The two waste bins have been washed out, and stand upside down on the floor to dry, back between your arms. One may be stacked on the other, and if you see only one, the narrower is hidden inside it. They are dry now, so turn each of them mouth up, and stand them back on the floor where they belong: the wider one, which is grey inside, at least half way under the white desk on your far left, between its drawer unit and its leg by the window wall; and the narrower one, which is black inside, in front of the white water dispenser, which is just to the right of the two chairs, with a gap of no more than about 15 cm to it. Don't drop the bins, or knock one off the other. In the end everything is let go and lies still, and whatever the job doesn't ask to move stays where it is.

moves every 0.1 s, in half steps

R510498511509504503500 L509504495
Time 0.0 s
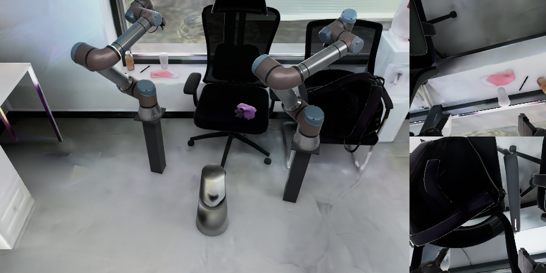C544 R694742678515588545405501531088 L425741757514587548404500527087

R520496523516510505500 L517510488498502501500
R543484541533518510493 L533518479496502501493
R560474556546524512493 L546528468494504500493
R585446567568532516486 L566538458492506501486
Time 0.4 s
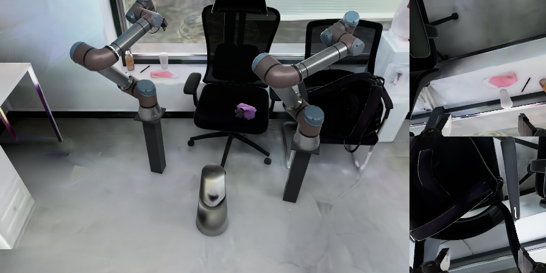C544 R699741682516583554407494536085 L428743755514587546404501528085

R606422573583536517486 L582548448492506501486
R618386560599536519483 L592554441490508503483
R624354544606536516485 L599558436490510503485
R614326514609528513482 L601560434491510505482
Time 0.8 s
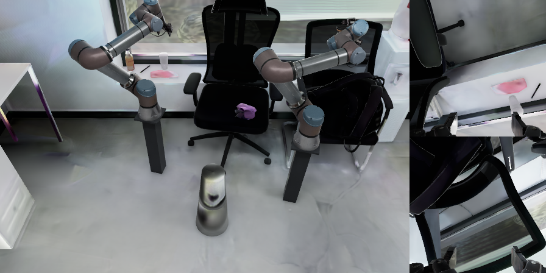C544 R712729691521558579415471543071 L439749748515589542405501531070

R601306488610522509484 L602562431493510504484
R576296454607512505483 L601562429494510506483
R555290430604506504485 L601562429494510506485
R530306410591498502485 L600560426496512508485
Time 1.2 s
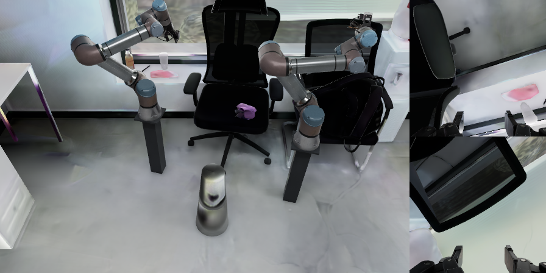C544 R723704687526519595419451532056 L452756740515591539406500535055

R508348415570494503488 L574546444497508505488
R491356400566488502492 L574544442497510505492
R467372378561478506493 L575546438500510506493
R453380353560470510500 L581550432500510506500
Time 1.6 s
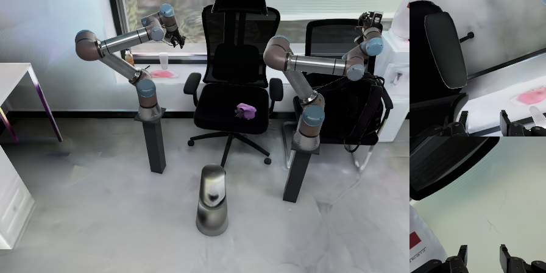C544 R723685675522489597419443512046 L461762732514592537408499539045

R440396328556464518500 L586554422501510508500
R432414310549460522500 L589554417501510508500
R430438296541458529500 L589556412502512508500
R431458287536458534500 L586554409502512508500
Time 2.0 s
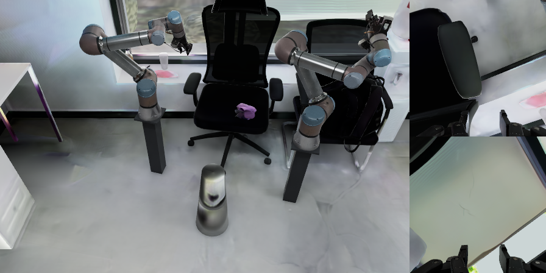C544 R716674653509469595424436486044 L472768723513592537410496543044

R434474282531458538500 L585554405504512507500
R437486279528460541500 L582554402507512508500
R436494277526464542500 L576552398509512508500
R436498277527468544500 L574552396509512508500
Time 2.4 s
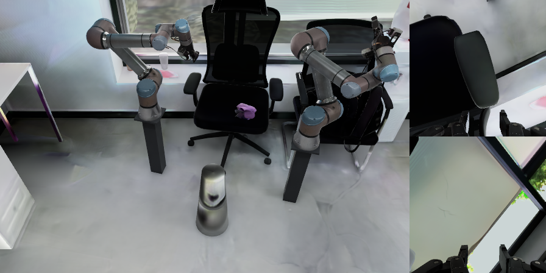C544 R709671627500458591440428466044 L482774711512592538412492547044

R434502277526470542500 L570550391510512505500
R430506279528472541500 L567550390512512505500
R425510281529474537500 L562548387514514504500
R419514282530476534500 L559548384514514504500
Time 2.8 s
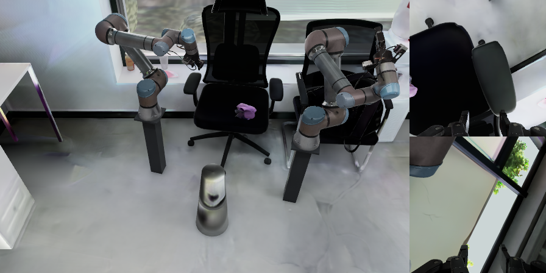C544 R701671600498447585458423451044 L490780698513590542415488551044

R411518285531478532500 L554546382515514501500
R406522289533480529500 L550546381517514501500
R397528294536482526500 L545544378516514499500
R390532298536482522500 L542544377518514496500
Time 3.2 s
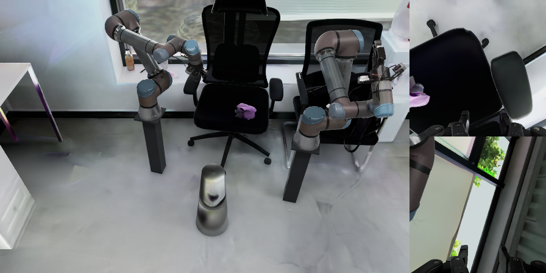C544 R691674574498436577473427438044 L497785684515587547418484555044

R380538305538482519500 L537542374520514496500
R373544310537482515500 L533542374519514494500
R366552319537484511500 L528542373521514493500
R359558325537484509500 L524542372520514491500
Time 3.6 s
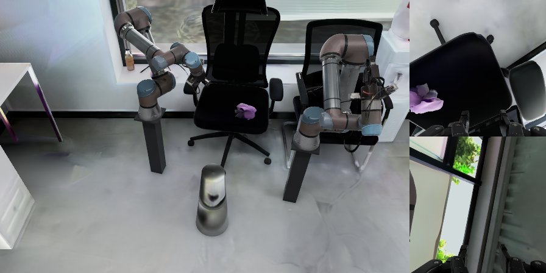C544 R678678554498426567482434427044 L501790670519583552421482558044

R352564334538486507500 L519542372520516489500
R347570339537486503500 L515540371519516488500
R340578350538486500500 L510540369520516485500
R336584358537486497500 L508540369520516485500
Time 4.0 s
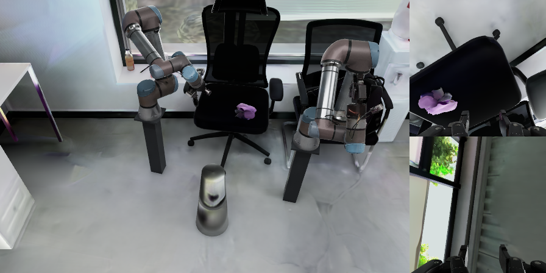C544 R658686532496415553489448415044 L503795653527577558424480562044

R332594370538486494500 L502540369520518483500
R328600379537486490500 L499538368519518481500
R326608390536488488500 L495538367519520479500
R323612400535488484500 L491540368519520479500
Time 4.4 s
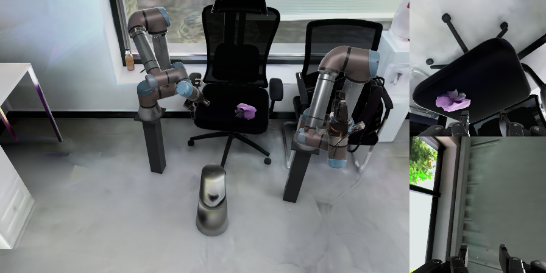C544 R641696518492409540492460409044 L504800639536571561427481565044

R322620412534488483500 L487540368516520478500
R321626421534488481500 L485542368515520476500
R321634434531490477500 L481542370515520474500
R322640442530490476500 L477544371515522474500
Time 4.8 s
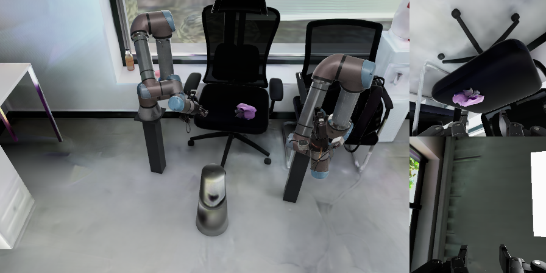C544 R617713506482405525495476403044 L502805621548562562431483570044

R323646454529490474500 L473546372514522472500
R326652464529490472500 L469548373512524473500
R330658475528492470500 L466550374512524473500
R333662485525492467500 L464552375510524472500
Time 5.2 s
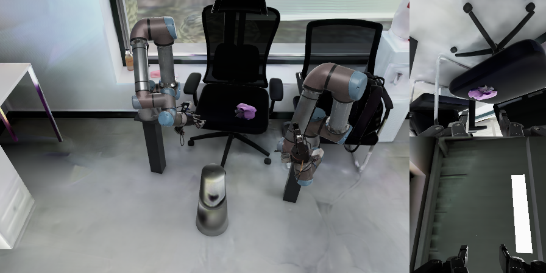C544 R598728501473405513497487401044 L499810608559553561436486575044

R339668495524492465500 L461554378510524472500
R342672505522492464500 L459556379510526472500
R349678515521494462500 L457560381508526472500
R356684523519494460500 L456562384507528470500
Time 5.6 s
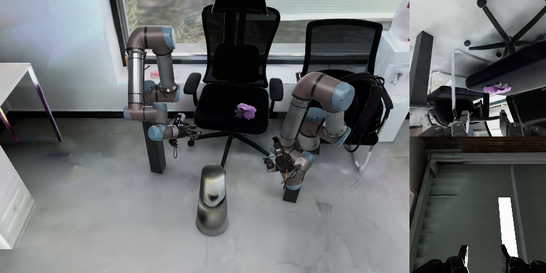C544 R577751501457410502499498400044 L494817592572542555443490582044

R364688534518494458500 L455566386505528471500
R371692542516496457500 L454570389505528471500
R381696549515496455500 L452574391503528472500
R389698555512496454500 L452578396504530473500
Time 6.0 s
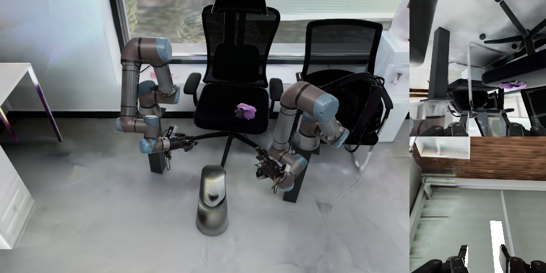C544 R563770504444417495501505400044 L489824580581532548451494587044

R400702562512498452500 L453584400504530473500
R408706568510498453500 L452588402504530473500
R421708574509498451500 L453592406503530476500
R430710577507498449500 L454596410503530476500
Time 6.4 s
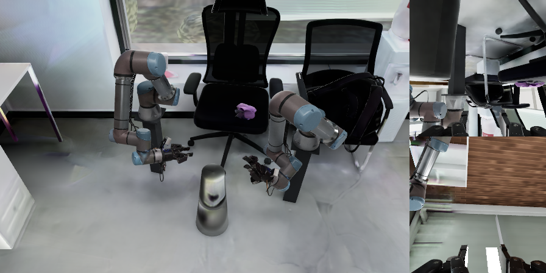C544 R549798513427432490504509401044 L483836566591521537463498593044

R443712584504500448500 L458602415501530479500
R454712586502500447500 L461606420501530479500
R468714588502502447500 L466612427501530479500
R477714592499502446500 L469616430502530480500
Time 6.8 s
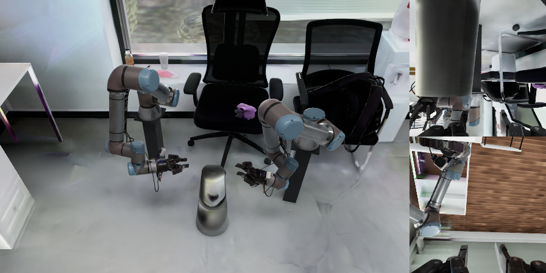C544 R543823523414450490506510401044 L478848556596512525475501597044

R492716593497504446500 L476622438503528482500
R501716594497504444500 L480626444503528484500
R515716592495506445500 L488630451504526486500
R525714591492506444500 L494632456502524487500
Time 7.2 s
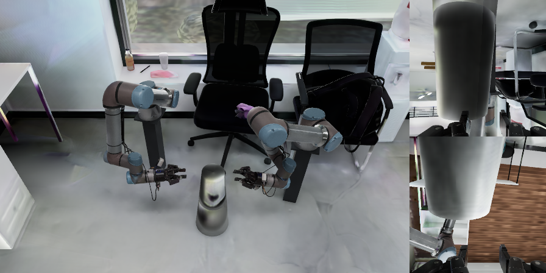C544 R542846533406468491507508401044 L476861550599506515485501599044

R533702582492506448500 L502626466503522489500
R537688574490506451500 L508618472501518491500
R532664561493506458500 L513604481502514493500
R529644551493506465500 L517590486501510496500
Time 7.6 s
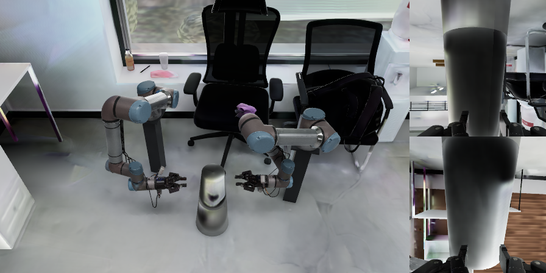C544 R546872543401490495505502400044 L476877545600501506494500600044

R520616536494504475500 L517572493501506497500
R511594526496502482500 L518556496
R505564515496502489500 L512538498
R501540508498500494500 L508524499
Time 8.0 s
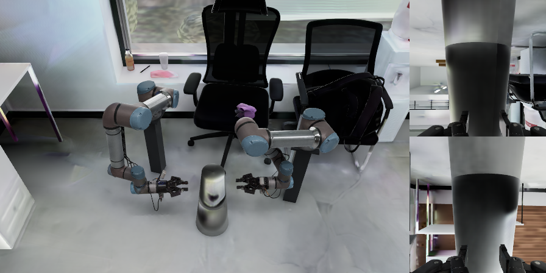C544 R548884547400499496504500400044 L478884545600500504496500600044

R499522504 L506514500
R499512503 L504508501
R501506502 L503504501
R500504500
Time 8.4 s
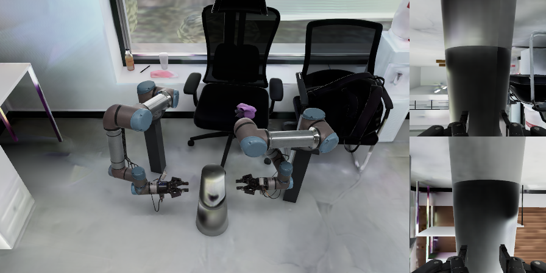C544 R548886547400500496504500400044 L479886545600500504496500600044

hold
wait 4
R487494498 L515494495
R473488494 L529490491
R451482491500496500500 L554484485500496500500
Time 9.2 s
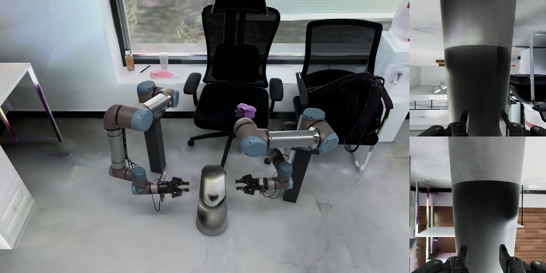C544 R547886547400500496504500400044 L480886545600500504496500600044

R433476488500494500500 L571480479500494500500
R425478489500494500500 L580480480500494500500
R423482489 L583484484
R430486493 L573488491
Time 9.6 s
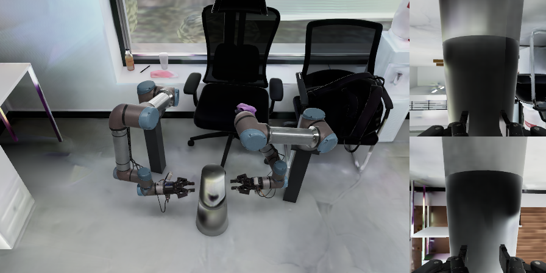C544 R539884545400500494506500400044 L489883543600500506494500600044

R439490494 L563492494
R454494496 L547496497
R466496498 L535498497
R475496500 L525498498
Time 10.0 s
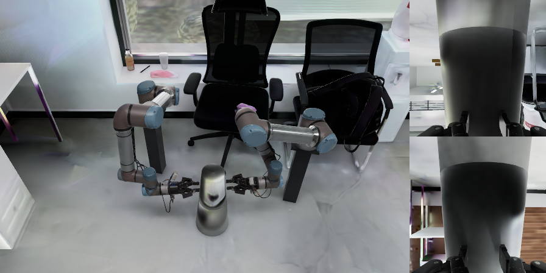C544 R533883545400500493507500400044 L495883543600500507493499600044

R481496500 L516498499
R485496501 L512498498
R489496499 L510498497
R492492501 L506494498
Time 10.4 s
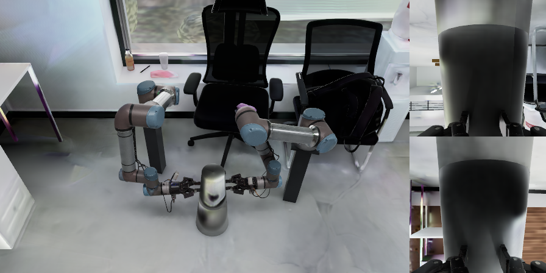C544 R532883545400501493507500400045 L497883543600500507493499600044

R494490500 L506492498
R494480500 L504484499
R494472502 L504478499
R494466502 L504472499
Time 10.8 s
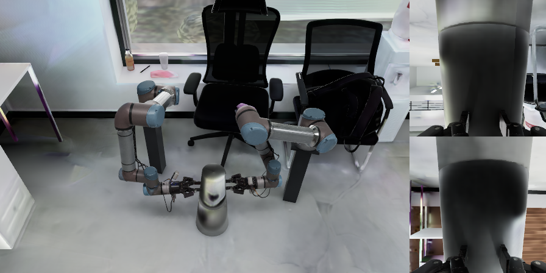C544 R532882545400501493507500400045 L497881542600500507493500600044

R494462502 L504468499
R494468502 L504474499
R494476502 L504482499
R494482502 L504488499
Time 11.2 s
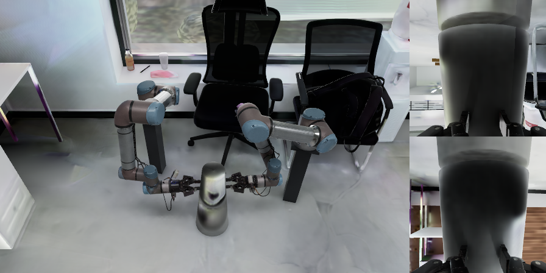C544 R532879545400501493507500400045 L497879542600500507493500600044

R494488502 L504494499
R494490502 L504496499
R494492502 L504498499
R494492502 L504498499
R494492502 L504498501
R494492502 L504498501
R494492502 L504498499
R494492502
R494492502
R494492502
R494492502
R492486502507500502500 L504494499506500500500
R492480502514500504500 L504486501513500500500
R492466502533500504500 L506474500532500502500
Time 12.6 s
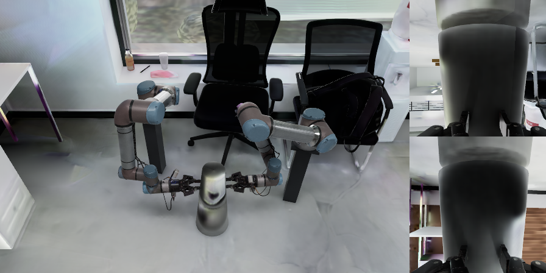C544 R532878544400501492508502400045 L497877542600500507493497600044

R492456502551500507500 L506462500549498503500
R492446502574500508500 L504454501573498506500
R492440502594500510500 L504448501592498506500
R492444502615500511500 L505452503614498507500
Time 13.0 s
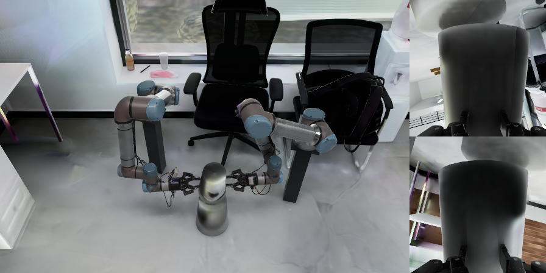C544 R532874544400501492508524403045 L497873542600500507494475597044

R492452502630500513500 L505460503629500509500
R492464502645500514500 L506472504647498511500
R492474502656500515500 L506482504657498512500
R489482506667500515500 L499490511668498513500
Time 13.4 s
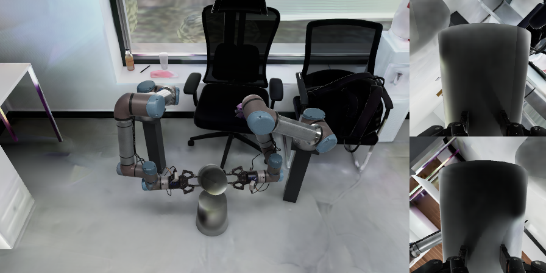C544 R531869545400501493505578438045 L497868541600500506496422563044

R484488509675500515500 L495494516676500512500
R471492522679502514500 L483496533680500511500
R459494534683502514500 L472498545683502512500
R441494551685504512500 L455498561682502510500
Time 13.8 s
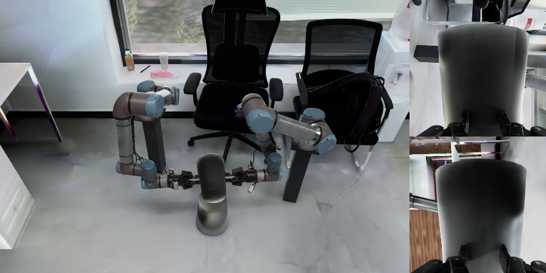C544 R530868547400501493500600503045 L495868545600500506500400495044

R427496566686504511500 L442498573682504510500
R411496583682506510500 L426498589677504508500
R401496595678506510500 L414498599671506508500
R388506610667508509500 L404508611659508505500
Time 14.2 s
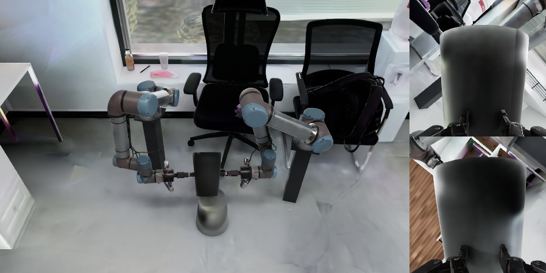C544 R523868553400501495498579561045 L488868553600500505503423436044

R383516618656508506500 L395516618647508505500
R378540622634508505500 L390542622625508504500
R374560625614510503500 L389564624610508502500
R372590623587510501500 L388596627584508500500
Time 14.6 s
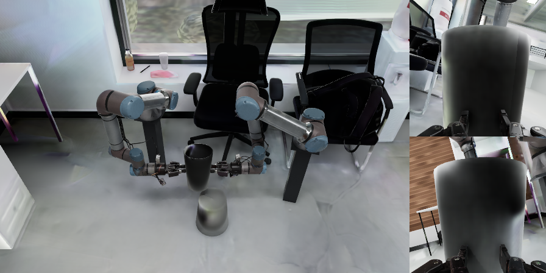C544 R508873568400501499499523597045 L473873569600500501501477403044

R371614622565510500500 L385618625565510498500
R374638617542510501500 L388640620542510499500
R374654612525510500500 L389656618525510498500
R380668604513510502500 L394670608513510500500
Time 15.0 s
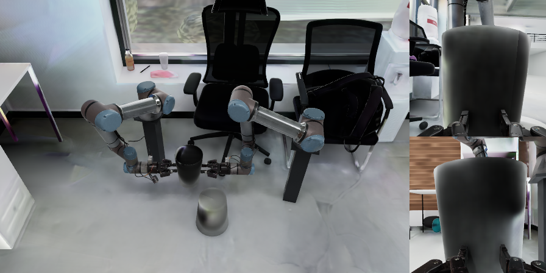C544 R493889581400501502502502600045 L459889583600500497497498400044

R383676594507510502500 L400680600506508500500
R392680581503508501500 L408686585504508499500
R400682568503508501500 L414688572502508499500
R412676552503508501500 L427682553502506499500
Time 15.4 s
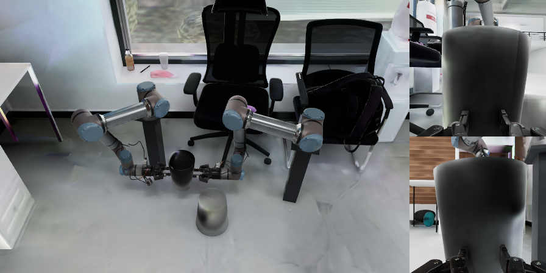C544 R481912591400501506506501600045 L446911593600501494494500400044

R421670536501506502500 L436676537
R438656524501506502500 L453662524
R451642516 L466650513501504497500
R466622511 L482628508
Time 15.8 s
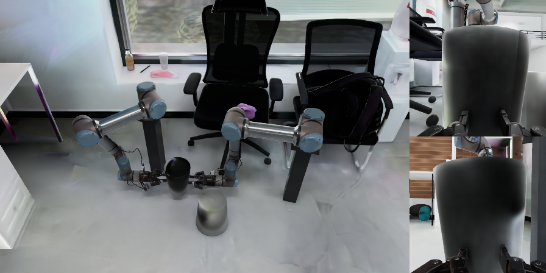C544 R474932593400501507507500600045 L439931597600501492492500400044

R478604509 L491612505
R483582507 L499590503
R488564508 L503572503
R490542508 L505550503
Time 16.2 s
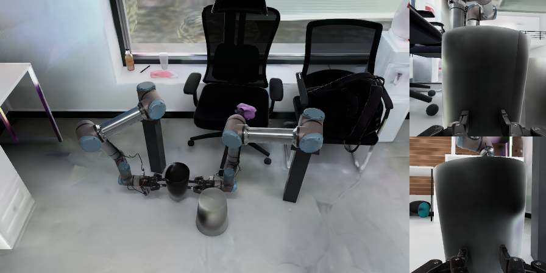C544 R472944593400501508508501600045 L438943597600501492492500400044

R492526507 L507534502
R500512506 L499518503
R506502506 L492510502
R523496505 L476504504
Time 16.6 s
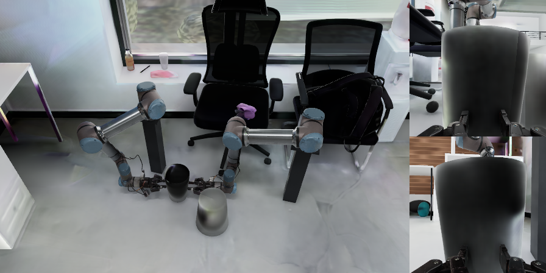C544 R472946594400501508508500600045 L437946597600500491491500400044

R539496502 L461502504
R562500509500504500500 L447502498
R576502515500506500500 L436502491498498501500
R609504538501516497500 L435504454499496503500
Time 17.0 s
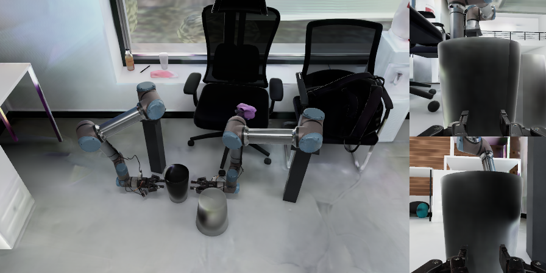C544 R478946595400500509509500600045 L432946597600500492492500400044

R636504557501524496500 L438506419499494503500
R665504562499532492500 L461506386499492503500
R683502559499536490500 L481504363499490503500
R696500533496534487500 L509502352499488503500
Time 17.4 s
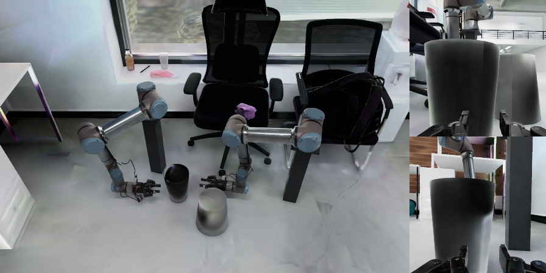C544 R497947601402502521521500598045 L427947585600500495495500400044

R700498509496532487500 L531502349499488503500
R696494470497524484500 L553500352501488502500
R691492440497518484500 L570498358501490502500
R678492407499506485500 L587498365500490500500
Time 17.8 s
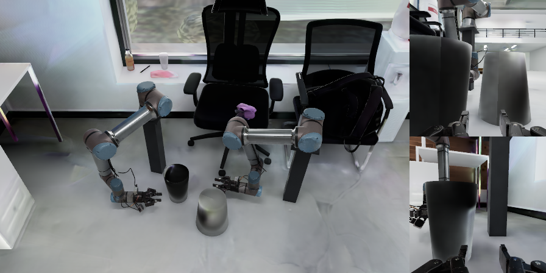C544 R517946601405508531531500595045 L431947570600501499499500400044

R666492383500498487500 L598496374500490500500
R649494362502488493500 L612496384500492500500
R635496347501480496500 L621496394500492500500
R621500335501470502500 L629496406499494498500
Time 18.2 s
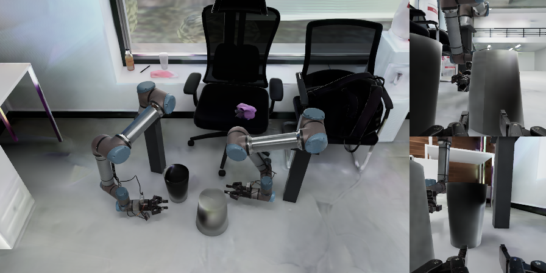C544 R538945583405512528528499596045 L444947554600501503503500400044

R610502326502462506500 L637498416
R594506331501458510500 L633500432
R582508337500456513500 L632502447
R565508355499460515500 L617502460
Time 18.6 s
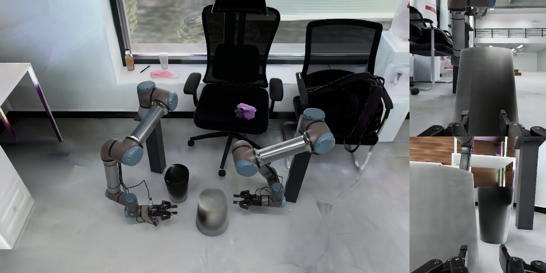C544 R550946563401508512512499599045 L460946544600500505505499400044

R550508370499462517500 L604502471
R531506395499470515500 L584502481
R517504417498476513500 L568502489
R509504443499484509500 L546502493
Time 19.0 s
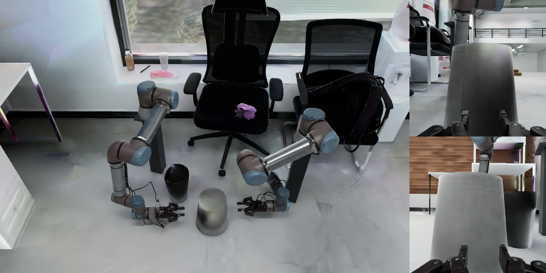C544 R554947549400502498498500600045 L471946541600500505505499400044

R503502465500490506500 L528504497
R502502480501494502500 L516504499
R501500491 L508504499
R501500496 L504502501
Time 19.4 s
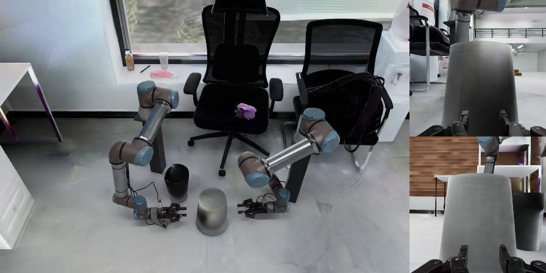C544 R554947546400500495495500600045 L473946541600500505505499400044

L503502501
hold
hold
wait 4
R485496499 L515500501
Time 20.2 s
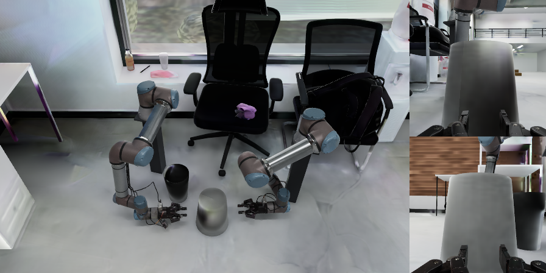C544 R555947546400501495495500600045 L474947541600500505505500400044

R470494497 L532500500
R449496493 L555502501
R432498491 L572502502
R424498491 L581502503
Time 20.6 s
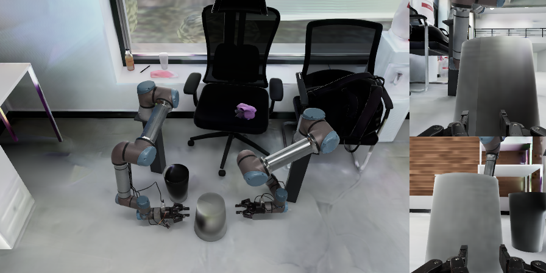C544 R550947545400501495495500600045 L479947541600500505505500400044

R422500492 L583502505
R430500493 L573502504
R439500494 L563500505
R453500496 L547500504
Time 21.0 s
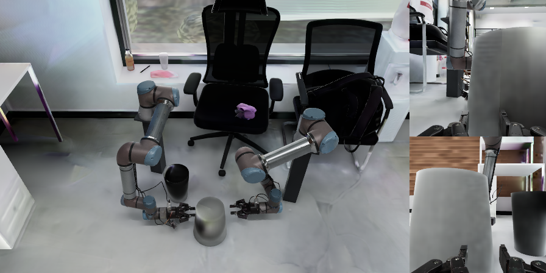C544 R541947545400501495495500600045 L488947542600500505505500400044

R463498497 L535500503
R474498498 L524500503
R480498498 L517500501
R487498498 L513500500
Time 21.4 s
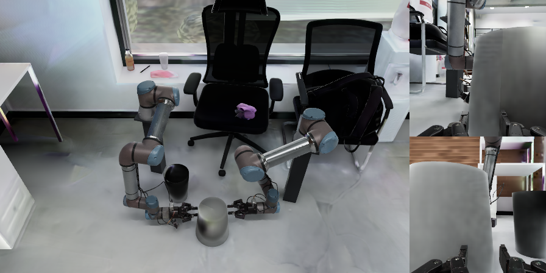C544 R538947544400501495495500600045 L492947542600500505505500400044

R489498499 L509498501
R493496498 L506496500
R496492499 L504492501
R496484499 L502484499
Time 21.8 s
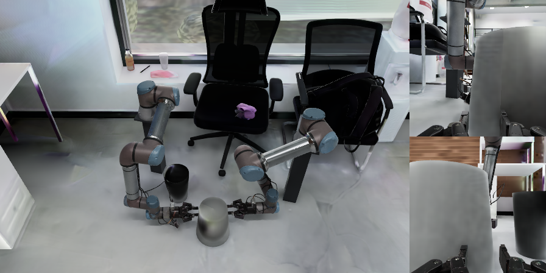C544 R537946544400501495495500600045 L493947542600500505505500400044

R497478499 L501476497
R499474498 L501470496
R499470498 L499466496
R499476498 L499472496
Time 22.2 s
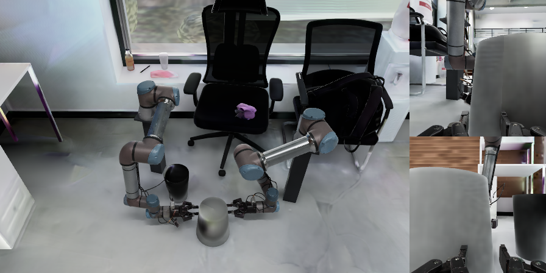C544 R537943544400501495495500600045 L493944543600500505505500400044

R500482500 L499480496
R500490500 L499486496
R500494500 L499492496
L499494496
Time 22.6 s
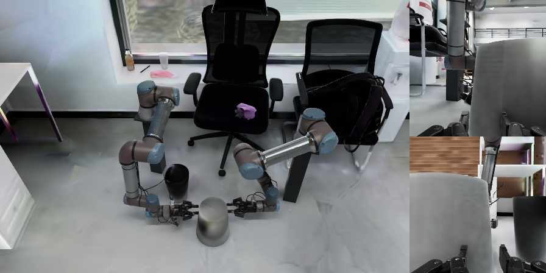C544 R537942544400501495495500600045 L493943543600500505505500400044

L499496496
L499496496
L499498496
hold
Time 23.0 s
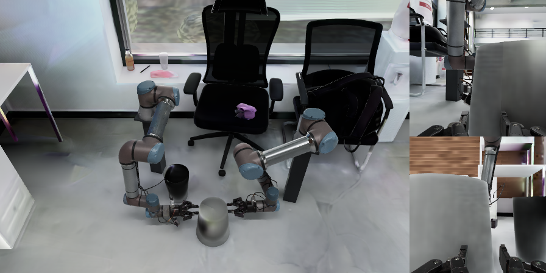C544 R537942544400501495495500600045 L493942542600500505505500400044

hold
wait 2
R512500498 L486502494502498499500
R526500496 L474502490
R529504480500498500500 L464508472
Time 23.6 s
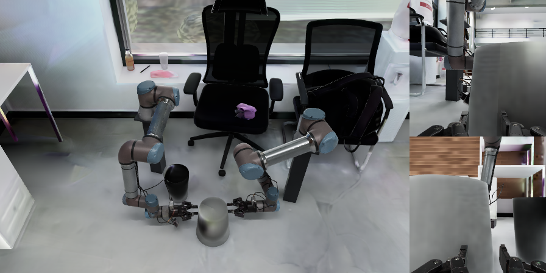C544 R537941544400500495495500600045 L492942541600500505505499400044

R533512466 L459514459502496499500
R529520446500494500500 L472520440502494499500
R524526431500494500500 L484524423502492499500
R517528423500492500500 L496526417500492500500
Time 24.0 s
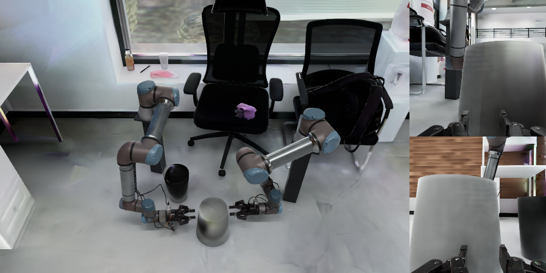C544 R540942540400500493493500600045 L487943535600500507507500400044

R512530420500492500500 L506526416500492500500
R506526433500494500500 L516522432500494500500
R499522446 L520518445
R490516463 L526514469
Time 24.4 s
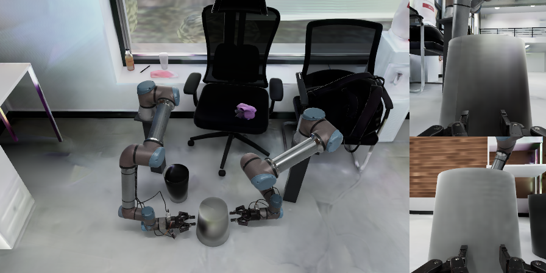C544 R541946530400500490490500600045 L488946524599500510510499401044

R482512476 L530510484
R481508487 L528508495
R480504492 L526506502
R482500495 L520504504
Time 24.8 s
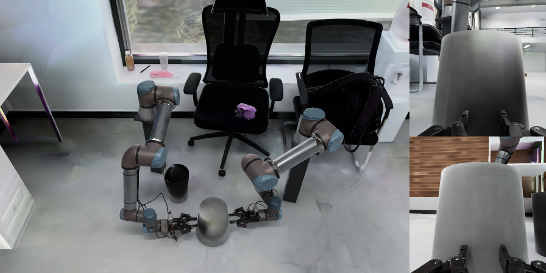C544 R539947528401500490490500599045 L491946522599500510510499401044

R484500497 L516504505
R487498498 L513504506
R491498499 L511504507
R491494499 L511500507
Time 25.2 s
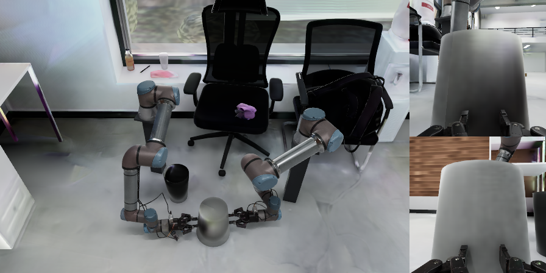C544 R538947528401500489489500599045 L492946522599500510510499401044

R492490501 L511496507
R492482501 L511488507
R492474501 L510480505
R490466501 L507474502
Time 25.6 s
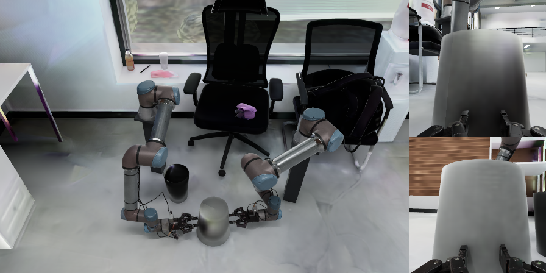C544 R539946528401501489489500599045 L492945523599500510510500401044

R490462501 L507470502
R490468501 L507478502
R490476501 L507484502
R490482501 L507492502
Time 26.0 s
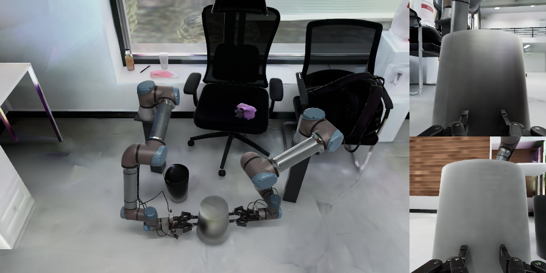C544 R539943528401501489489500599045 L492943523599500510510500401044

R490488501 L507496502
R489490499 L507498502
R489490499 L507498502
R489492499 L507500502
R490492501 L507500502
R490492501 L507500502
R490492501 L507500502
R490492501 L507500502
R490492501 L507500502
R490492501 L507500502
R490492501 L507500502
R489486499 L507496502
R490480501 L507490502
R490470501490500501500 L507478502493500498500
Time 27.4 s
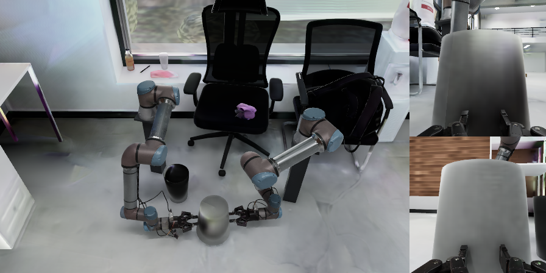C544 R539942528401501489489500599045 L492942523599500510510500401044

R490460501484500501500 L507468502485500499500
R490450501464500499500 L507458502465500497500
R490444501446502496500 L507452502448500494500
R490442501420502494500 L507452502422500492500
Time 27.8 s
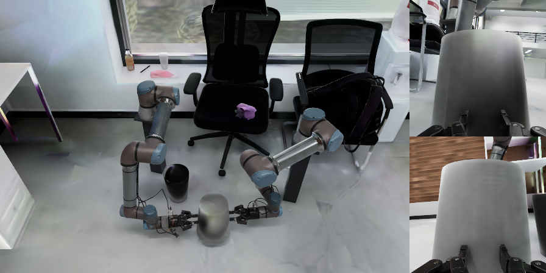C544 R539938528401501488489513599045 L492937523599500510510487401044

R490442501401502492500 L507452502402498490500
R490450501379502489500 L508460504381498488500
R489458499363502487500 L508466504365498487500
R489470499348502486500 L506478504350500484500
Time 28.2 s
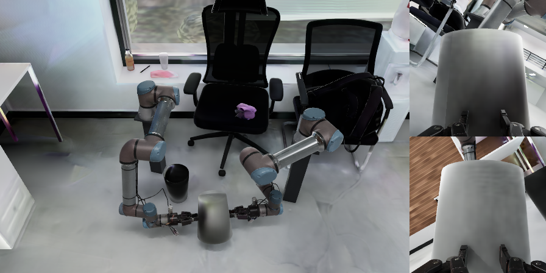C544 R539933528401501489491550586045 L492932523599500511509450414044

R490480501337502483500 L505486503339500483500
R484486501326504483500 L499492504328500482500
R480490502320504483500 L495496504321500480500
R467494502315504482500 L483498506317500481500
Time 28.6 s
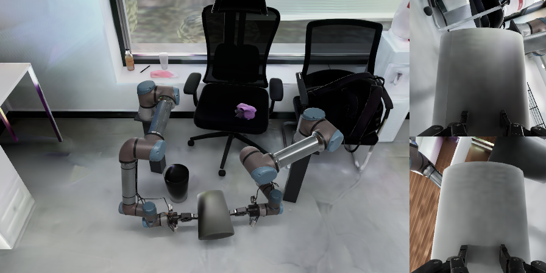C544 R538931528401501489498596527045 L492931523599500510503403474044

R456496502311504481500 L471498507315500480500
R440496503311504481500 L454500508314502483500
R427496503309504482500 L443500512314502483500
R415496502314504484500 L427500515320504483500
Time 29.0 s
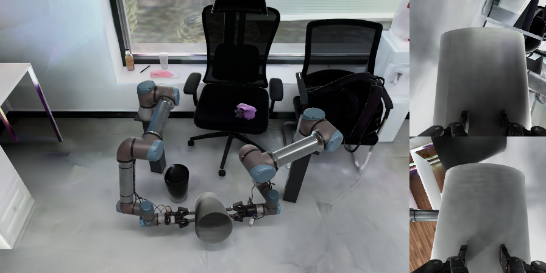C544 R533931528400501491505590458045 L487931523600500509496411546044

R404496502319506485500 L417500516327504485500
R393496501332506487500 L405500518340504487500
R385496502345506489500 L397500519353504489500
R379496501369506492500 L391500521377506491500
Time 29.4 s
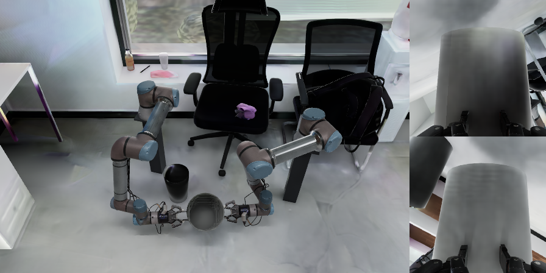C544 R522931528400501493507542410045 L476931524600500507494460591044

R377496502393508495500 L387500522399506495500
R373494503422508498500 L385500521427506496500
R371494504445508499500 L383500521449506498500
R369492505466508500500 L382500519468506498500
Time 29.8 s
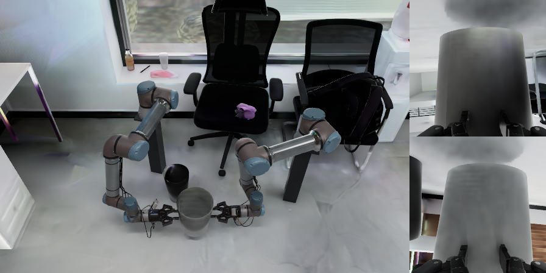C544 R508931529400501495505506400045 L462931526600500504496494600044

R369492505480508502500 L381500522483506499500
R372492506490508501500 L383500521491506499500
R373492505494508502500 L385500521496506499500
R378494506499506503500 L391504521498506501500
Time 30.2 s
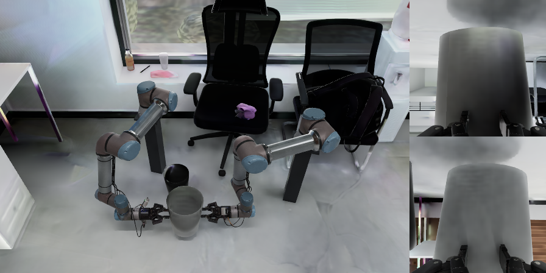C544 R493931529400501498502500400045 L447931528600500501499500600044

R382496505499506503500 L395506519
R388506505499506503500 L403514519500506500500
R396516504499506503500 L409522519
R408530507501506502500 L421536517
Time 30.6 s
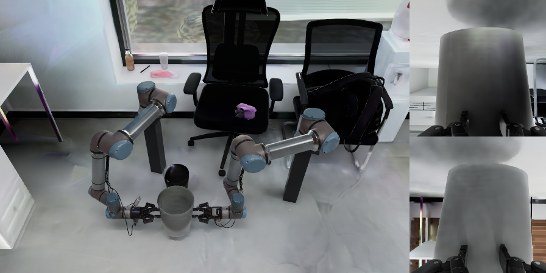C544 R480932529400501501499500400045 L434932529600501499501501600044

R418540506 L430548518501504497500
R430548506 L445556518
R443554506500504500500 L457560516
R458552505 L471560514
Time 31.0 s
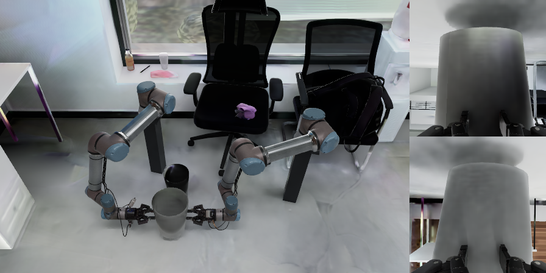C544 R473937530400501502498500400045 L426937530600501497503501600044

R468550504 L483556512
R478540505 L493548511
R487532504 L499540511
R495522504 L501528510
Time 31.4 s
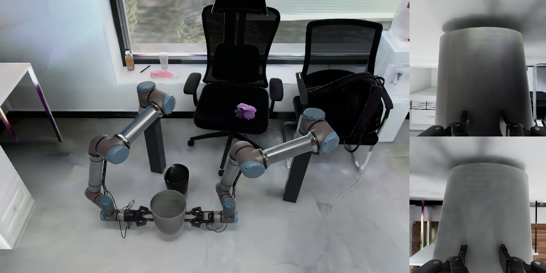C544 R470943530400501503497500400045 L423943531600500497503501600044

R501514504 L499520509
R513506502 L488514508
R526504502 L477508507
R546502506503496503500 L464504505
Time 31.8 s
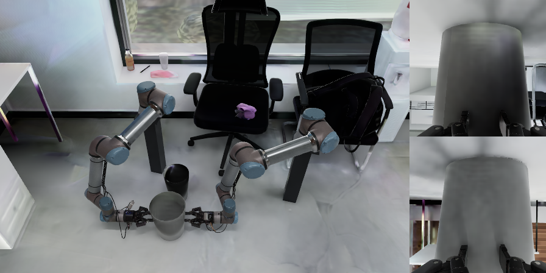C544 R470944530400500503497500400045 L422945531600500497503501600044

R564504509506492504500 L453500505499498503500
R572478508515476514500 L446490501492494509500
R575454510524460524500 L442482498486488515500
R566410497535444537500 L440468490478480524500
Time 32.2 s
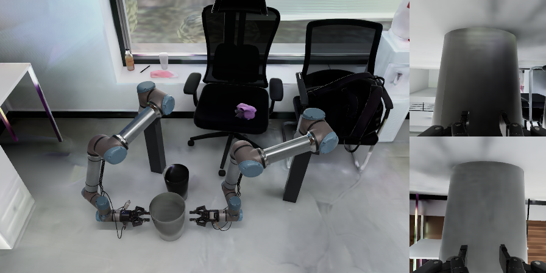C544 R478943531400495494506505400045 L416944531600503499500504600044

R562374484543430549500 L441456486473476532500
R558346464551424559500 L448450483467472536500
R555330451555420566500 L454446481465470541500
R559330441559422571500 L463444483465468541500
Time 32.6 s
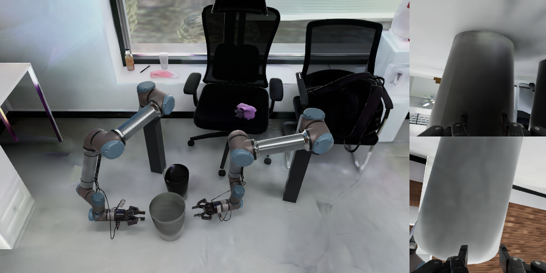C544 R485925527410478462532528409045 L409938529598518509488516598044

R563336435562422575500 L469442483464468543500
R568356436566426575500 L474440483464468543500
R571376439570428574500 L479440486464468543500
R569404448574432573500 L484438488464470545500
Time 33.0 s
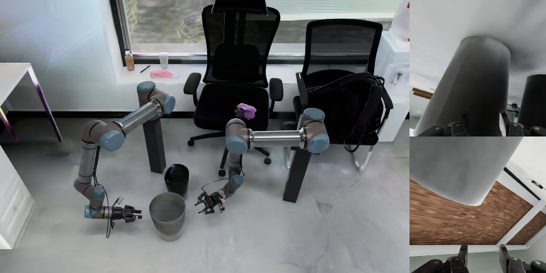C544 R491908520433468433543557430045 L405932527592535517474526593044

R568426457578434572500 L487438492464470545500
R562454471582438570500 L492438494464470545500
R556476484584440570500 L495438497466470545500
R545498502587444568500 L501438502466470545500
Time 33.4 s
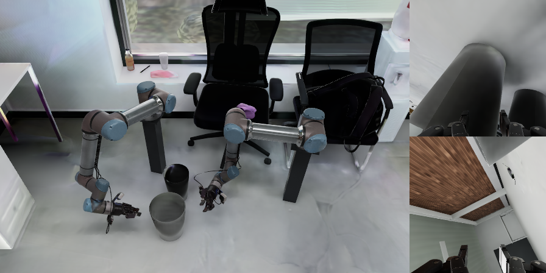C544 R499899515464478409536586465045 L404925526581554521457532584044

R533516519591448567500 L506438504467470547500
R513532540595452566500 L511438509467470547500
R498544558596456563500 L514438512467468547500
R478550581598460563500 L520438517467468547500
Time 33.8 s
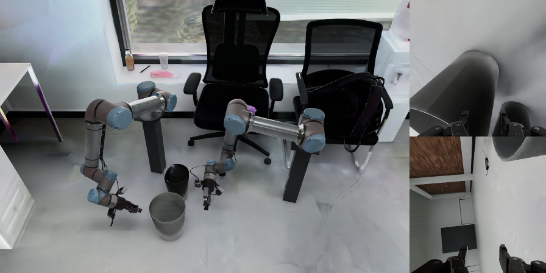C544 R503902518490513401509599512045 L404916527564574521438533571044

R461552599600464562500 L523438520466468545500
R440546618602468562500 L528440522466468545500
R422542635604472561500 L533440525466468545500
R403528653606476560500 L539444529466468545500
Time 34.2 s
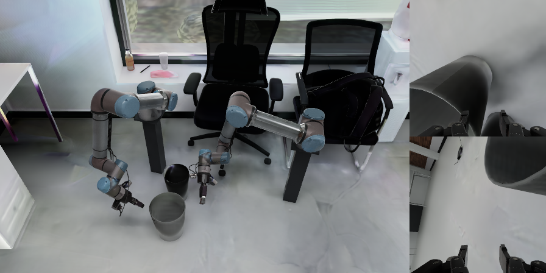C544 R499907528495547412484587547045 L407910529548586518425530559044

R388516667608480560500 L542444533466468545500
R375498679607484558500 L547448535466468545500
R367484686606486556500 L550452538466468545500
R371472679599490552500 L552464536467468542500
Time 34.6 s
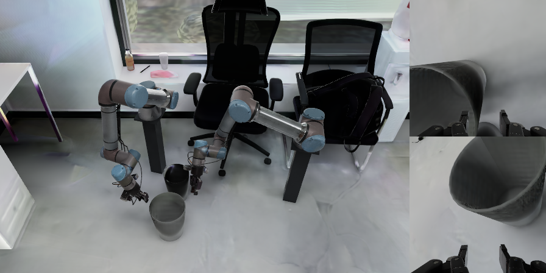C544 R483910551484581444459546579045 L413903533527596509412521543044

R375462671593494548500 L552474536471470539500
R391466649581496541500 L546494531474474531500
R404472632571498536500 L540510527479480526500
R430490601553498527500 L530520520487486517500
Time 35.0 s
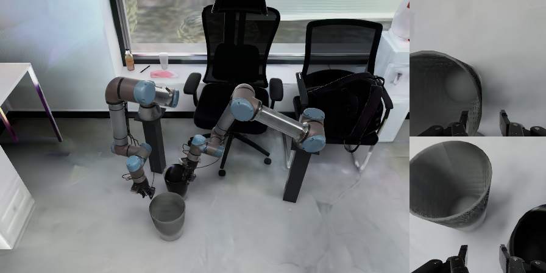C544 R470906570469592474452508587045 L418901537512599500406512531044

R448508574538498519500 L522528516491490511500
R469514546525500511500 L514526512496494506500
R485518524514500506500 L509518510
R493512511508500504500 L506512506
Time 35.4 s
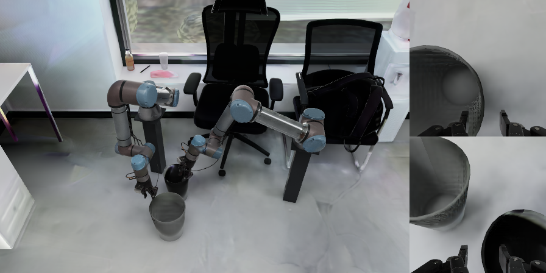C544 R465907577463592486452494587045 L420904538509600497404509527044

R497508503 L506508506
R500506500 L504506505
R501506497 L504506505
R501504497 L504504505
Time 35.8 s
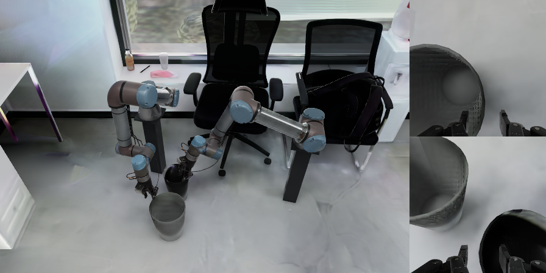C544 R464907578462592487452493587045 L420904538509600497404509527044

R501504497 L501504504
hold
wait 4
R498514501 L501514496
R494530500 L499530492
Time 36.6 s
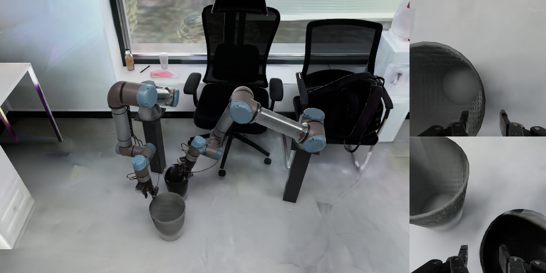C544 R465908578463592487452493587045 L420905539509600497404509527044

R491560499 L502560487
R487586500 L504586486
R488600502 L506600487
R490608503 L507608489
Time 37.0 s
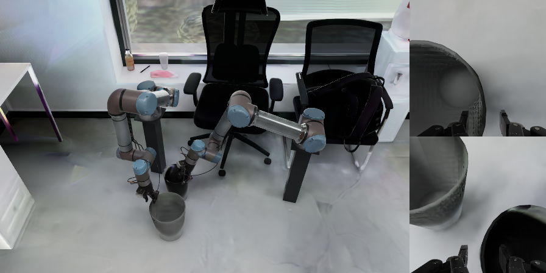C544 R463917578463592487452493587045 L420914537509600497404509527044

R493592504 L506592494
R497576503 L507576496
R497550503500500500482 L505550496500500500482
R499530503500500500482 L504530499500500500482
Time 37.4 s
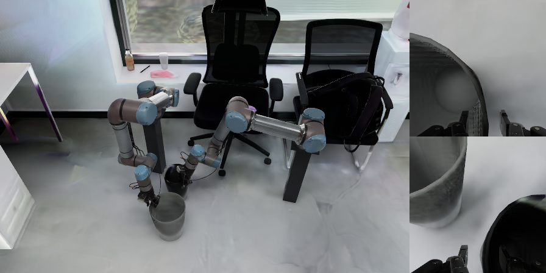C544 R463926578463592487452493587045 L421923537509600497404509527044

R499514503500500500460 L501514497500500500460
R499504503500500500460 L500504500500500500460
R501500502500500500467 L499500498500500500467
R501496502500500500474 L499496498500500500474
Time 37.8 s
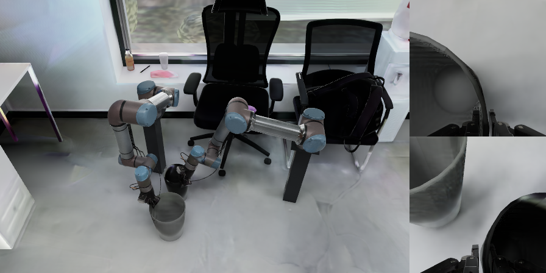C544 R463928578463592487451493587012 L421925536509600498404509527013

R501490502500500500485 L500490500500500500485
R501486502500500500492 L500484500500500500490
R501466502500500500492 L499464498500500500490
R499446503500500500492 L499446496500500500490
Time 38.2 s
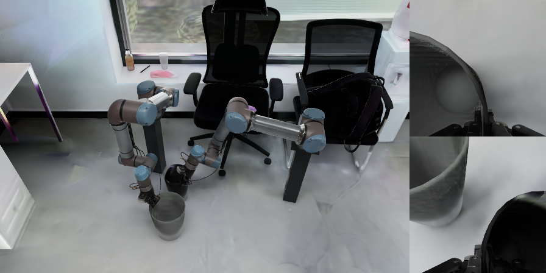C544 R463927578463592487451493587009 L421923537509600498404509527010

R497424503 L501428496
R497412503 L501414496
R497426503 L501430497
R497446503 L499450498
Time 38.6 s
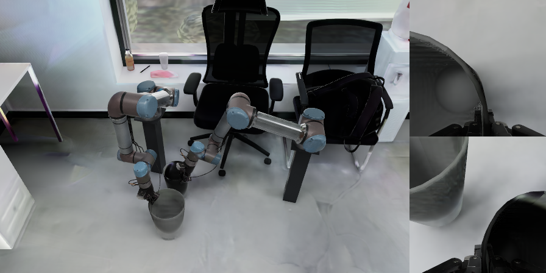C544 R463918578463592487451493587009 L421915537509600498404509527010

R497466503 L499470498
R497480503 L499484498
R497488503 L499490498
R497492503 L501494496
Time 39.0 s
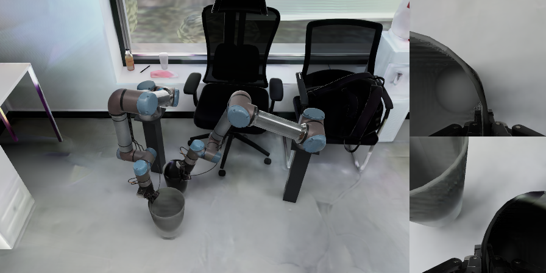C544 R463915578463592487451493587009 L421912537509600498404509527010

R499496503 L501494496
L501496497
L499498498
hold
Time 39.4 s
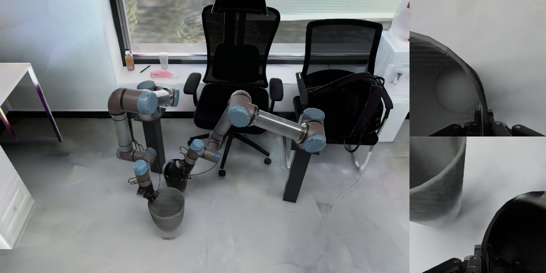C544 R463915578463592487451493587009 L421912536509600498404509527010

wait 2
R519490500 L494494500500502500490
R538478500 L487486498500506500490
R580466489500496500492 L467474496500512500490
R613452480500494500492 L448466496500516500490
R656444456500488500492 L425462497500524500490
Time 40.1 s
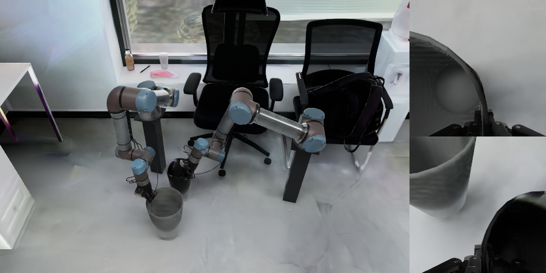C544 R471911577463592486450493586009 L418909536509600497405509531010

R685436436500482500492 L407458499500528500490
R703432411500476500492 L394458503500534500490
R710430390500470500492 L386458505500536500490
R712430375500464500492 L382462511500538500490
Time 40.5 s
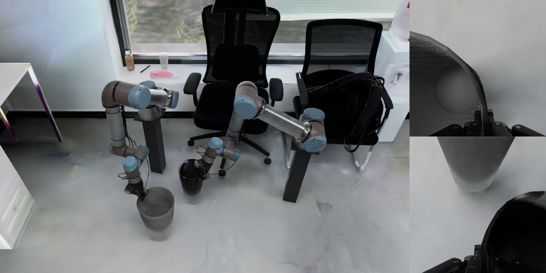C544 R494904568465592483443493582009 L406904536508600496410509543010

R710432363500460500492 L378464514500538500490
R707434355500456500492 L378466519500540500490
R703436348500454500492 L377468523500540500490
R702440344500450500492 L379470529500540500490
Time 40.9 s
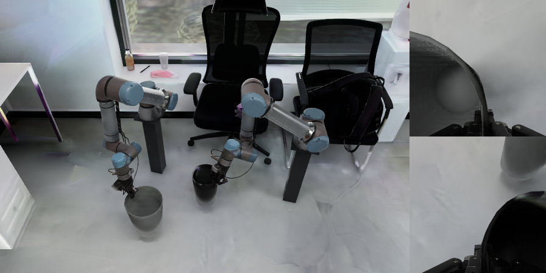C544 R516897553467592478431493572009 L393900537508600495417509555010

R701442340500446500492 L378472533500540500490
R701448340500442500492 L380472537500542500490
R703450340500438500492 L381474541500542500490
R705456341500434500492 L382476545500542500490
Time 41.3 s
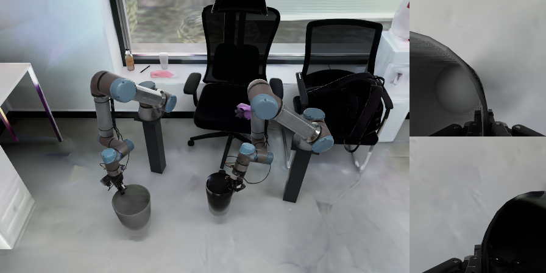C544 R543889531474592470415493552009 L377897542507600493429509570010

R708460342500432500492 L383476548500542500490
R711468346500428500492 L384478552500542500490
R714474349500426500492 L386480556500542500490
R718480354500422500492 L387482560500544500490
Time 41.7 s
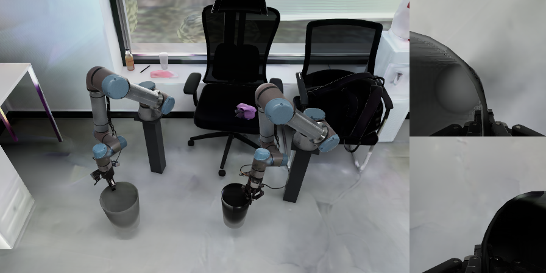C544 R564886514483592465404493528009 L365894547506600492441509580010

R721484357500420500492 L388482564500544500490
R725490364500416500492 L391484567500544500490
R729496371499414498492 L392486569500544500490
R734502380501412497492 L393486572500544500490
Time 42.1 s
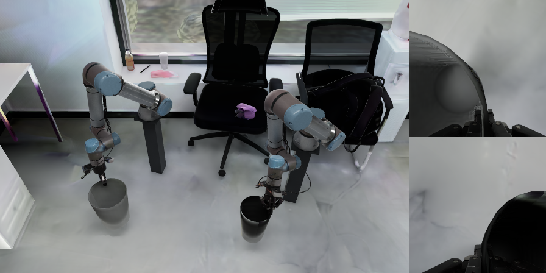C544 R594884495497592461401493490009 L350892555504600491458510590010

R739506387501410497492 L394488574500544500490
R742512396500410500492 L397488578500544500490
R744514402500410500492 L397490579502544499490
R747518414500410500492 L400492581502546499490
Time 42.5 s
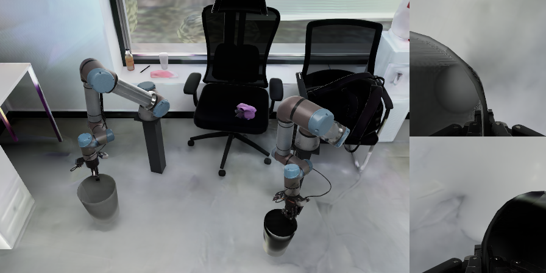C544 R619885483510592462409493459009 L339891563503600491473510596010

R750522421500408500492 L401492583502546499490
R754526435500408500492 L403494584500546500490
R757528444500408500492 L404496586501546502490
R758530459500410500492 L404496588501546502490
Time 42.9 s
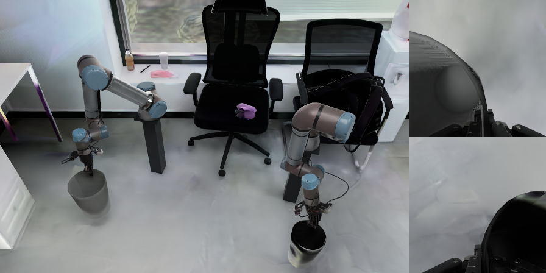C544 R653888472525592470435493424009 L326890574501600491495509599010

R759532469500410500492 L405498590501546502490
R761532483502412499492 L406500592500546500490
R763534493502412499492 L406500592500546500490
R761534508502414499492 L408504591500546500490
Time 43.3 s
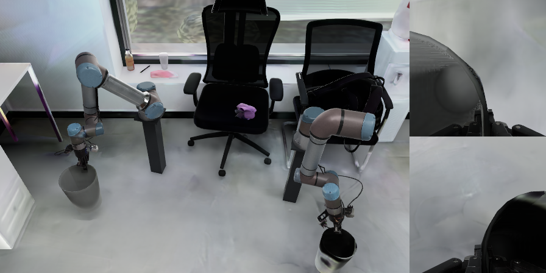C544 R684891469534592481467493406009 L314889584499600491514509599010

R760532519500416500492 L410506592500546500490
R759532534500416500492 L413510593500546500490
R758532545500418500492 L413510593500546500490
R754530558500418500492 L413512595500546500490
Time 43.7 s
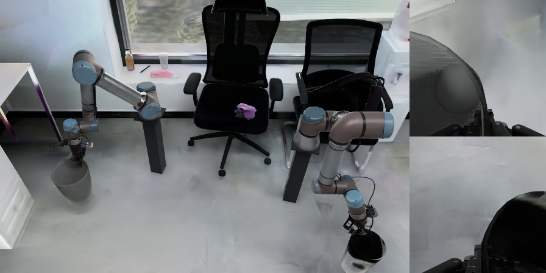C544 R715895472539592494501492400009 L304890595497600491532509594010

R754530569502420499492 L413514595500546500490
R748530584502422499492 L413516595500544500490
R745528593502422499492 L413518593500544500490
R739528608500424500492 L413518593500544500490
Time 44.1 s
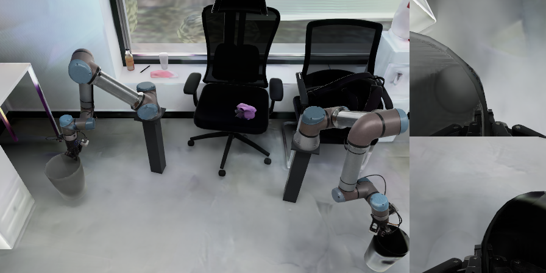C544 R741898479539592505530493405009 L294891605495600492547510588010

R734526618500424500492 L412520592500544500490
R727526630500426500492 L412522592499542498490
R722524640500426500492 L412522592501542497490
R712524654502428499492 L411524590501542497490
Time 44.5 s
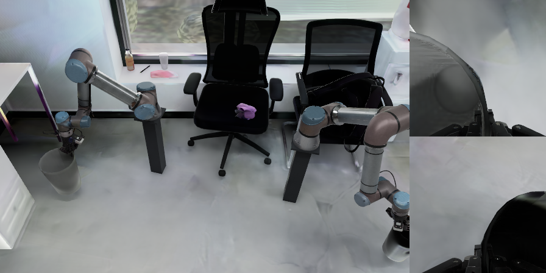C544 R769901492535592517558492419009 L283893616494600493562510578010

R704522663502430499492 L409524588502540499490
R695522674502430499492 L408526586500540500490
R688520683500432500492 L408526586500540500490
R678520693500432500492 L406528585500538500490
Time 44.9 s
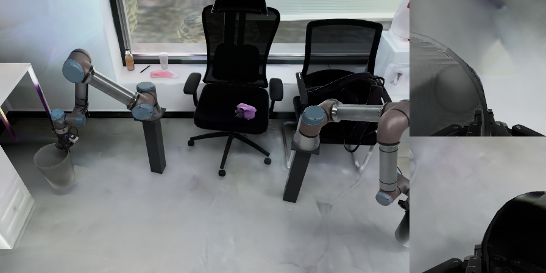C544 R797903514528592528581492442009 L271896627493600494576509564010

R668520700500432500492 L405528583500538500490
R656518710500434500492 L404530581500538500490
R647518715500434500492 L404530579499536498490
R635518723500436500492 L403530578499536498490
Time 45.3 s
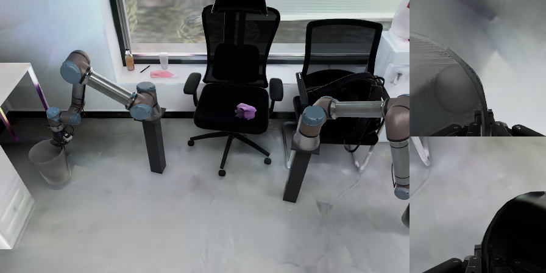C544 R816905538520592534594492467009 L259899637492600495585510552010

R626518728500436500492 L401530576499536498490
R612518735501436502492 L400530574500534500490
R603516740501436502492 L398530573500534500490
R590516744501436502492 L396530569500534500490
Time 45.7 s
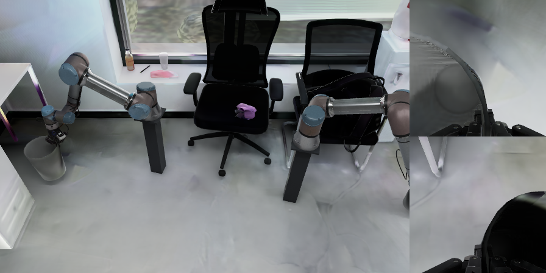C544 R831907566510592539599492493009 L247902645491600496592510539010

R581516749501438502492 L396530567500532500490
R567516752500438500492 L394530564502532499490
R555518755500438500492 L392530562502532499490
R541518758500440500492 L391528559501532497490
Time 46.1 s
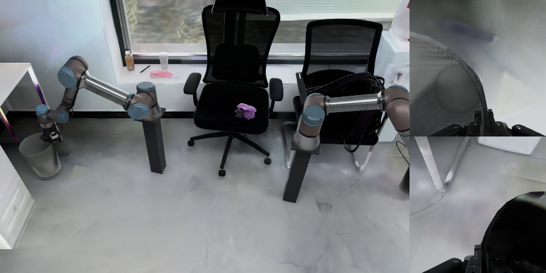C544 R840909596500592540598492519009 L234905653491600498596509526010

R529520760500440500492 L389528555499532498490
R515520760499440503492 L388528549499530498490
R505522761499440503492 L386530545500530500490
R492526755499442503492 L386530539500528500490
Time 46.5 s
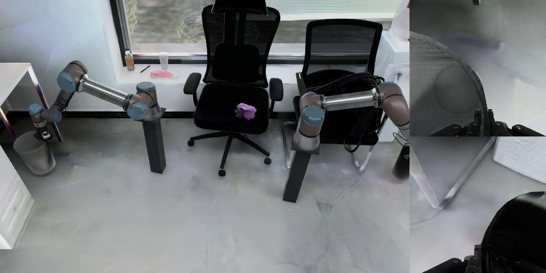C544 R843910623491592539591492540009 L222908658491600498598509515010

R481528748499442503492 L389532534500528500490
R474532725500448500492 L401536526500526500490
R469536701500452500492 L412538520500522500490
R469540664500462500492 L433540513500518500490
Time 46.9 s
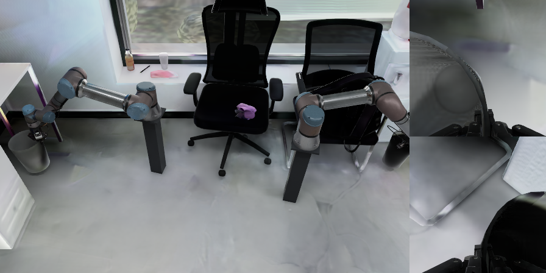C544 R841914654482592535578492562009 L207912662491600499600509503010

R471542631500468500492 L451542510500512500490
R477548592499478503492 L468546506500508500490
R482552562499486503492 L482550502
R487554538499492503492 L492552501
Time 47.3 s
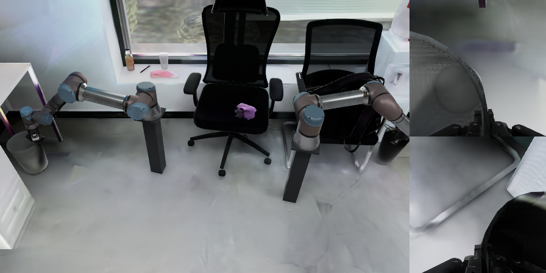C544 R839919667478592533572492569009 L202917663490600500600510499010

R492552520 L498552501
R493544511 L500544500
R496536506 L500536500
R495526504 L500526500
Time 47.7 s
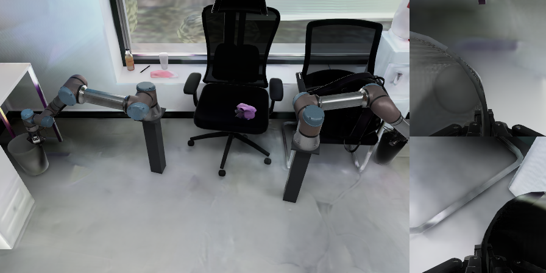C544 R838924668477592532571493570009 L202921663491600500600509498010

R497516503 L500518500
R497510503 L502512499
R497506503 L502508499
R497506503 L502506499
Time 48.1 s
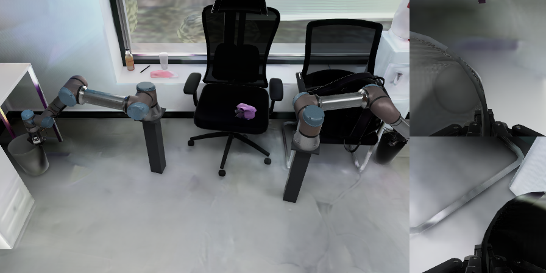C544 R838925668477592532571493570009 L202923663491600500600509498010

R496504501 L503506501
R496504501 L503506501
L501504502
hold
hold
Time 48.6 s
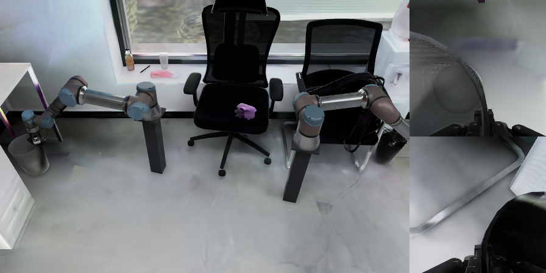C544 R838926669477592532571493570009 L202923663491600500600509498010

hold
hold
R500502500500500500514 L500500500500500500514
R500502500500500500513 L500502500499500498511
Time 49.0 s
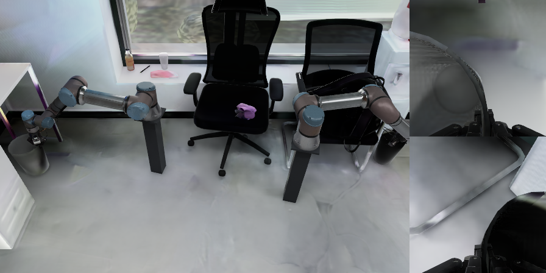C544 R838926669477592532571493570009 L202923663491600500600509498010

R500502500500500500531 L500500500499500498529
R500500500500500500531 L500498500499500498529
R500490500500500500534 L502492499500500500534
R500482500500500500526 L504484499500500500526
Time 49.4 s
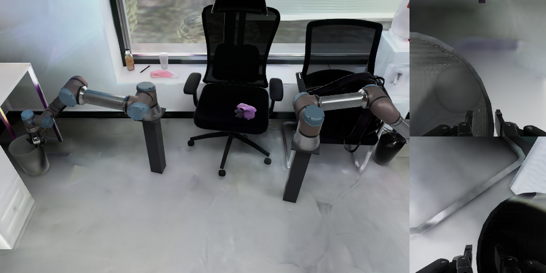C544 R838926669477592532571493570036 L202923663491600500600509499035

R499456498500500500520 L506458500500500500521
R499428496499500498513 L506430500500500500513
R499404496501500497525 L511406501500500500524
R498392494499500498522 L517394501500500500521
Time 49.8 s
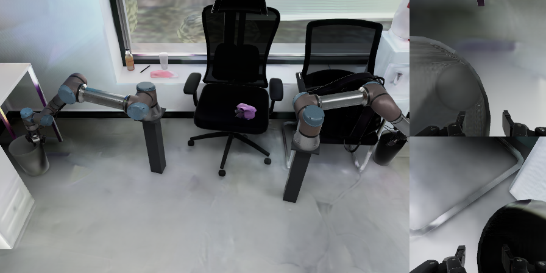C544 R837921669477592532571493571051 L203918663491600500600509499051

R498390494499500498537 L534392500500500500536
R499392492500500500535 L546394500500500500535
R498408492500500500524 L552410500500500500525
R499424492500500500518 L552426500500500500518
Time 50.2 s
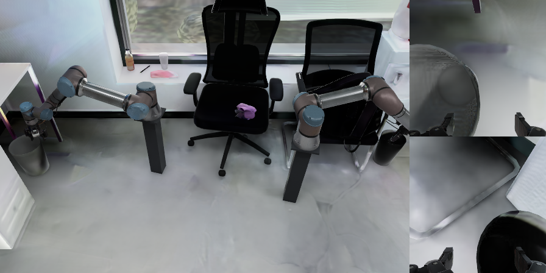C544 R837908668477592532570493571084 L207905663491600500600509499084

R500446494500500500507 L540448500500500500507
R501466496 L525468500
R503478497 L515480499
R503486497 L506488500
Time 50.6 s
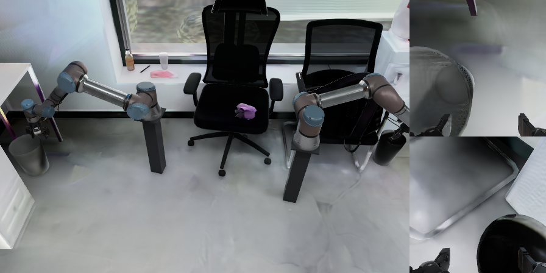C544 R836904668477592532570493571088 L211901663492600500600508499087

R503490497 L503492501
R503492497 L501494502
R503494497 L500496500
R501496497
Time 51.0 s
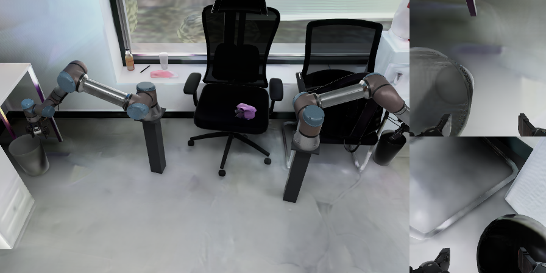C544 R837903668477592532570493571088 L212900663491600500600509499087

hold
hold
hold
hold
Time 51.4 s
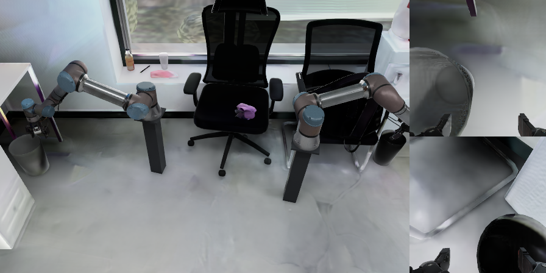C544 R837902667477592532570493571088 L212900663491600500600509499087

hold
hold
hold
hold
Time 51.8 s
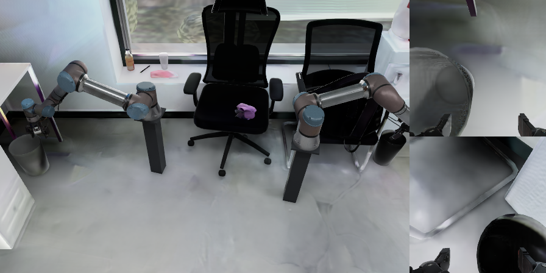C544 R837902667477592532570493571088 L212900663491600500600509499087

hold
hold
hold
hold
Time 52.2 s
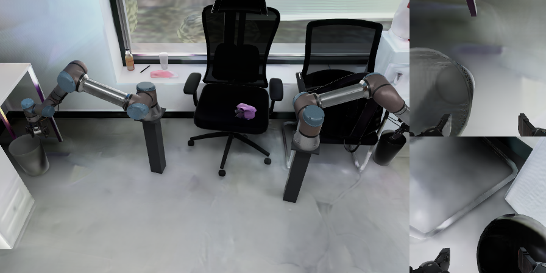C544 R837902667477592532570493571088 L211899663491600500600509499087

done
